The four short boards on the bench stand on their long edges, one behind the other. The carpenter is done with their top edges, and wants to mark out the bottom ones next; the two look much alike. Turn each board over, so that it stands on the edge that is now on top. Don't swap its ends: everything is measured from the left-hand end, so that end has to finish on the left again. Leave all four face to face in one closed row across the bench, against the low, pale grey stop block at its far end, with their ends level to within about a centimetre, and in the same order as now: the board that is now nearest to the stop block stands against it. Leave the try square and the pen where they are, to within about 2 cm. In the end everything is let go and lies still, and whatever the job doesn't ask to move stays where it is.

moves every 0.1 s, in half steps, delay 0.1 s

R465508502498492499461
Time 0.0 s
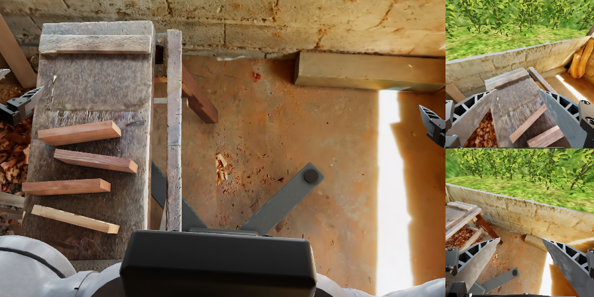C576 R604665316473558577594500533078e617585203 L407667325536560572590499457078e396620203

R429516501497482501461
R386526501495472502475
R364532502495466502494
R352532501495462502500
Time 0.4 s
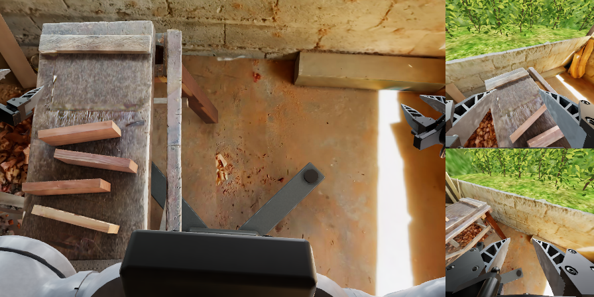C576 R585669317460560570587501549040e619586209 L407667325536560572590499457078e396620203

R353532499495462502500
R353532499495462502500
R353532499495462502500
R353532497496462500500
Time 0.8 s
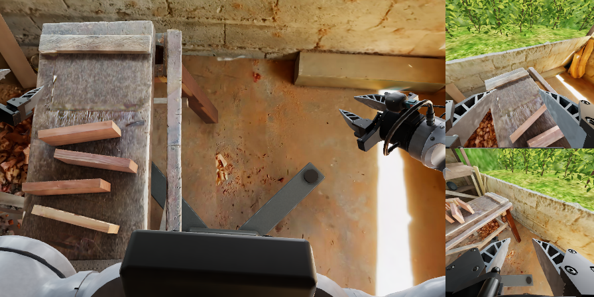C576 R556675317444561555572504569040e621591226 L407667325536560572590499457078e396620203

R356532496496460499500
R358532497496460499500
R357530499496462499500
R356530496498462499500
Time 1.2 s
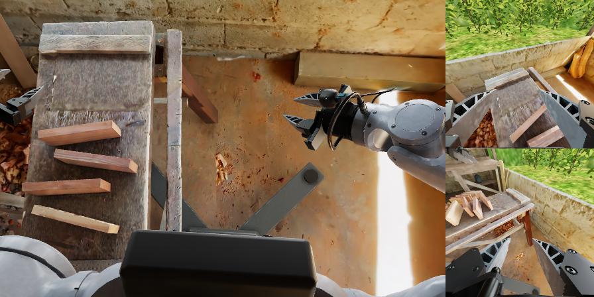C576 R529682317432564537552505586040e617597247 L407667325536560572590499457078e396620203

R354528495498462499500
R354530495499462497500
R352528495501462498500
R353528493501464496500
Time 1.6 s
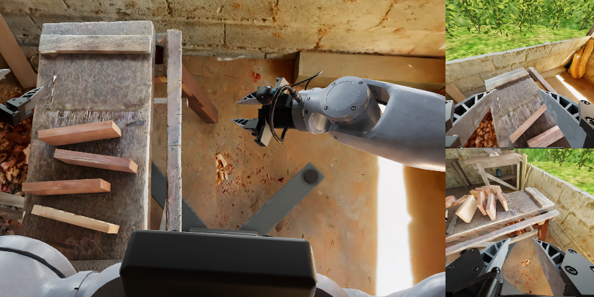C576 R501688317426565519528505596040e604605270 L407667325536560572590499457078e396620203

R353528493501466496500
R351526492501468496500
R351528492502470494500
R351528492504472495500
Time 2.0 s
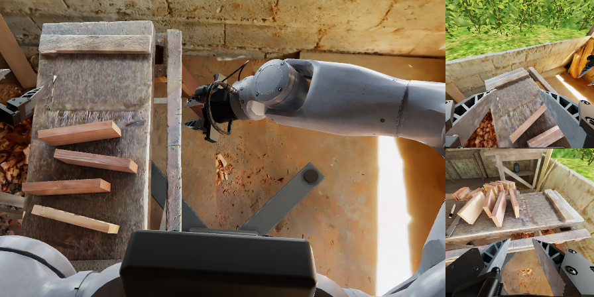C576 R473694317427568503507503600040e582611286 L407667325536560572590499457078e396620203

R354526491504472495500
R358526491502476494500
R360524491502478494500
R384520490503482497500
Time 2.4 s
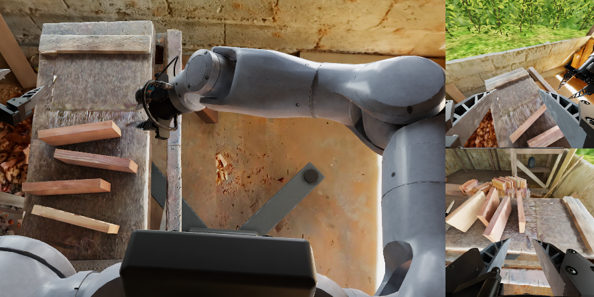C576 R446699317430571492491501600040e556616293 L407667325536560572590499457078e396620203

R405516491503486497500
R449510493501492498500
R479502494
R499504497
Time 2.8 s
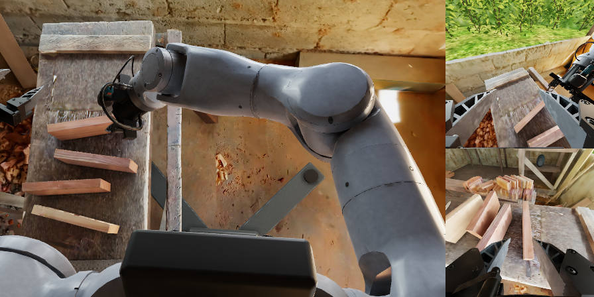C576 R434701316431572489484500599040e540618292 L407667325536560572590499457078e396620203

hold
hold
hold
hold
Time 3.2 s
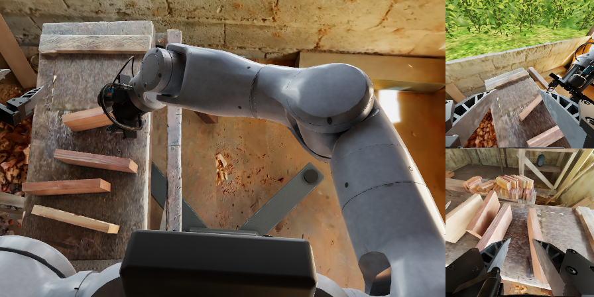C576 R434701315431572489484500599040e540618292 L407667325536560572590499457078e396620203

hold
R506500507
R510500512503500499500
R522500526
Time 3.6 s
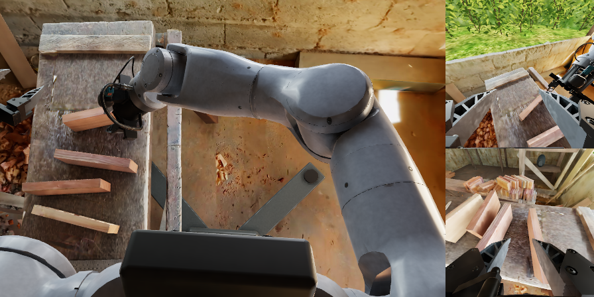C576 R435701316431572489484500599040e540618292 L407667325536560572590499457078e396620203

R532498534504500500500
R537498542506502500500
R539498543506502500500
R531504537
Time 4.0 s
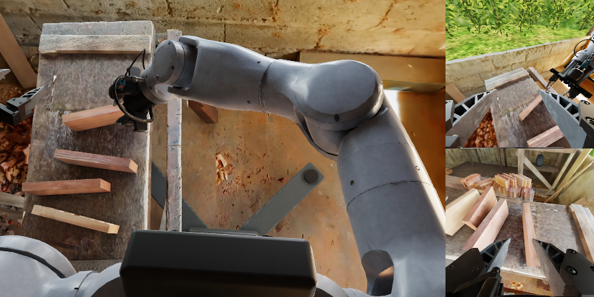C576 R441701322431572491484497599040e542617293 L407667325536560572590499457078e396620203

R523512535504500500500
R505522519
R492528503
R482532495
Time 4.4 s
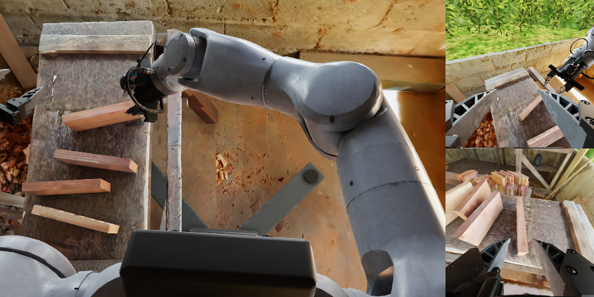C576 R443705327431572493484495599040e540619292 L407667325536560572590499457078e396620203

R480534497
R479532494
R481530495
R485522494
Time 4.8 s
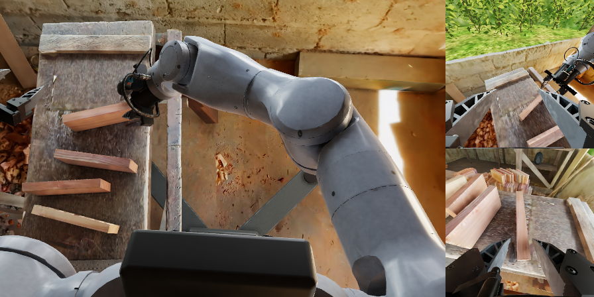C576 R440711327431572493484495599040e533623288 L407667325536560572590499457078e396620203

R489516496
R493506497
hold
hold
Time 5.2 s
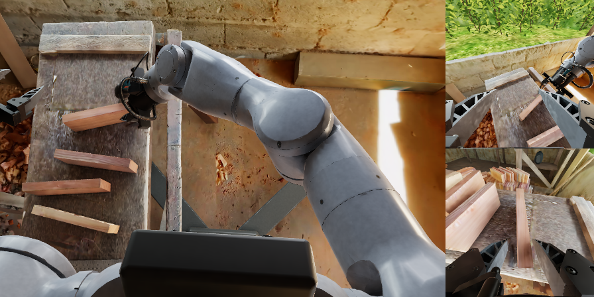C576 R438713326431572493484495599040e529625286 L407667325536560572590499457078e396620202

hold
hold
R500500500500500500460 L503502499502502505460
R500500500500500500460 L504502500505504508460
R500500500500500500474 L510506495511506515471
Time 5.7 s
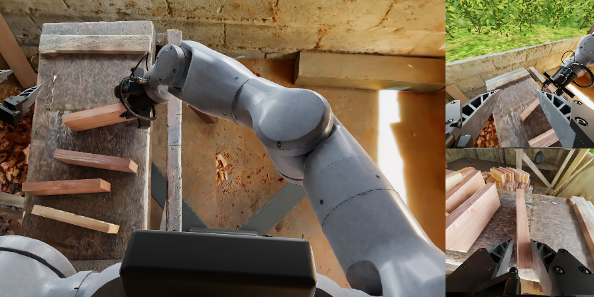C576 R438713326431572493484495599019e529625286 L407666325535560572589503455046e397620201

R500500500500500500481 L511510494515508523490
R502486501493504502481 L520514488523512530500
R504472501488508504481 L522514487529516537500
R507440509466522511490 L528518483534522541500
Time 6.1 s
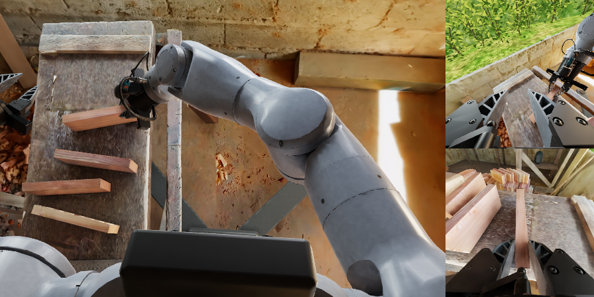C576 R439711325430571491486500599019e532624287 L410668324528553580581531451036e399620197

R509420514445534515490 L528518483540524545500
R514420520436540521490 L529520481537524542500
R513428516431540525490 L530520484535526537500
R515444512428540526490 L524518488536526535500
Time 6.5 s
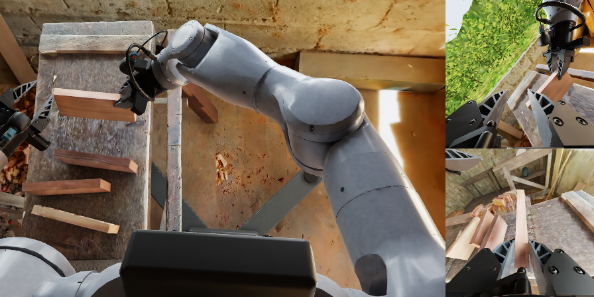C576 R440695327418554481509544589019e539625288 L415670322529537588554570453036e403620192

R514458514430540527490 L522518487535526533500
R513458511429538529490 L523514490533526530500
R513452511427536530490 L523512491534528528500
R512444509427530530490 L523510491537530527500
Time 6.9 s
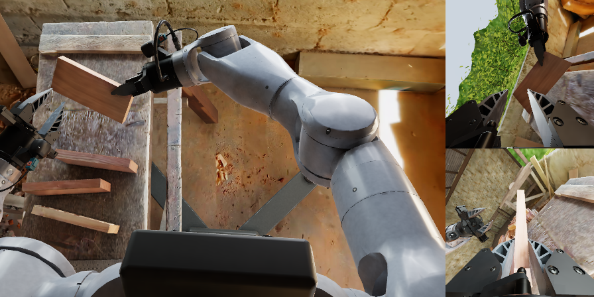C576 R442685329405526485515585550019e544631285 L421672320541521589525591467036e405624193

R510442508428528530490 L521510491538532525500
R505450504439522526490 L532510500537534521500
R503462499448516523490 L541510509538536519500
R501480498471508515490 L548504525530528511500e472520568
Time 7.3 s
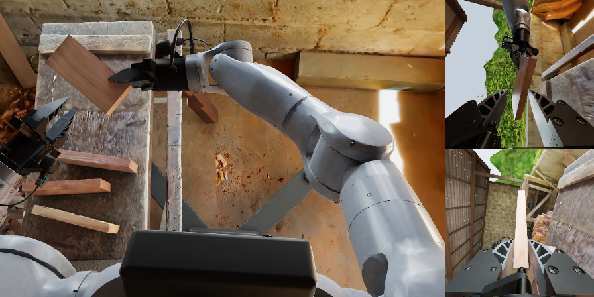C576 R443675330400503494503600504018e549636280 L429674318561506579503600491036e406631200

R499494497492502505490 L549502540521520506500e467508569
R499496502 L545504534509514504500
R499494502 L531500531
R499494502 L514498518
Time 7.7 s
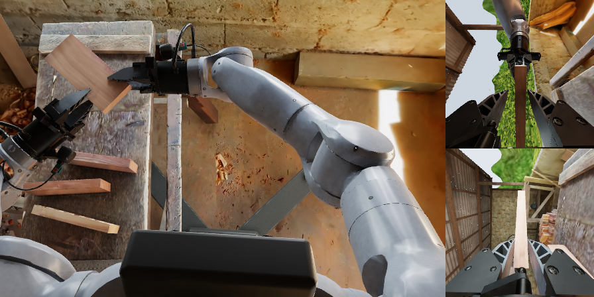C576 R443675330400501495501600501018e550638279 L437675325568501573500600499036e403634209

R499494502 L506498507e495498507
R499496502 Le492494503
hold
hold
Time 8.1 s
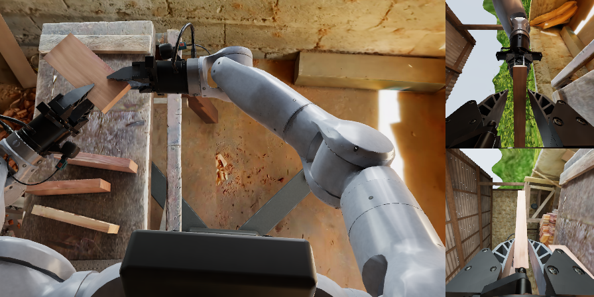C576 R443675330400500495500600501018e550638279 L437674326568500573500600500036e402634211

hold
hold
L500502500500500500463
L500502500500500500463
L500502500500500500478
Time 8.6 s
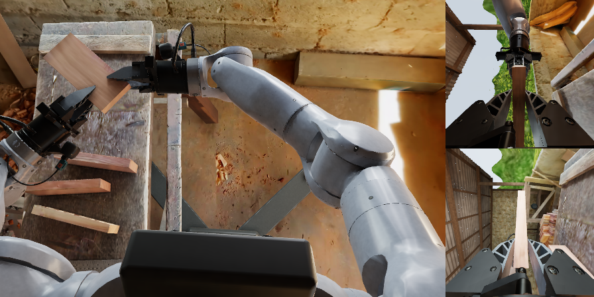C576 R443674330400500495500600500018e550638279 L437675326568500573500600500018e402634211

L500500500502500501482
L500500500502500501482
L502500501500500500482
hold
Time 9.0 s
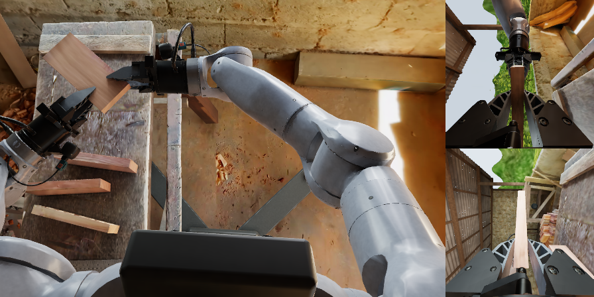C576 R443674330400500495500600500018e550638279 L437675326568500573500600500018e402634211

hold
R506500500500500500522
R513500501500500500522
R532502501500500500517 L497500501498500499490
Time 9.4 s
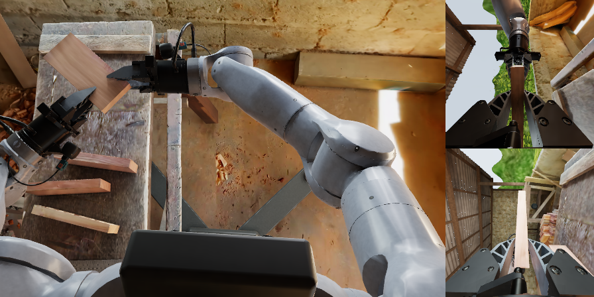C576 R444674330400500495500600501037e552638279 L437675326568500573500600500018e402634211

R547504501 L493502502496502499490
R555516495509498493500 L479510509482502502490e470472516
R555526485518494486500 L468518518466500504490e455454523
R534530472531490480500e552480509 L473530526453498512490
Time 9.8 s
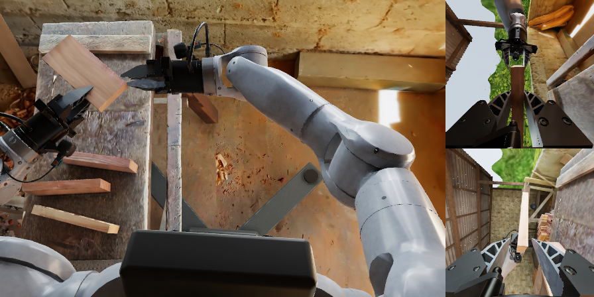C576 R453676329400505493504600508039e559637279 L433677328568510573500599486018e398630214

R515534467539488476500e543478512 L478536534446496513490
R498536454546484475500 L488534543443494515490
R489534451548484476500 L494536549440490518490
R483532444552480475500 L505536553438488523490
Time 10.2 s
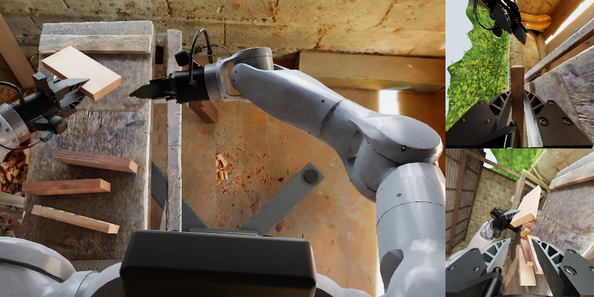C576 R453684321404526489520589540039e566634280 L429688336559549564493582443018e391624225

R484530442554478476500 L510534557439486526490
R484530442556478477500 L512530563440482528490
R482532440559478475500 L513532567439480530490
R479532438559478475500 L516530570440478533490
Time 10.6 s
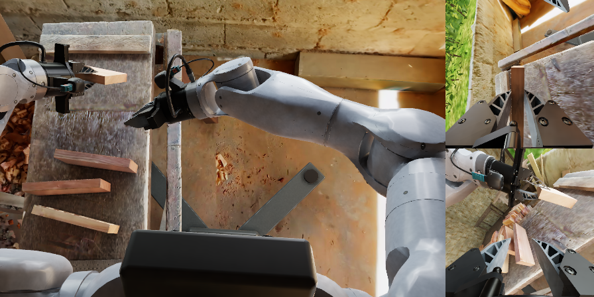C576 R450691311413548492525559577039e569631282 L428700344535587535489542410018e396626247

R476530435558476477500 L517528573441476535490
R472532434558476477500 L520530570453480533490
R471532431557478479500 L521532568463484531490
R474528439545480483500 L512530547477490521490
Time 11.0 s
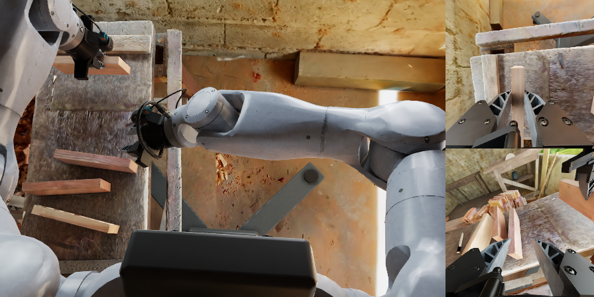C576 R446699300423564505519515597039e567629284 L429708356507600504498504400018e414630275

R478524445533484487500 L512518537490496509490
R487512472519492495500 L501510515
R495504481 L503502503
R500502496
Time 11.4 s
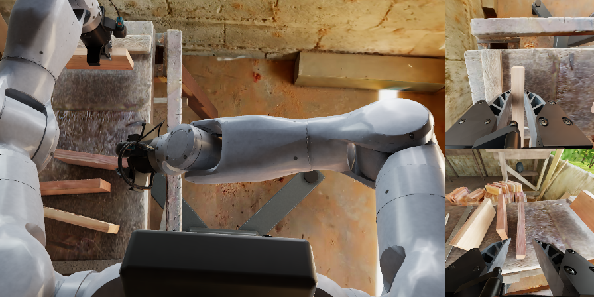C576 R443701294426567510513499599039e563630284 L430711361503600500500500400018e425627286

R500502496
R501504496
R501504496
R501502496
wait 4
R496506499 L500502500
R494510500 L500504500
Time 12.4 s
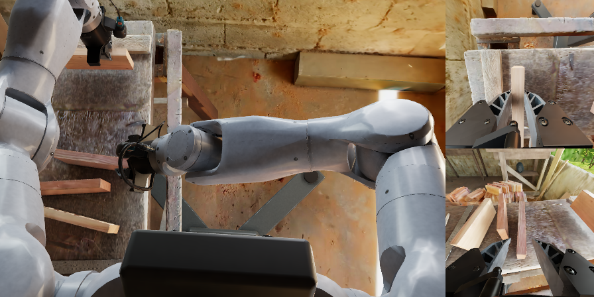C576 R443702293426567510513500599039e563630284 L430711361503600500500500400018e425627286

R487518501 L499506502
R481524504 L499508502
R478530502 L500510500
R475532503 L498512499
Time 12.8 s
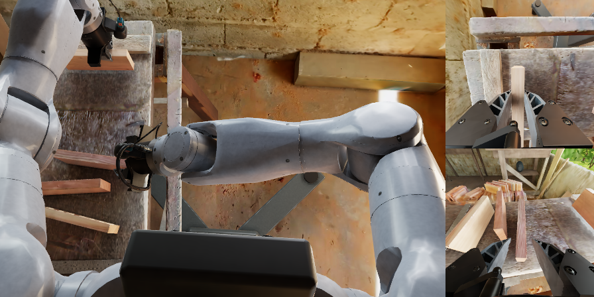C576 R440706294426567510513499599039e559632283 L431712361503600500500500400018e426627287

R476532501 L498512499
R477528500 L498510499
R484522498 L500506500
R487514499 L499506502
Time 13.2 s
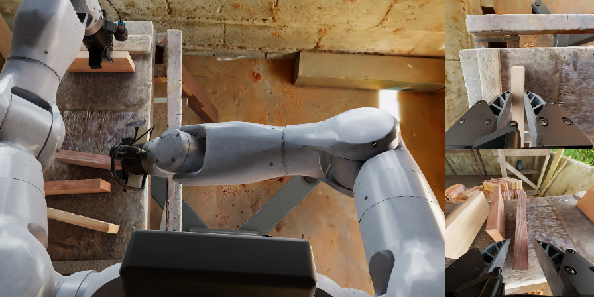C576 R436712295426567510513500599039e554634282 L430714361503600500500500400018e427627287

R494506500 L499504502
R496500500 Le493494502
Le491494501
L492500499
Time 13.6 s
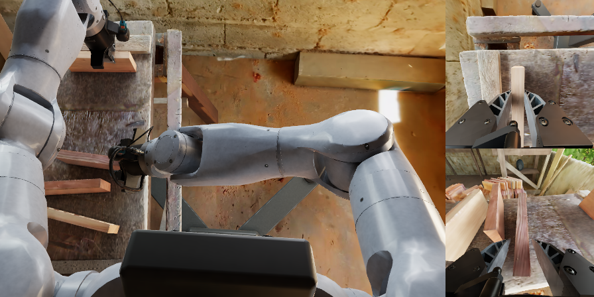C576 R435713295426567510513500599039e553635282 L431714361504600500500500400018e427627288

L494500500
hold
hold
hold
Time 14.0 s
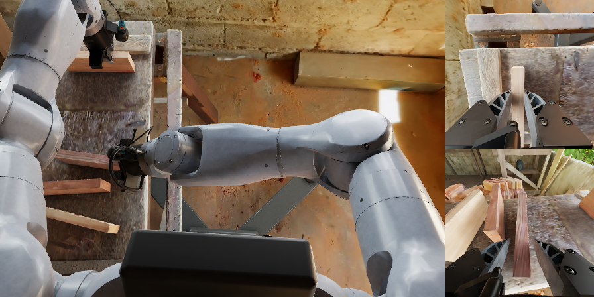C576 R435713295426567510513500599039e553635282 L431714361503600500500500400018e427626288

hold
hold
R500500500500500500461 L500496500500498500518
R500500500498500499461 L500494500500498500518
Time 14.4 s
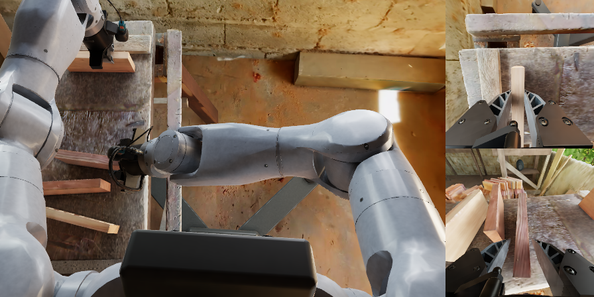C576 R435713295426567510513500599025e553635282 L430714361503600500501500400020e426626287

R500500500500500500475 L500476500501500496514
R500500500500500500481 L501462498
R502492507496502500481 L498448495513500482500
R505482515494504500481 L500440489523500468500
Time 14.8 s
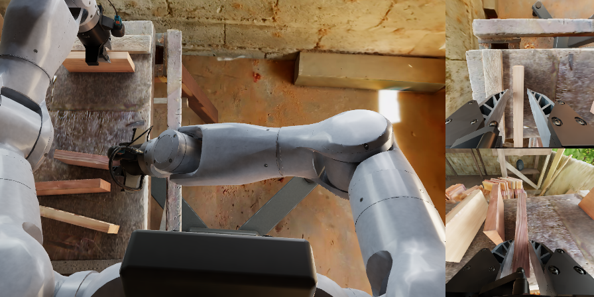C576 R435713294426567509513501599020e553634282 L432707361510599504500504400035e418626281

R510464536479512505490 L481444476539500459500
R514450548465518508490 L484450470551504451500e385502359
R517448567451526511490 L470460444557508453500e391482338
R518450571441530514490 L464460433563508458500
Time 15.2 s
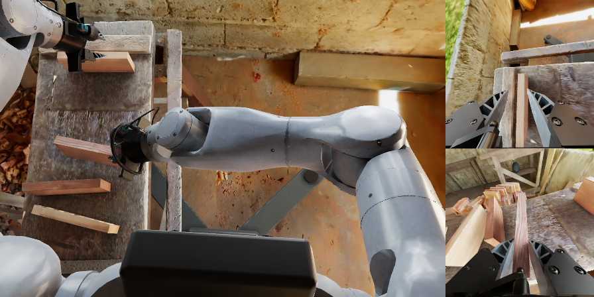C576 R437705301424565500523528593020e556633283 L430694358544581538505540408035e399625258

R520462576438532517490 L463460411562508466500
R522474571435534518490 L466458399559510474500
R526478572436538522490 L472458395555512485500
R523470573437538530490 L474462396552510492500
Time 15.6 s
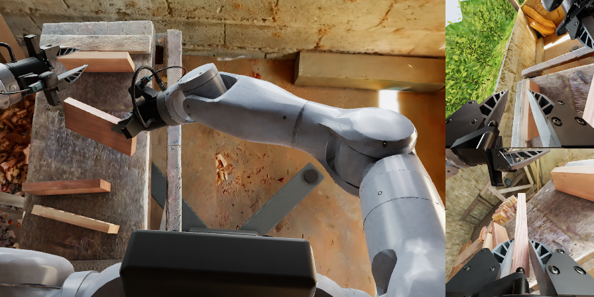C576 R441697315414551492535570562020e557635282 L424681343561543566512578438035e387616232

R521450574436536538490 L485470400549510500500
R516430575438536545490 L490478408548510503500
R501416558445528549490 L498482420545508505500e536546413
R489414539450522552490 L499484429547504507500e540548423
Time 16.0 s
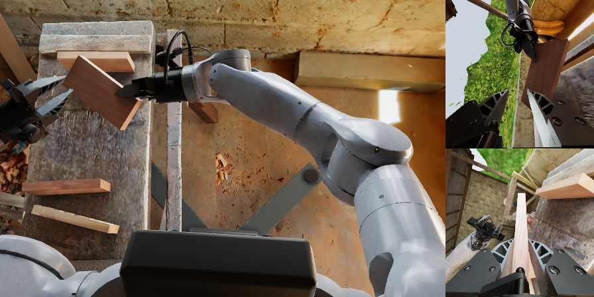C576 R445683330402519498519597518020e555638279 L423674325568519571505595471035e388613218

R483438517467512537490 L522494455543502506500
R485466501481504523490 L542506480537500504500
R490484498491502512490 L555506513525500501500
R496492500 L555508534515500501500
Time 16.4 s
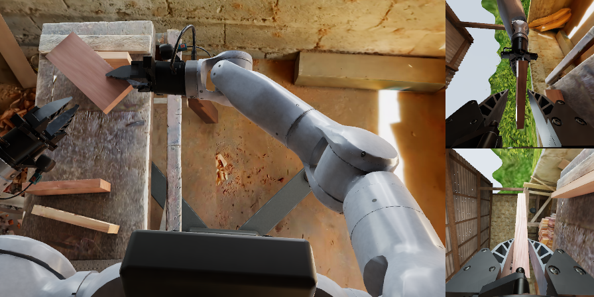C576 R442675331400501501501600500020e552640277 L430674319568502573500600497035e394623211

R499494502 L543500538506500500500
R499496502 L532498534
R499496502 L516496519
R499496502e504494506 L508498507
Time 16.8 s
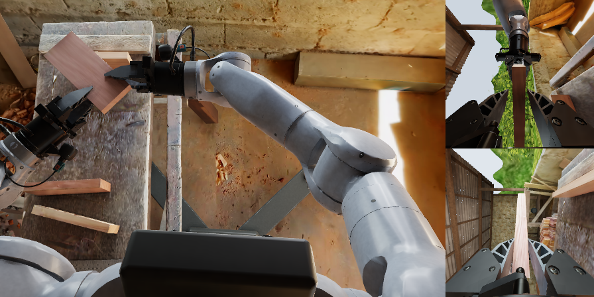C576 R442675331400500502500600500020e551640277 L437674326569501573499600500035e396628213

Re504494506
hold
hold
hold
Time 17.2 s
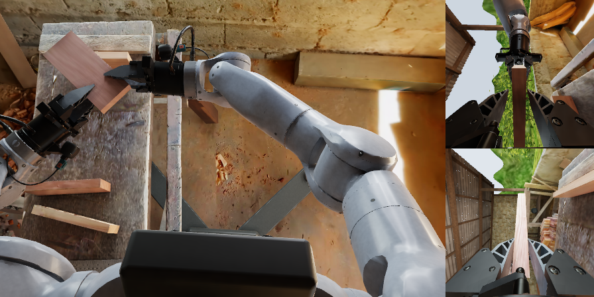C576 R441675331400500502500600500020e551640277 L437674326568500573500600500035e397629214

hold
L498500499500500500465
L498502499500500500465
L498502499500500500479
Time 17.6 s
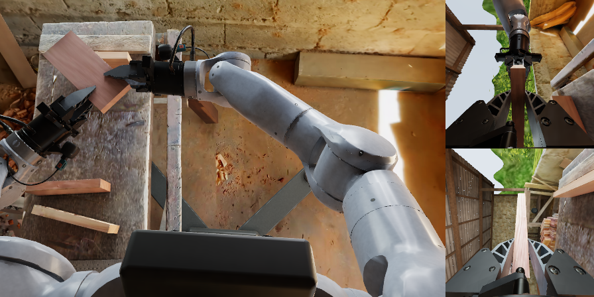C576 R441674331400500502500600500020e551640278 L437674326568500573500600500020e397629214

L498500499500500500481
L498500499500500500481
L498500499500500500481
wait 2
R508500501501500498521
R513500501501500498521
R532504500501500498516 L496502500
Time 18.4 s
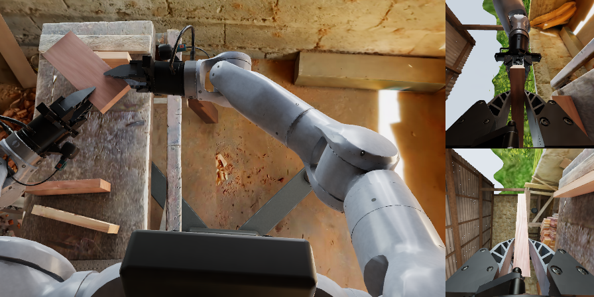C576 R443674332400500502500600500037e554639277 L437675326568501573500600499020e397628213

R547506494 L496500500497498501490
R555518485508496495500 L480510503479490505490
R555530474519494490500 L468516505463484507490
R532540456530488484500 L469528509451478511490
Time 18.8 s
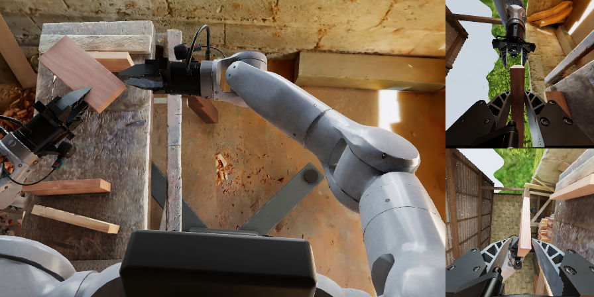C576 R452676330400503500503600508039e561639277 L432678327562514577498599484020e395625212

R512542447540484479500 L472538517441474514490
R486538435549478478500 L490542522436472516490
R473538430554474478500 L499542530434472515490
R463534424556472477500 L515540534435474514490
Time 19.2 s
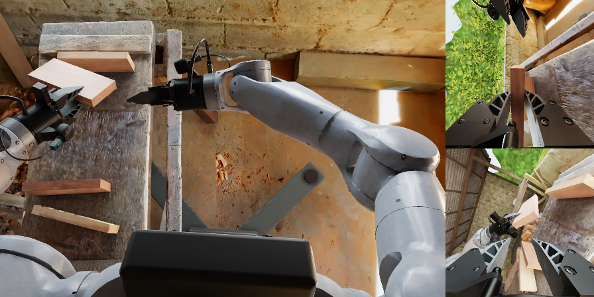C576 R451685318403521490515589543039e566637278 L426690330540558571498578438020e391619217

R461530423558472477500 L518536541439476515490
R459524422557472479500 L521530545443482515490
R458524424555472480500 L517526550447486516490
R450524423557470481500e473476526 L517524556448488519490
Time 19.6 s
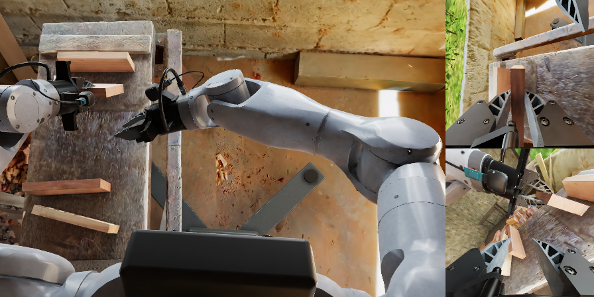C576 R444692304410542486516560579039e564634281 L427701335520589540502540409020e392624238

R446526422557468479500e461476528 L523526558448490519490
R441528413562466479500 L525526563454498521490
R434530408564466479500 L524528565457504522490
R442524416550470483500 L520522555475504514490
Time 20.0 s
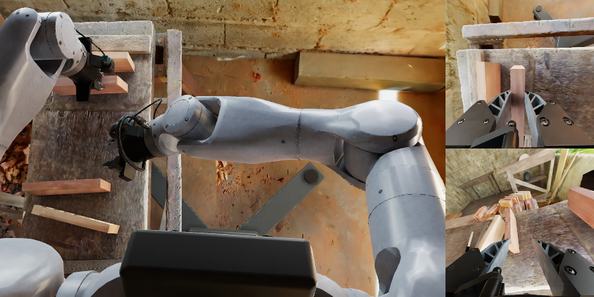C576 R433699289422562492503517599039e556631285 L429709344503600504502504400020e405631264

R452518430539476487500 L516516542491502507490e543482566
R474510462522488493500 L504510517e515484529
R489500479504494500500 L498500506
L499496502
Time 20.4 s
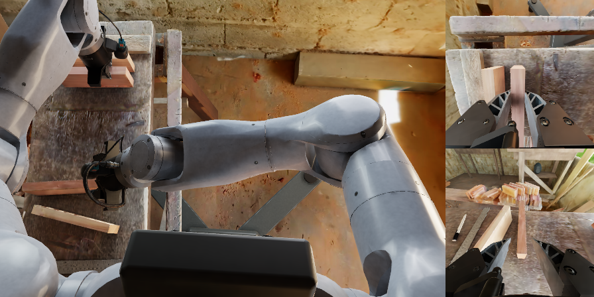C576 R427701281426567495494500600039e548630286 L431711349501600500501500400020e413630276

hold
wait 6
R496506500 L500502500
R494510500 L500504500
R484518496 L499508502
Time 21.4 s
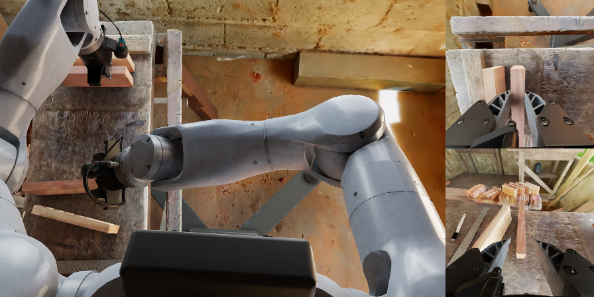C576 R427702281426567496494499600039e547630285 L431711349500600500501500400020e413630276

R480524497 L500512500
R476530495 L502514501e498492506
R474532494 L503514499e497490507
R475530493 L494512500
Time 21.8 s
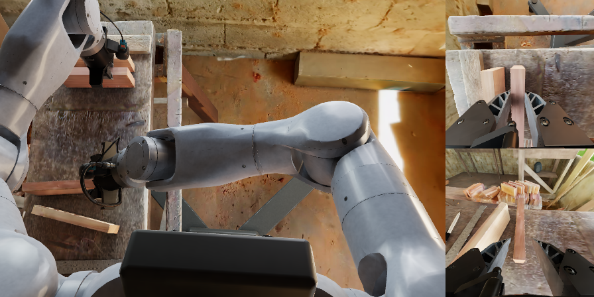C576 R423708282426567496494499600039e542632283 L431713349500600500500500400020e414629277

R478528491 L496512500
R483520494 L500510500
R488514493 L504508500
R491506495 L504504500
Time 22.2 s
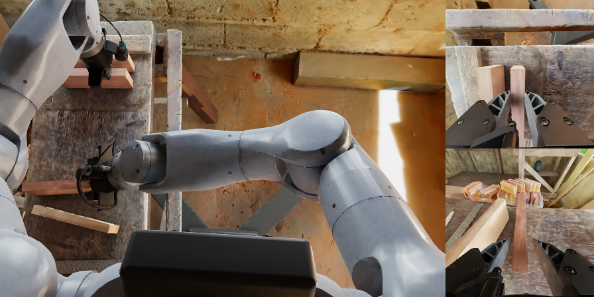C576 R420713281426567496494499600039e538634281 L430714349500600500501500400020e414629277

R496500494 L504504500
R498498495 L505504498
R497498497 L505504498
R497498497 L504504500
R497498497 L503504499
L503504497
L503504497
L503504497
L503504497
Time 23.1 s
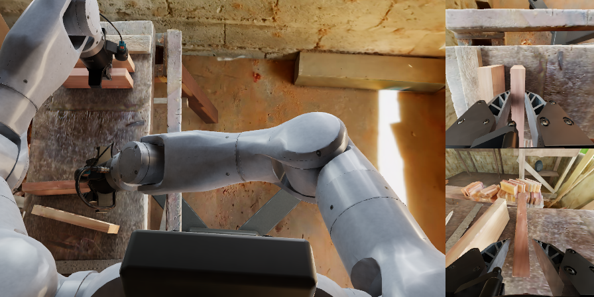C576 R419713281426567495493500600039e537634281 L430714349500600500501500400020e414629277

L503504497
L503504497
L503504497
R500500500500500500460 L503500497499500497517
R500500500500500500460 L503498497499500497517
R500500500500500500475 L501480498501502498513
R500500500500500500480 L496460499501502496500
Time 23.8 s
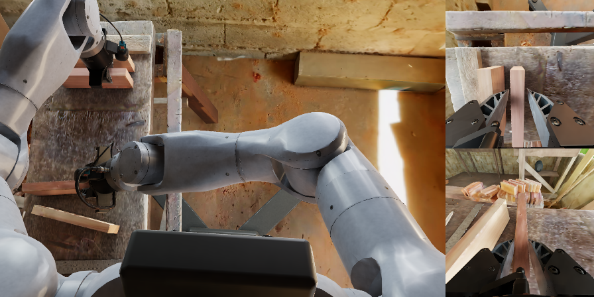C576 R419713281426567495493500600020e537634281 L431713349501600500500500400035e412628276

R507492505497502501480 L480448497506504483500
R513484511496504500480 L468444494513508473500e433466457
R530468529483510504490 L450454490522508466500e422466436
R543454544475514510490 L443464487526510461500
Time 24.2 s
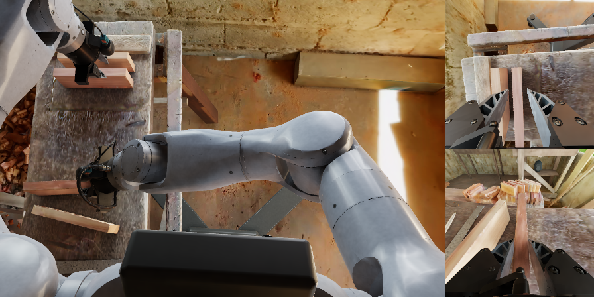C576 R422710281425565493496507600020e542634282 L429703349522597510495511401035e403624268

R560446566464522516490 L432484476531510458500
R568440575455528523490 L430494475539508455500
R573442588446536529490 L426500463542502458500
R577444590438538532490 L428498458545498461500
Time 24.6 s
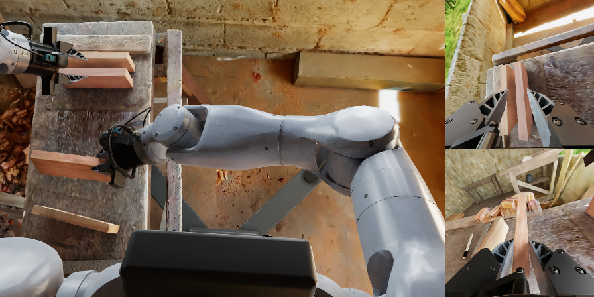C576 R433697294413548488509540591020e556635281 L418698347554577534497542410035e392620253

R572454585438538534490 L441496452546496470500
R566462585440540535490 L450496451545492479500
R550464577440534533490 L472494451544494487500
R539462573444528530490 L486494454543492493500
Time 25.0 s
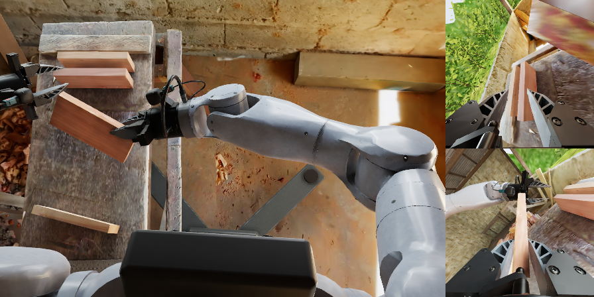C576 R445686310402520496514579560020e566638276 L410695340564548560510572431035e388618240

R520454570445522526490 L509486454543496499500
R510452568446516524490 L520482452544498502500
R488456564447508520490 L533466446549502506500
R474462563449504515490 L541456437550504509500
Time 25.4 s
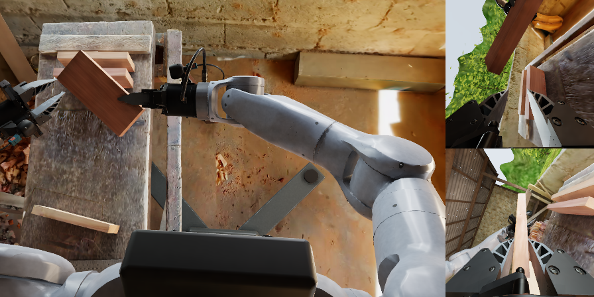C576 R448678324400504504504598521020e563640275 L413689332562524575509592463035e387617230

R464472548462500509490 L554448437547510507500
R465482536475496503490 L563448443542512508500
R478492517487496501490 L567452466531510508500
R489490511 L571460482521508506500e502498477
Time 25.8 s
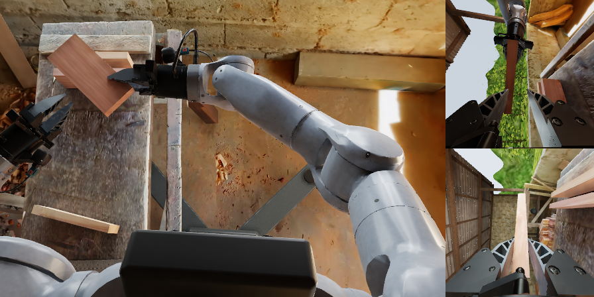C576 R442675331400501502501600500020e553640277 L425679321566504575502600492035e387616223

R497494503 L562470507516506504500e508510486
R499494504 L550482519508502501500
R499494502 L539490526
R499494502 L530492529
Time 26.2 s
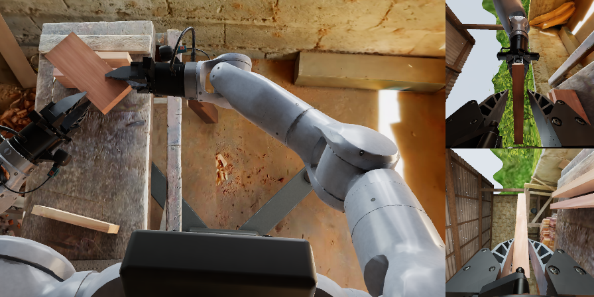C576 R442675331400500502500600500020e552639278 L435675324568501573500600499035e388617221

R499494502 L516496519
R501496503 L506496507
hold
hold
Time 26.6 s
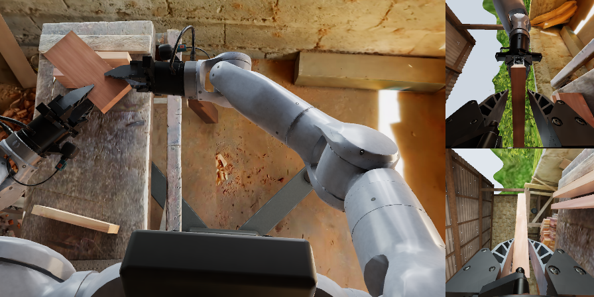C576 R442674332400500502500600500020e552639278 L437674326568500573500600500035e389619222

hold
L502500501500500500465
L501502503500500500465
L501502503500500500479
L500500500500500500481
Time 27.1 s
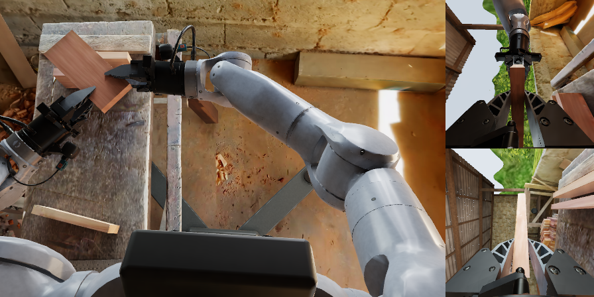C576 R442674332400500502500600500020e552639278 L437675326568500573500600500020e389619222

L500500500500500500481
L500500500500500500481
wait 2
R504500500500500500520
R511500498500500500520
R532502500500500500516 L498502499
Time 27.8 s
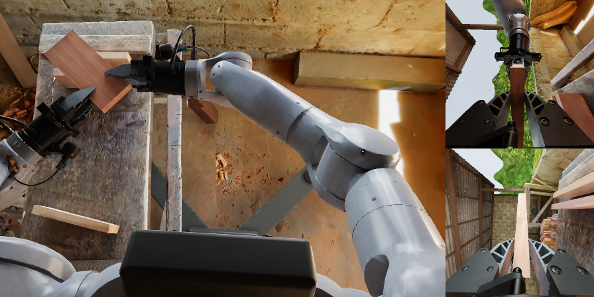C576 R442673331400499502499600500037e554639278 L437675326568500573500600500020e389619221

R550510504 L496502499500496500490
R563518509500502496500 L490512498492480503490
R568522513501502492500 L485522494483468506490
R561520513503502493500 L489536489463458512490
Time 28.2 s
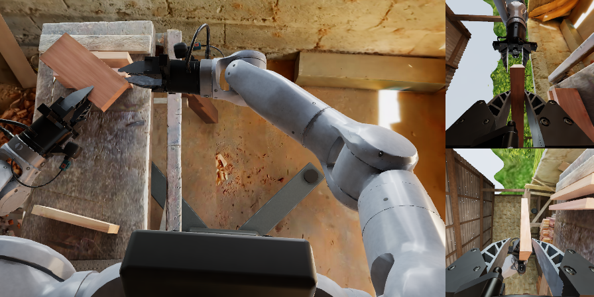C576 R453675333400501502501600501039e560639277 L435678326557507582498600493020e388617219

R551516513502502494500 L492546493450448517490
R541510505 L507546494442452516490
R536506501e528486504 L511546500439454513490
R534502496e528486504 L512538513440462511490
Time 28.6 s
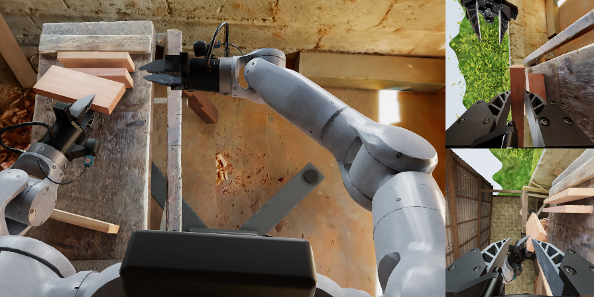C576 R461676334400502503502600501039e566637277 L431691325518550584495586450020e387613218

R534502494501498498500 L517532524440470507490
R530500494 L508524535440480507490
R526502495 L505520543442486506490
R522502493499500502500 L496518550442492506490
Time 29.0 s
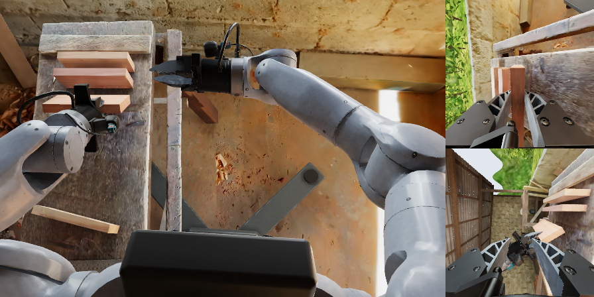C576 R466675333400502502502600502039e571636277 L432701326502586551503551414020e390621233

R521504495 L495520552441498503490
R520508493 L492520559444502502490
R520506493498500499500 L497526559444504502490
R521504491497500501500 L498522549465502502490
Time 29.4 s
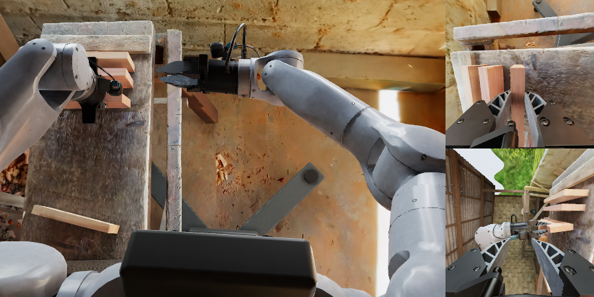C576 R469674332400500502500600502039e574635276 L430708333500600507500507400020e399629255

R523502491e519488501 L501518537485500501490
R515504493e514490503 L497512514494500500490e511492528
R509506499 L500504506e499488513
R504504501 L494496504
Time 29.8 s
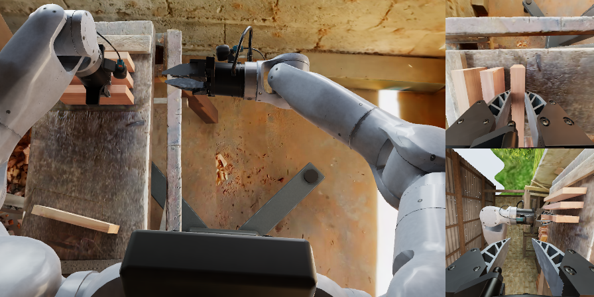C576 R471674331400500502500600501039e576634276 L431711337501600500500500400020e406631266

R502506501 L493498502
R502506501 L496498500
R504504501 L496498500
R503504499
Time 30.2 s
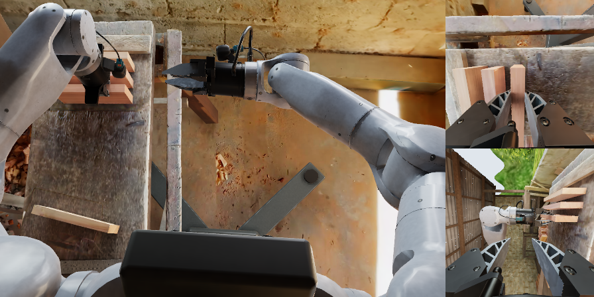C576 R471674331400500502500600501039e576634276 L431711337500600500500500400020e405630267

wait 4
L500502500
hold
L500506500
L500510500
L501512498e496488509
L501514498e495486509
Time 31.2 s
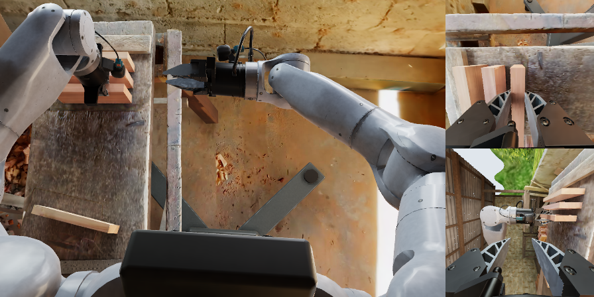C576 R472674331400500502500600501039e576634276 L431712337501600500500500400020e405630267

L491510501
L496510500
L498508499
L501508498
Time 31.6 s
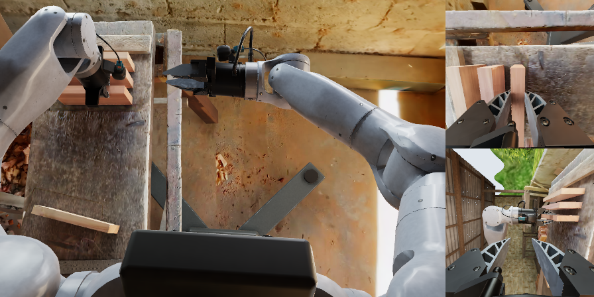C576 R472674331400500502500600501039e576634276 L430713338500600501501501400020e405628268

L503506499
L503504497e498492506
L503502497e498492506
hold
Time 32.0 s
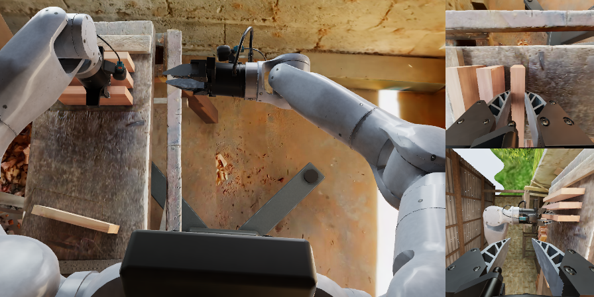C576 R472674331400500502500600501039e576634276 L430714338500600500500500400020e405628268

hold
hold
hold
L500498500500500500517
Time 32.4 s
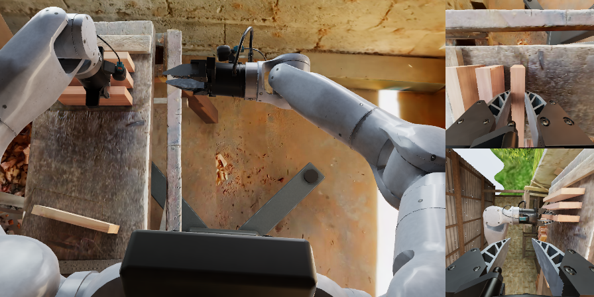C576 R472674331400500502500600501039e576634276 L430714337500600500500500400020e404628268

L500496500500500500517
L500476500500496500513
L500460500500492500500
L504446495506476496500
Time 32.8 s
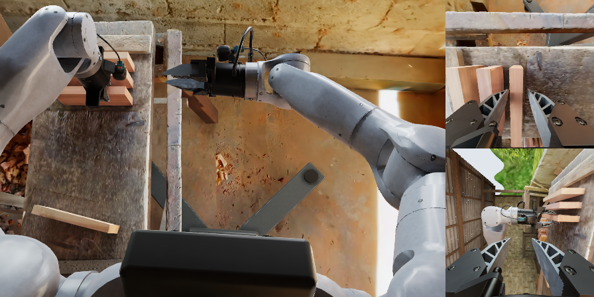C576 R472674331400500502500600501039e576634276 L431710337500600500503500400035e402626266

L508442486510458491500e460470470
L505454465511444483500e450474440
L498468450512438479500
L492482433511446472500
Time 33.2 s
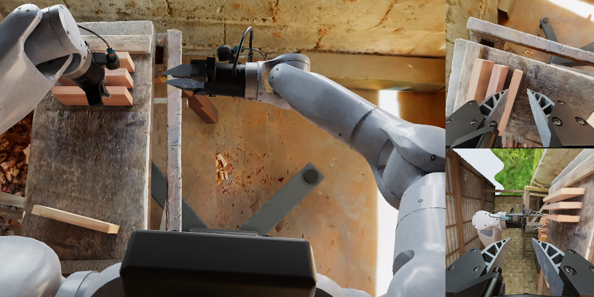C576 R472674331400500502500600501039e576634276 L433700332511599511542505409035e395622256

L490490421510456468500
L478494412508474469500
L476494407508492469500
L464494403507512471500
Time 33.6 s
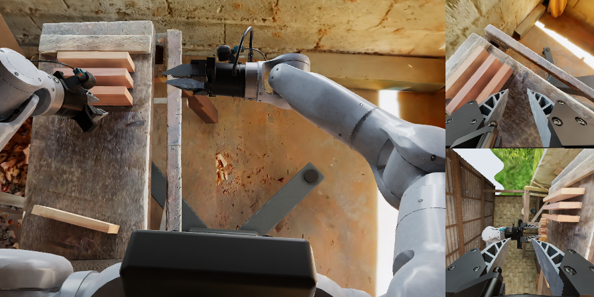C576 R472674331400500502500600501039e576634276 L432696318533591524559499420035e387616234

L462496393506530472500
L453502377505550482500
L445508370505562491500
L449516371508566507500
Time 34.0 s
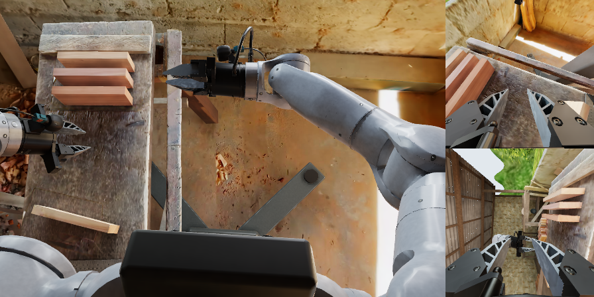C576 R472674331400500502500600501039e576634276 L425695295554583513526498404035e385606218

L452522374510564523500
L467524378510554536500
L472526382511542543500e542486396
L488520403512526537500
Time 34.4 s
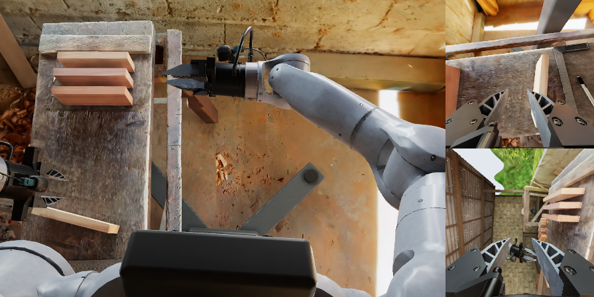C576 R472674331400500502500600501039e576634276 L415701271532595501483507402035e390604203

L496518428511512532500
L500508461506506517500e535504449
L509502482e520514476
L503500503
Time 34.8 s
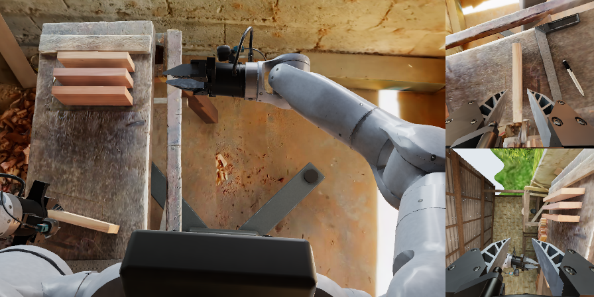C576 R472674331400500502500600501039e576634276 L414703261518598504476509403035e396602191

hold
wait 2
L502506501498500499500
L502510501494498500500
L499518504490498503500e498534516
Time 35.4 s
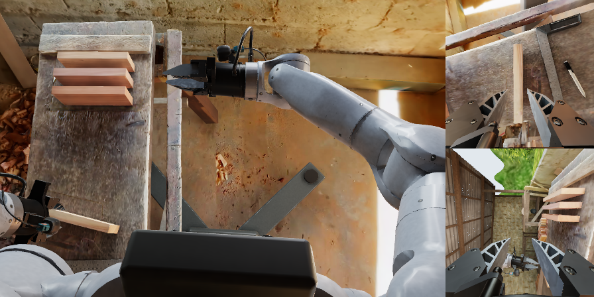C576 R472674331400500502500600501039e576634276 L415704261519598503477507403035e397605192

L498526506490500503500e498540523
L501532509493500502500
L498534506493500502500
L499532504
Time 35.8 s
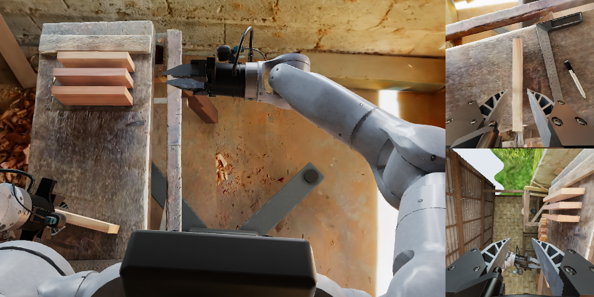C576 R472674331400500502500600501039e576634276 L415710262517598496477500403035e395610196

L499530502
L498522499
L497516501
L497508501
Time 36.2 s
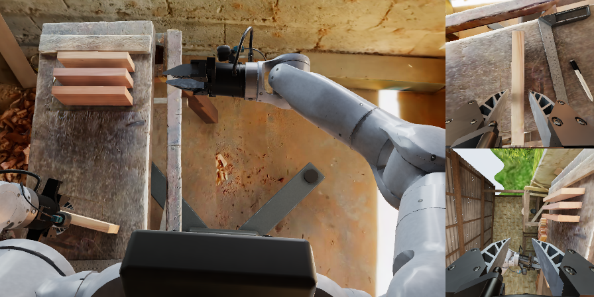C576 R472674331400500502500600501039e576634276 L415714262517598496477500403035e394612198

hold
hold
hold
R497500501 L497500501500500500464
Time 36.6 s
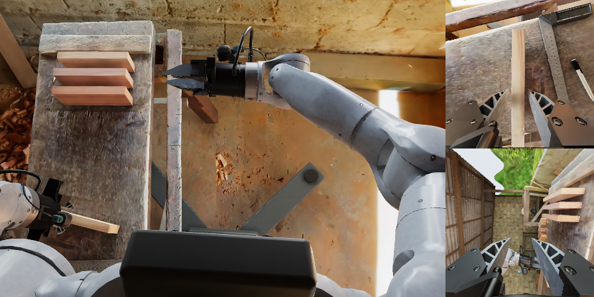C576 R472674331400500502500600501039e576634276 L415715262517598496477500403035e394612199

R493502502 L497500501500500500464
R489502502 L500500500500500500478
R485504501 L500498500500500500481
R483502500 L502488511508504501481
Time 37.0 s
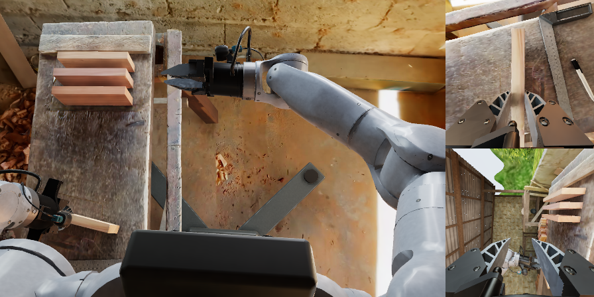C576 R470675331400500502500600501039e575635276 L415715262517598496477500403019e394611198

R483502500 L506480524516506502481
R484500498 L514470542530510501490
R484500498 L517462556541514499490
R482500497 L519456567549518495490
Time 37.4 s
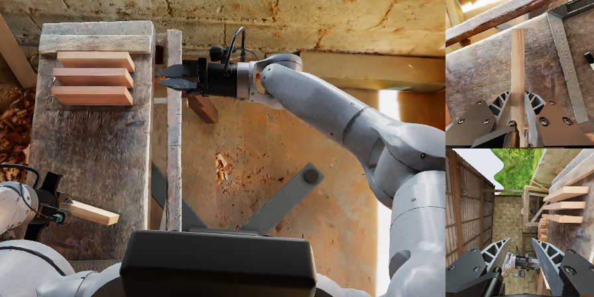C576 R467675331400501502501600501039e573635277 L416709272517597516469520407019e397610194

R479498498e488494510 L518454576553520495490
R477500500e485494511 L515450583557524490490
R476500501501498498500 L518448588561528485490e535528477
R473500504 L511454590559528480490e519540501
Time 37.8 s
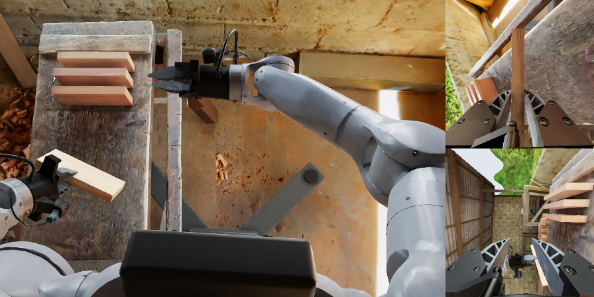C576 R463676330400501502501600500039e570635278 L421698290531581550456559432019e401612189

R471502504 L510454596558528471490
R473502503 L508446597553530462490
R478500500501502498500 L505438598546530458490
R475498499 L506434603542526456490e443526622
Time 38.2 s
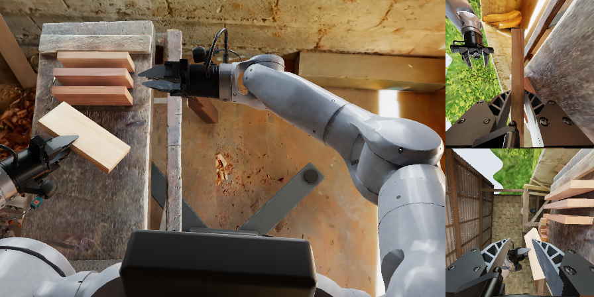C576 R458677331400502503502600501039e566635279 L424686309562544566466590472019e399620199

R470492495 L509434606539524453490e448524641
R462490492499498504500 L511454594528520459490
R459488491 L510466592522514466490
R453488493 L511478566515508478490e503526587
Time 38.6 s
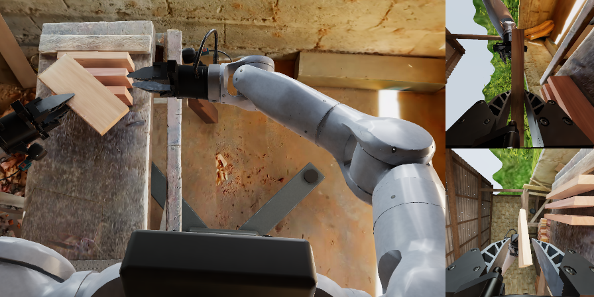C576 R451675330400501502501600500039e562636280 L427676327579507561494600496019e393627221

R450490496 L509488544508502486490e499506559
R454494497 L504498517
R460496499 L502498507
R478498500 L501496503
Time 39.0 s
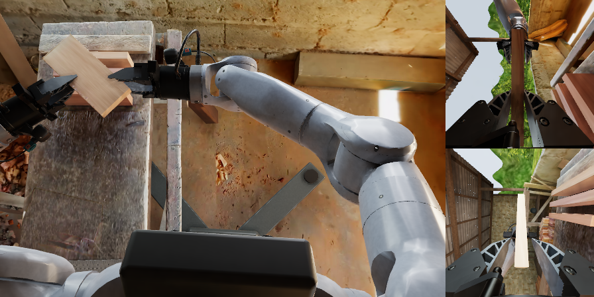C576 R443675329400501502501600500039e557636280 L428675332580500561500600499019e394629231

R491498501 Le493490508
Le493490508
hold
hold
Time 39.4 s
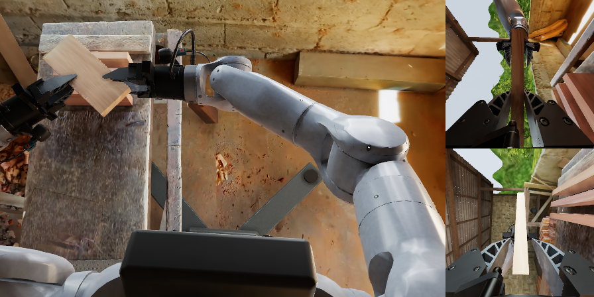C576 R442675329400501502501600500039e555636280 L428674332580500560500600499019e393628231

hold
hold
hold
hold
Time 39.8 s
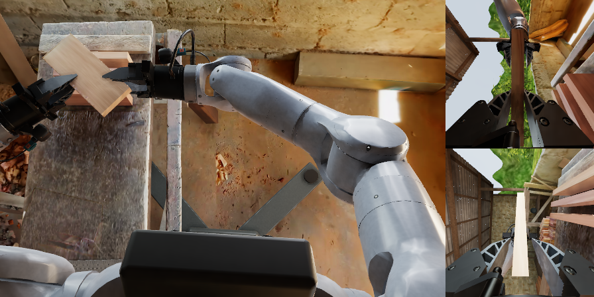C576 R442674329400501502501600500039e555636280 L428674332580500560500600500019e393628231

hold
R500500500499500502461
R500500500497498501461
R498502499498498499475
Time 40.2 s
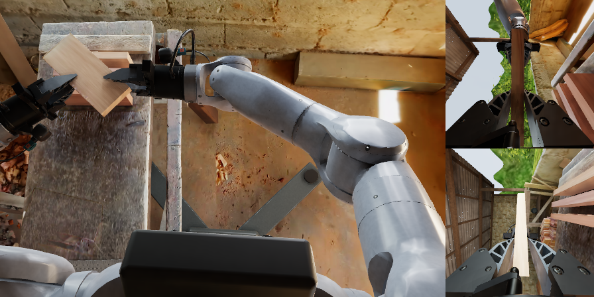C576 R442674329400500502500600499019e555637280 L428674332580500560500600500019e393628231

R498500499500500500482
R498500499500500500482
R500500500500498500482
hold
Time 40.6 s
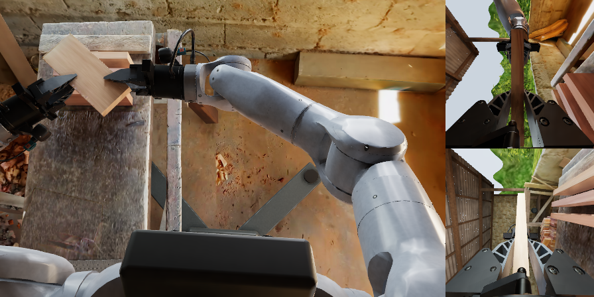C576 R442674329400500502500600499019e554636280 L428674332580500560500600500019e393628231

hold
hold
hold
L495500496500500500540
L490500492500500500540
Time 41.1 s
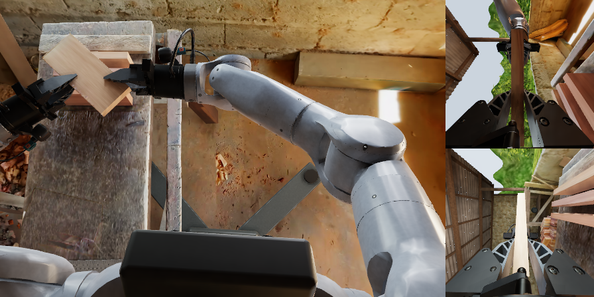C576 R442674329400500501500600499019e554636280 L428674332580499560501600500026e393627231

R500502500503500499490 L476506480499498502540
R499500502 L465516469495496502532e481468495
R497512501523494491490 L464534454480480497518e475452465
R496524500542488484490 L472552440468466490507
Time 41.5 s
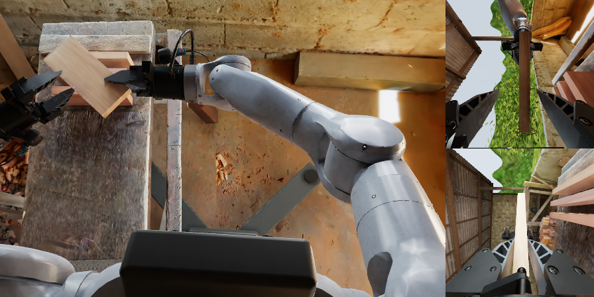C576 R442677328400504499504600506019e553635282 L421673329574499567504600498077e391623227

R491530501557482479490 L492564431455454478500
R488536498565476476490 L500566438449446472500
R485536494566474474490 L510560442447448465500
R483536494564472473490 L510554446450446462500
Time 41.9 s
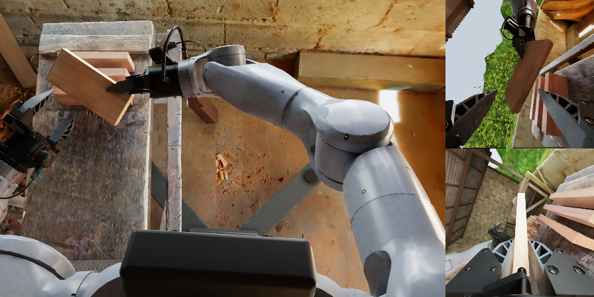C576 R440685327404524489516585550019e548630286 L419684319544512589531591472077e389615214

R482536491563472475490 L509548450452448458500
R480536490562472477490 L508546452453448454500
R478538490561472476490 L507544460455450455500
R476540489561472476490 L512542462455450455500
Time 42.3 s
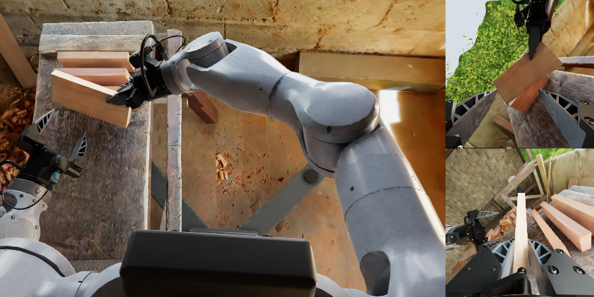C576 R437695326413548487515550585019e542624289 L419694312514534593570563466077e391611204

R476538491560472478490 L513538466456452453500
R476540491557474479490 L517536468457454451500
R477536493547480484490 L515534472456454453500
R478534490538484489490 L516532476458456452500
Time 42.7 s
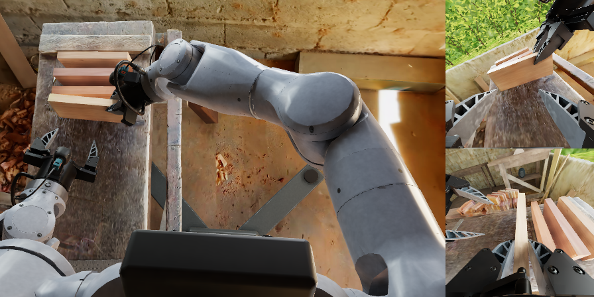C576 R433704325424565496504511599019e536621290 L420703304498562578595524482077e395613199

R484526492522490493490 L511522483466464459500
R486520491508494497490 L504518484474472468500
R493512497 L503510493487486484500
R495504496
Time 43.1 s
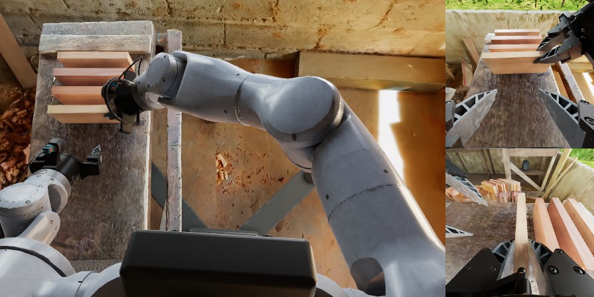C576 R431708324426568500500500600019e532621289 L422706302500576565600500501077e398617196

hold
L501504496
L501504496
L501502496
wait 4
R500502500 L499506502
L499512504
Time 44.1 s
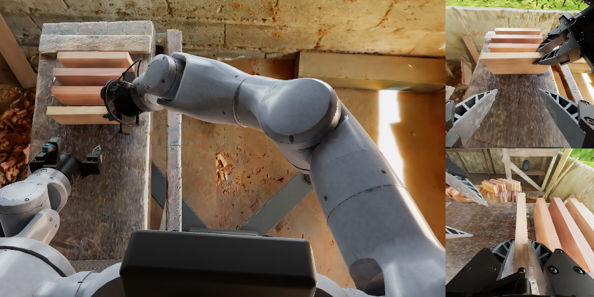C576 R431709324426567499499500600019e531621288 L422707301500577564600500500077e399618197

R500506500 L498522510
R498510499 L499530515
R498512499 L499536519
R498512499 L498540521
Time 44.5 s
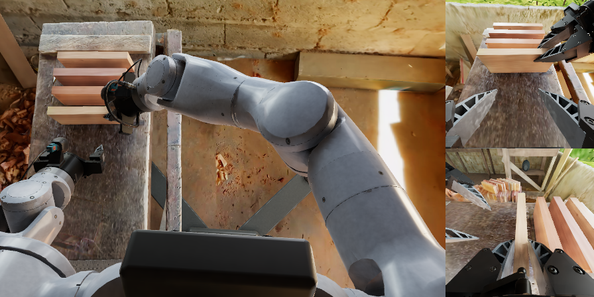C576 R430710324426567499499500600019e530622287 L422713303500577564600500500077e399622199

R498512499 L498542523
R498512499 L498544523
R499510497 L498540521
R501508498 L500534517
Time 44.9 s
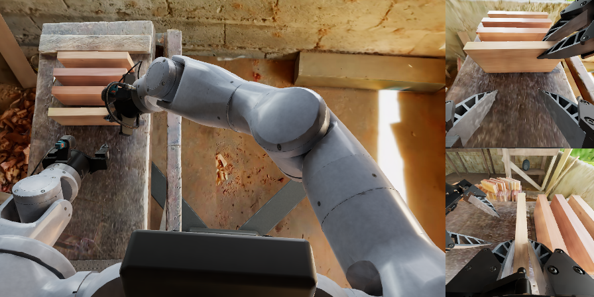C576 R430712324426567500499500600019e529624286 L421722307500577564600500500077e401628203

R501504498 L499524513
L498516510
L499506508
Re504508495 L500502504
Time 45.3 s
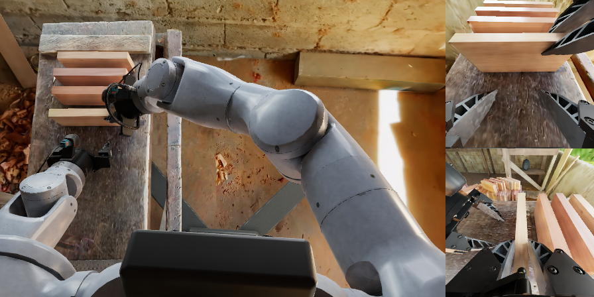C576 R430712324426567499499500600019e528624286 L421725309500577564600500501077e402631205

Re504508495
hold
hold
hold
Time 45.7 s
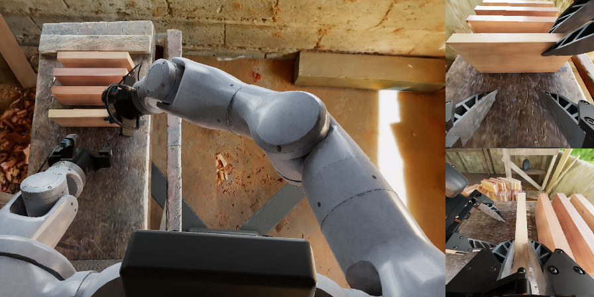C576 R430712323426567499499500600019e529625285 L421725309500577564600500500077e402631206

hold
hold
hold
hold
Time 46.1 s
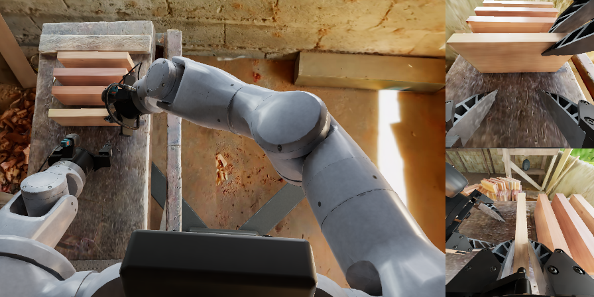C576 R430712323426567499499500600019e529625285 L421725309500577564600500500077e402631206

R502498501500500500518 L499500502
R504496501500500500518
R513482501500500500514 L499500515
R522468504 L501500526
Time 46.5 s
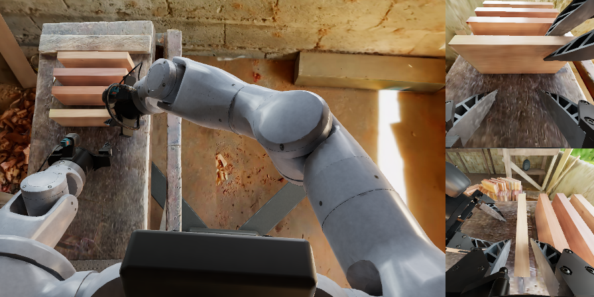C576 R431711323426567499499501600035e533624287 L421726310500577564600500500077e402632207

R542452508 L501498548
R558444510 L501498558
R579438513 L500496566
R590436515 L500498566
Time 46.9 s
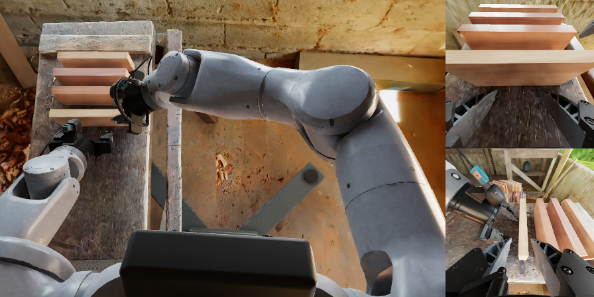C576 R440701322426567498499501600035e547617293 L421725320500577564600500500077e403636213

R596444518 L500498568
R596454518 L500496568
R595460515 L501496569
R594464512 L501496569
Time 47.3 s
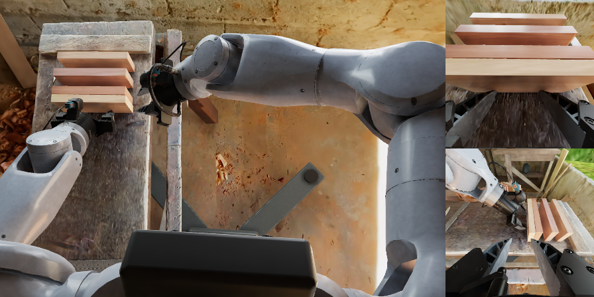C576 R459691324426567499499501600035e565608295 L421726333500577564600500500077e406641223

R583468513 L500494568
R575472512 L499494564
R555480508e547486484 L499494558
R538486506e535492488 L502496552
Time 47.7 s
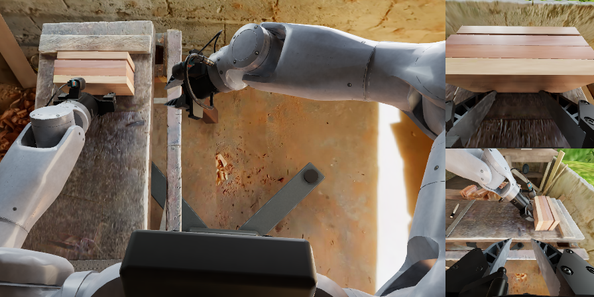C576 R473686326426567499499500600035e576603293 L421726344500577564600500500077e408645232

R518492503 L501496543
R506498500 L501494537
L501494526
L501496520
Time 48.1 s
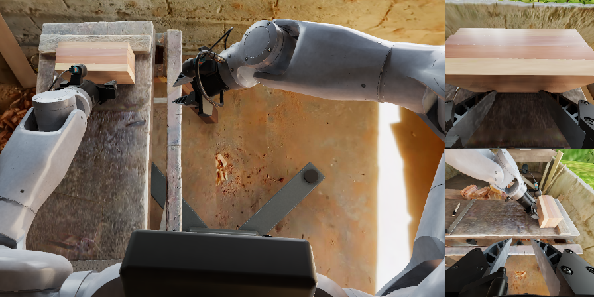C576 R475685326426567499500501600035e579602291 L421726351500577564600500500077e410646238

L500498511
L500496506
L500496504
L500496504
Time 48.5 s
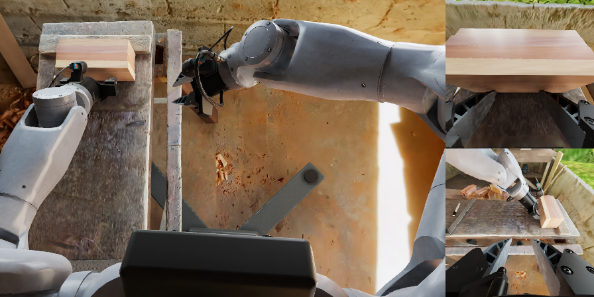C576 R475685326426567499499500600035e579602291 L421725352500577564600500500077e410646238

L499496502
L500496500
L500492483
L500488466
L498476444
L497462435
L496448438
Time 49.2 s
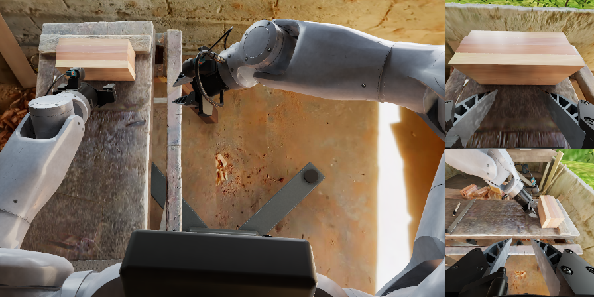C576 R475685326426567499499500600035e579602291 L421720344500576565600500501077e407643230

L498442444
L499440452
L499444457
L497458469e495486464
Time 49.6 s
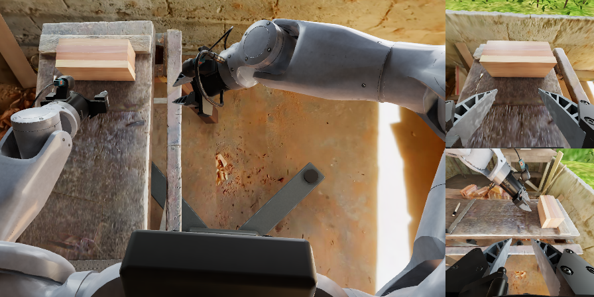C576 R475685326426567499499500600035e579602291 L421708334500576565600500501077e403639220

L498472478e499492474
L501488487
L501498492
L500502496
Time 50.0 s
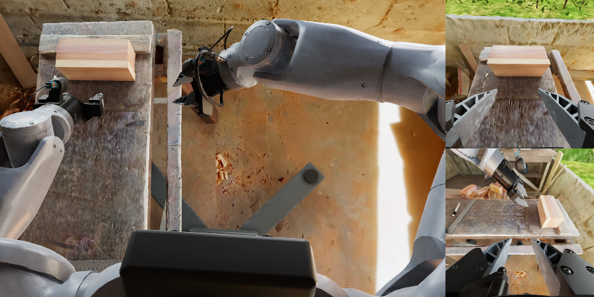C576 R475685326426567499499500600035e579602291 L421704332500576565600500500077e403637216

L500502496
hold
hold
hold
hold
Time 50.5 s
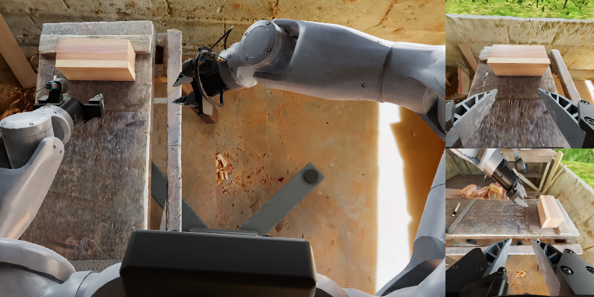C576 R475685326426567499499500600035e579602291 L421704331500576565600500500077e403637216

hold
hold
hold
hold
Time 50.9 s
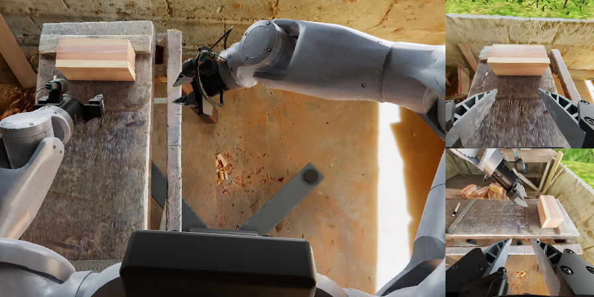C576 R475685326426567499499500600035e579602291 L421704331500576564600500500077e403637216

hold
hold
hold
hold
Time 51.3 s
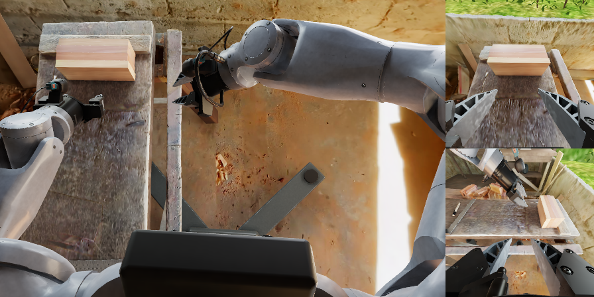C576 R475685326426567499499500600035e579602291 L421704331500576564600500500077e402637216

hold
hold
hold
hold
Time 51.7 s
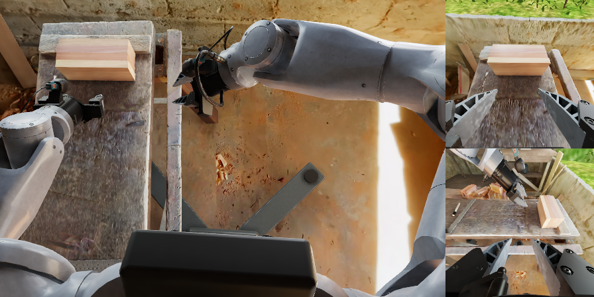C576 R475685326426567499499500600035e579602291 L421704331500576564600500500077e402637216

done
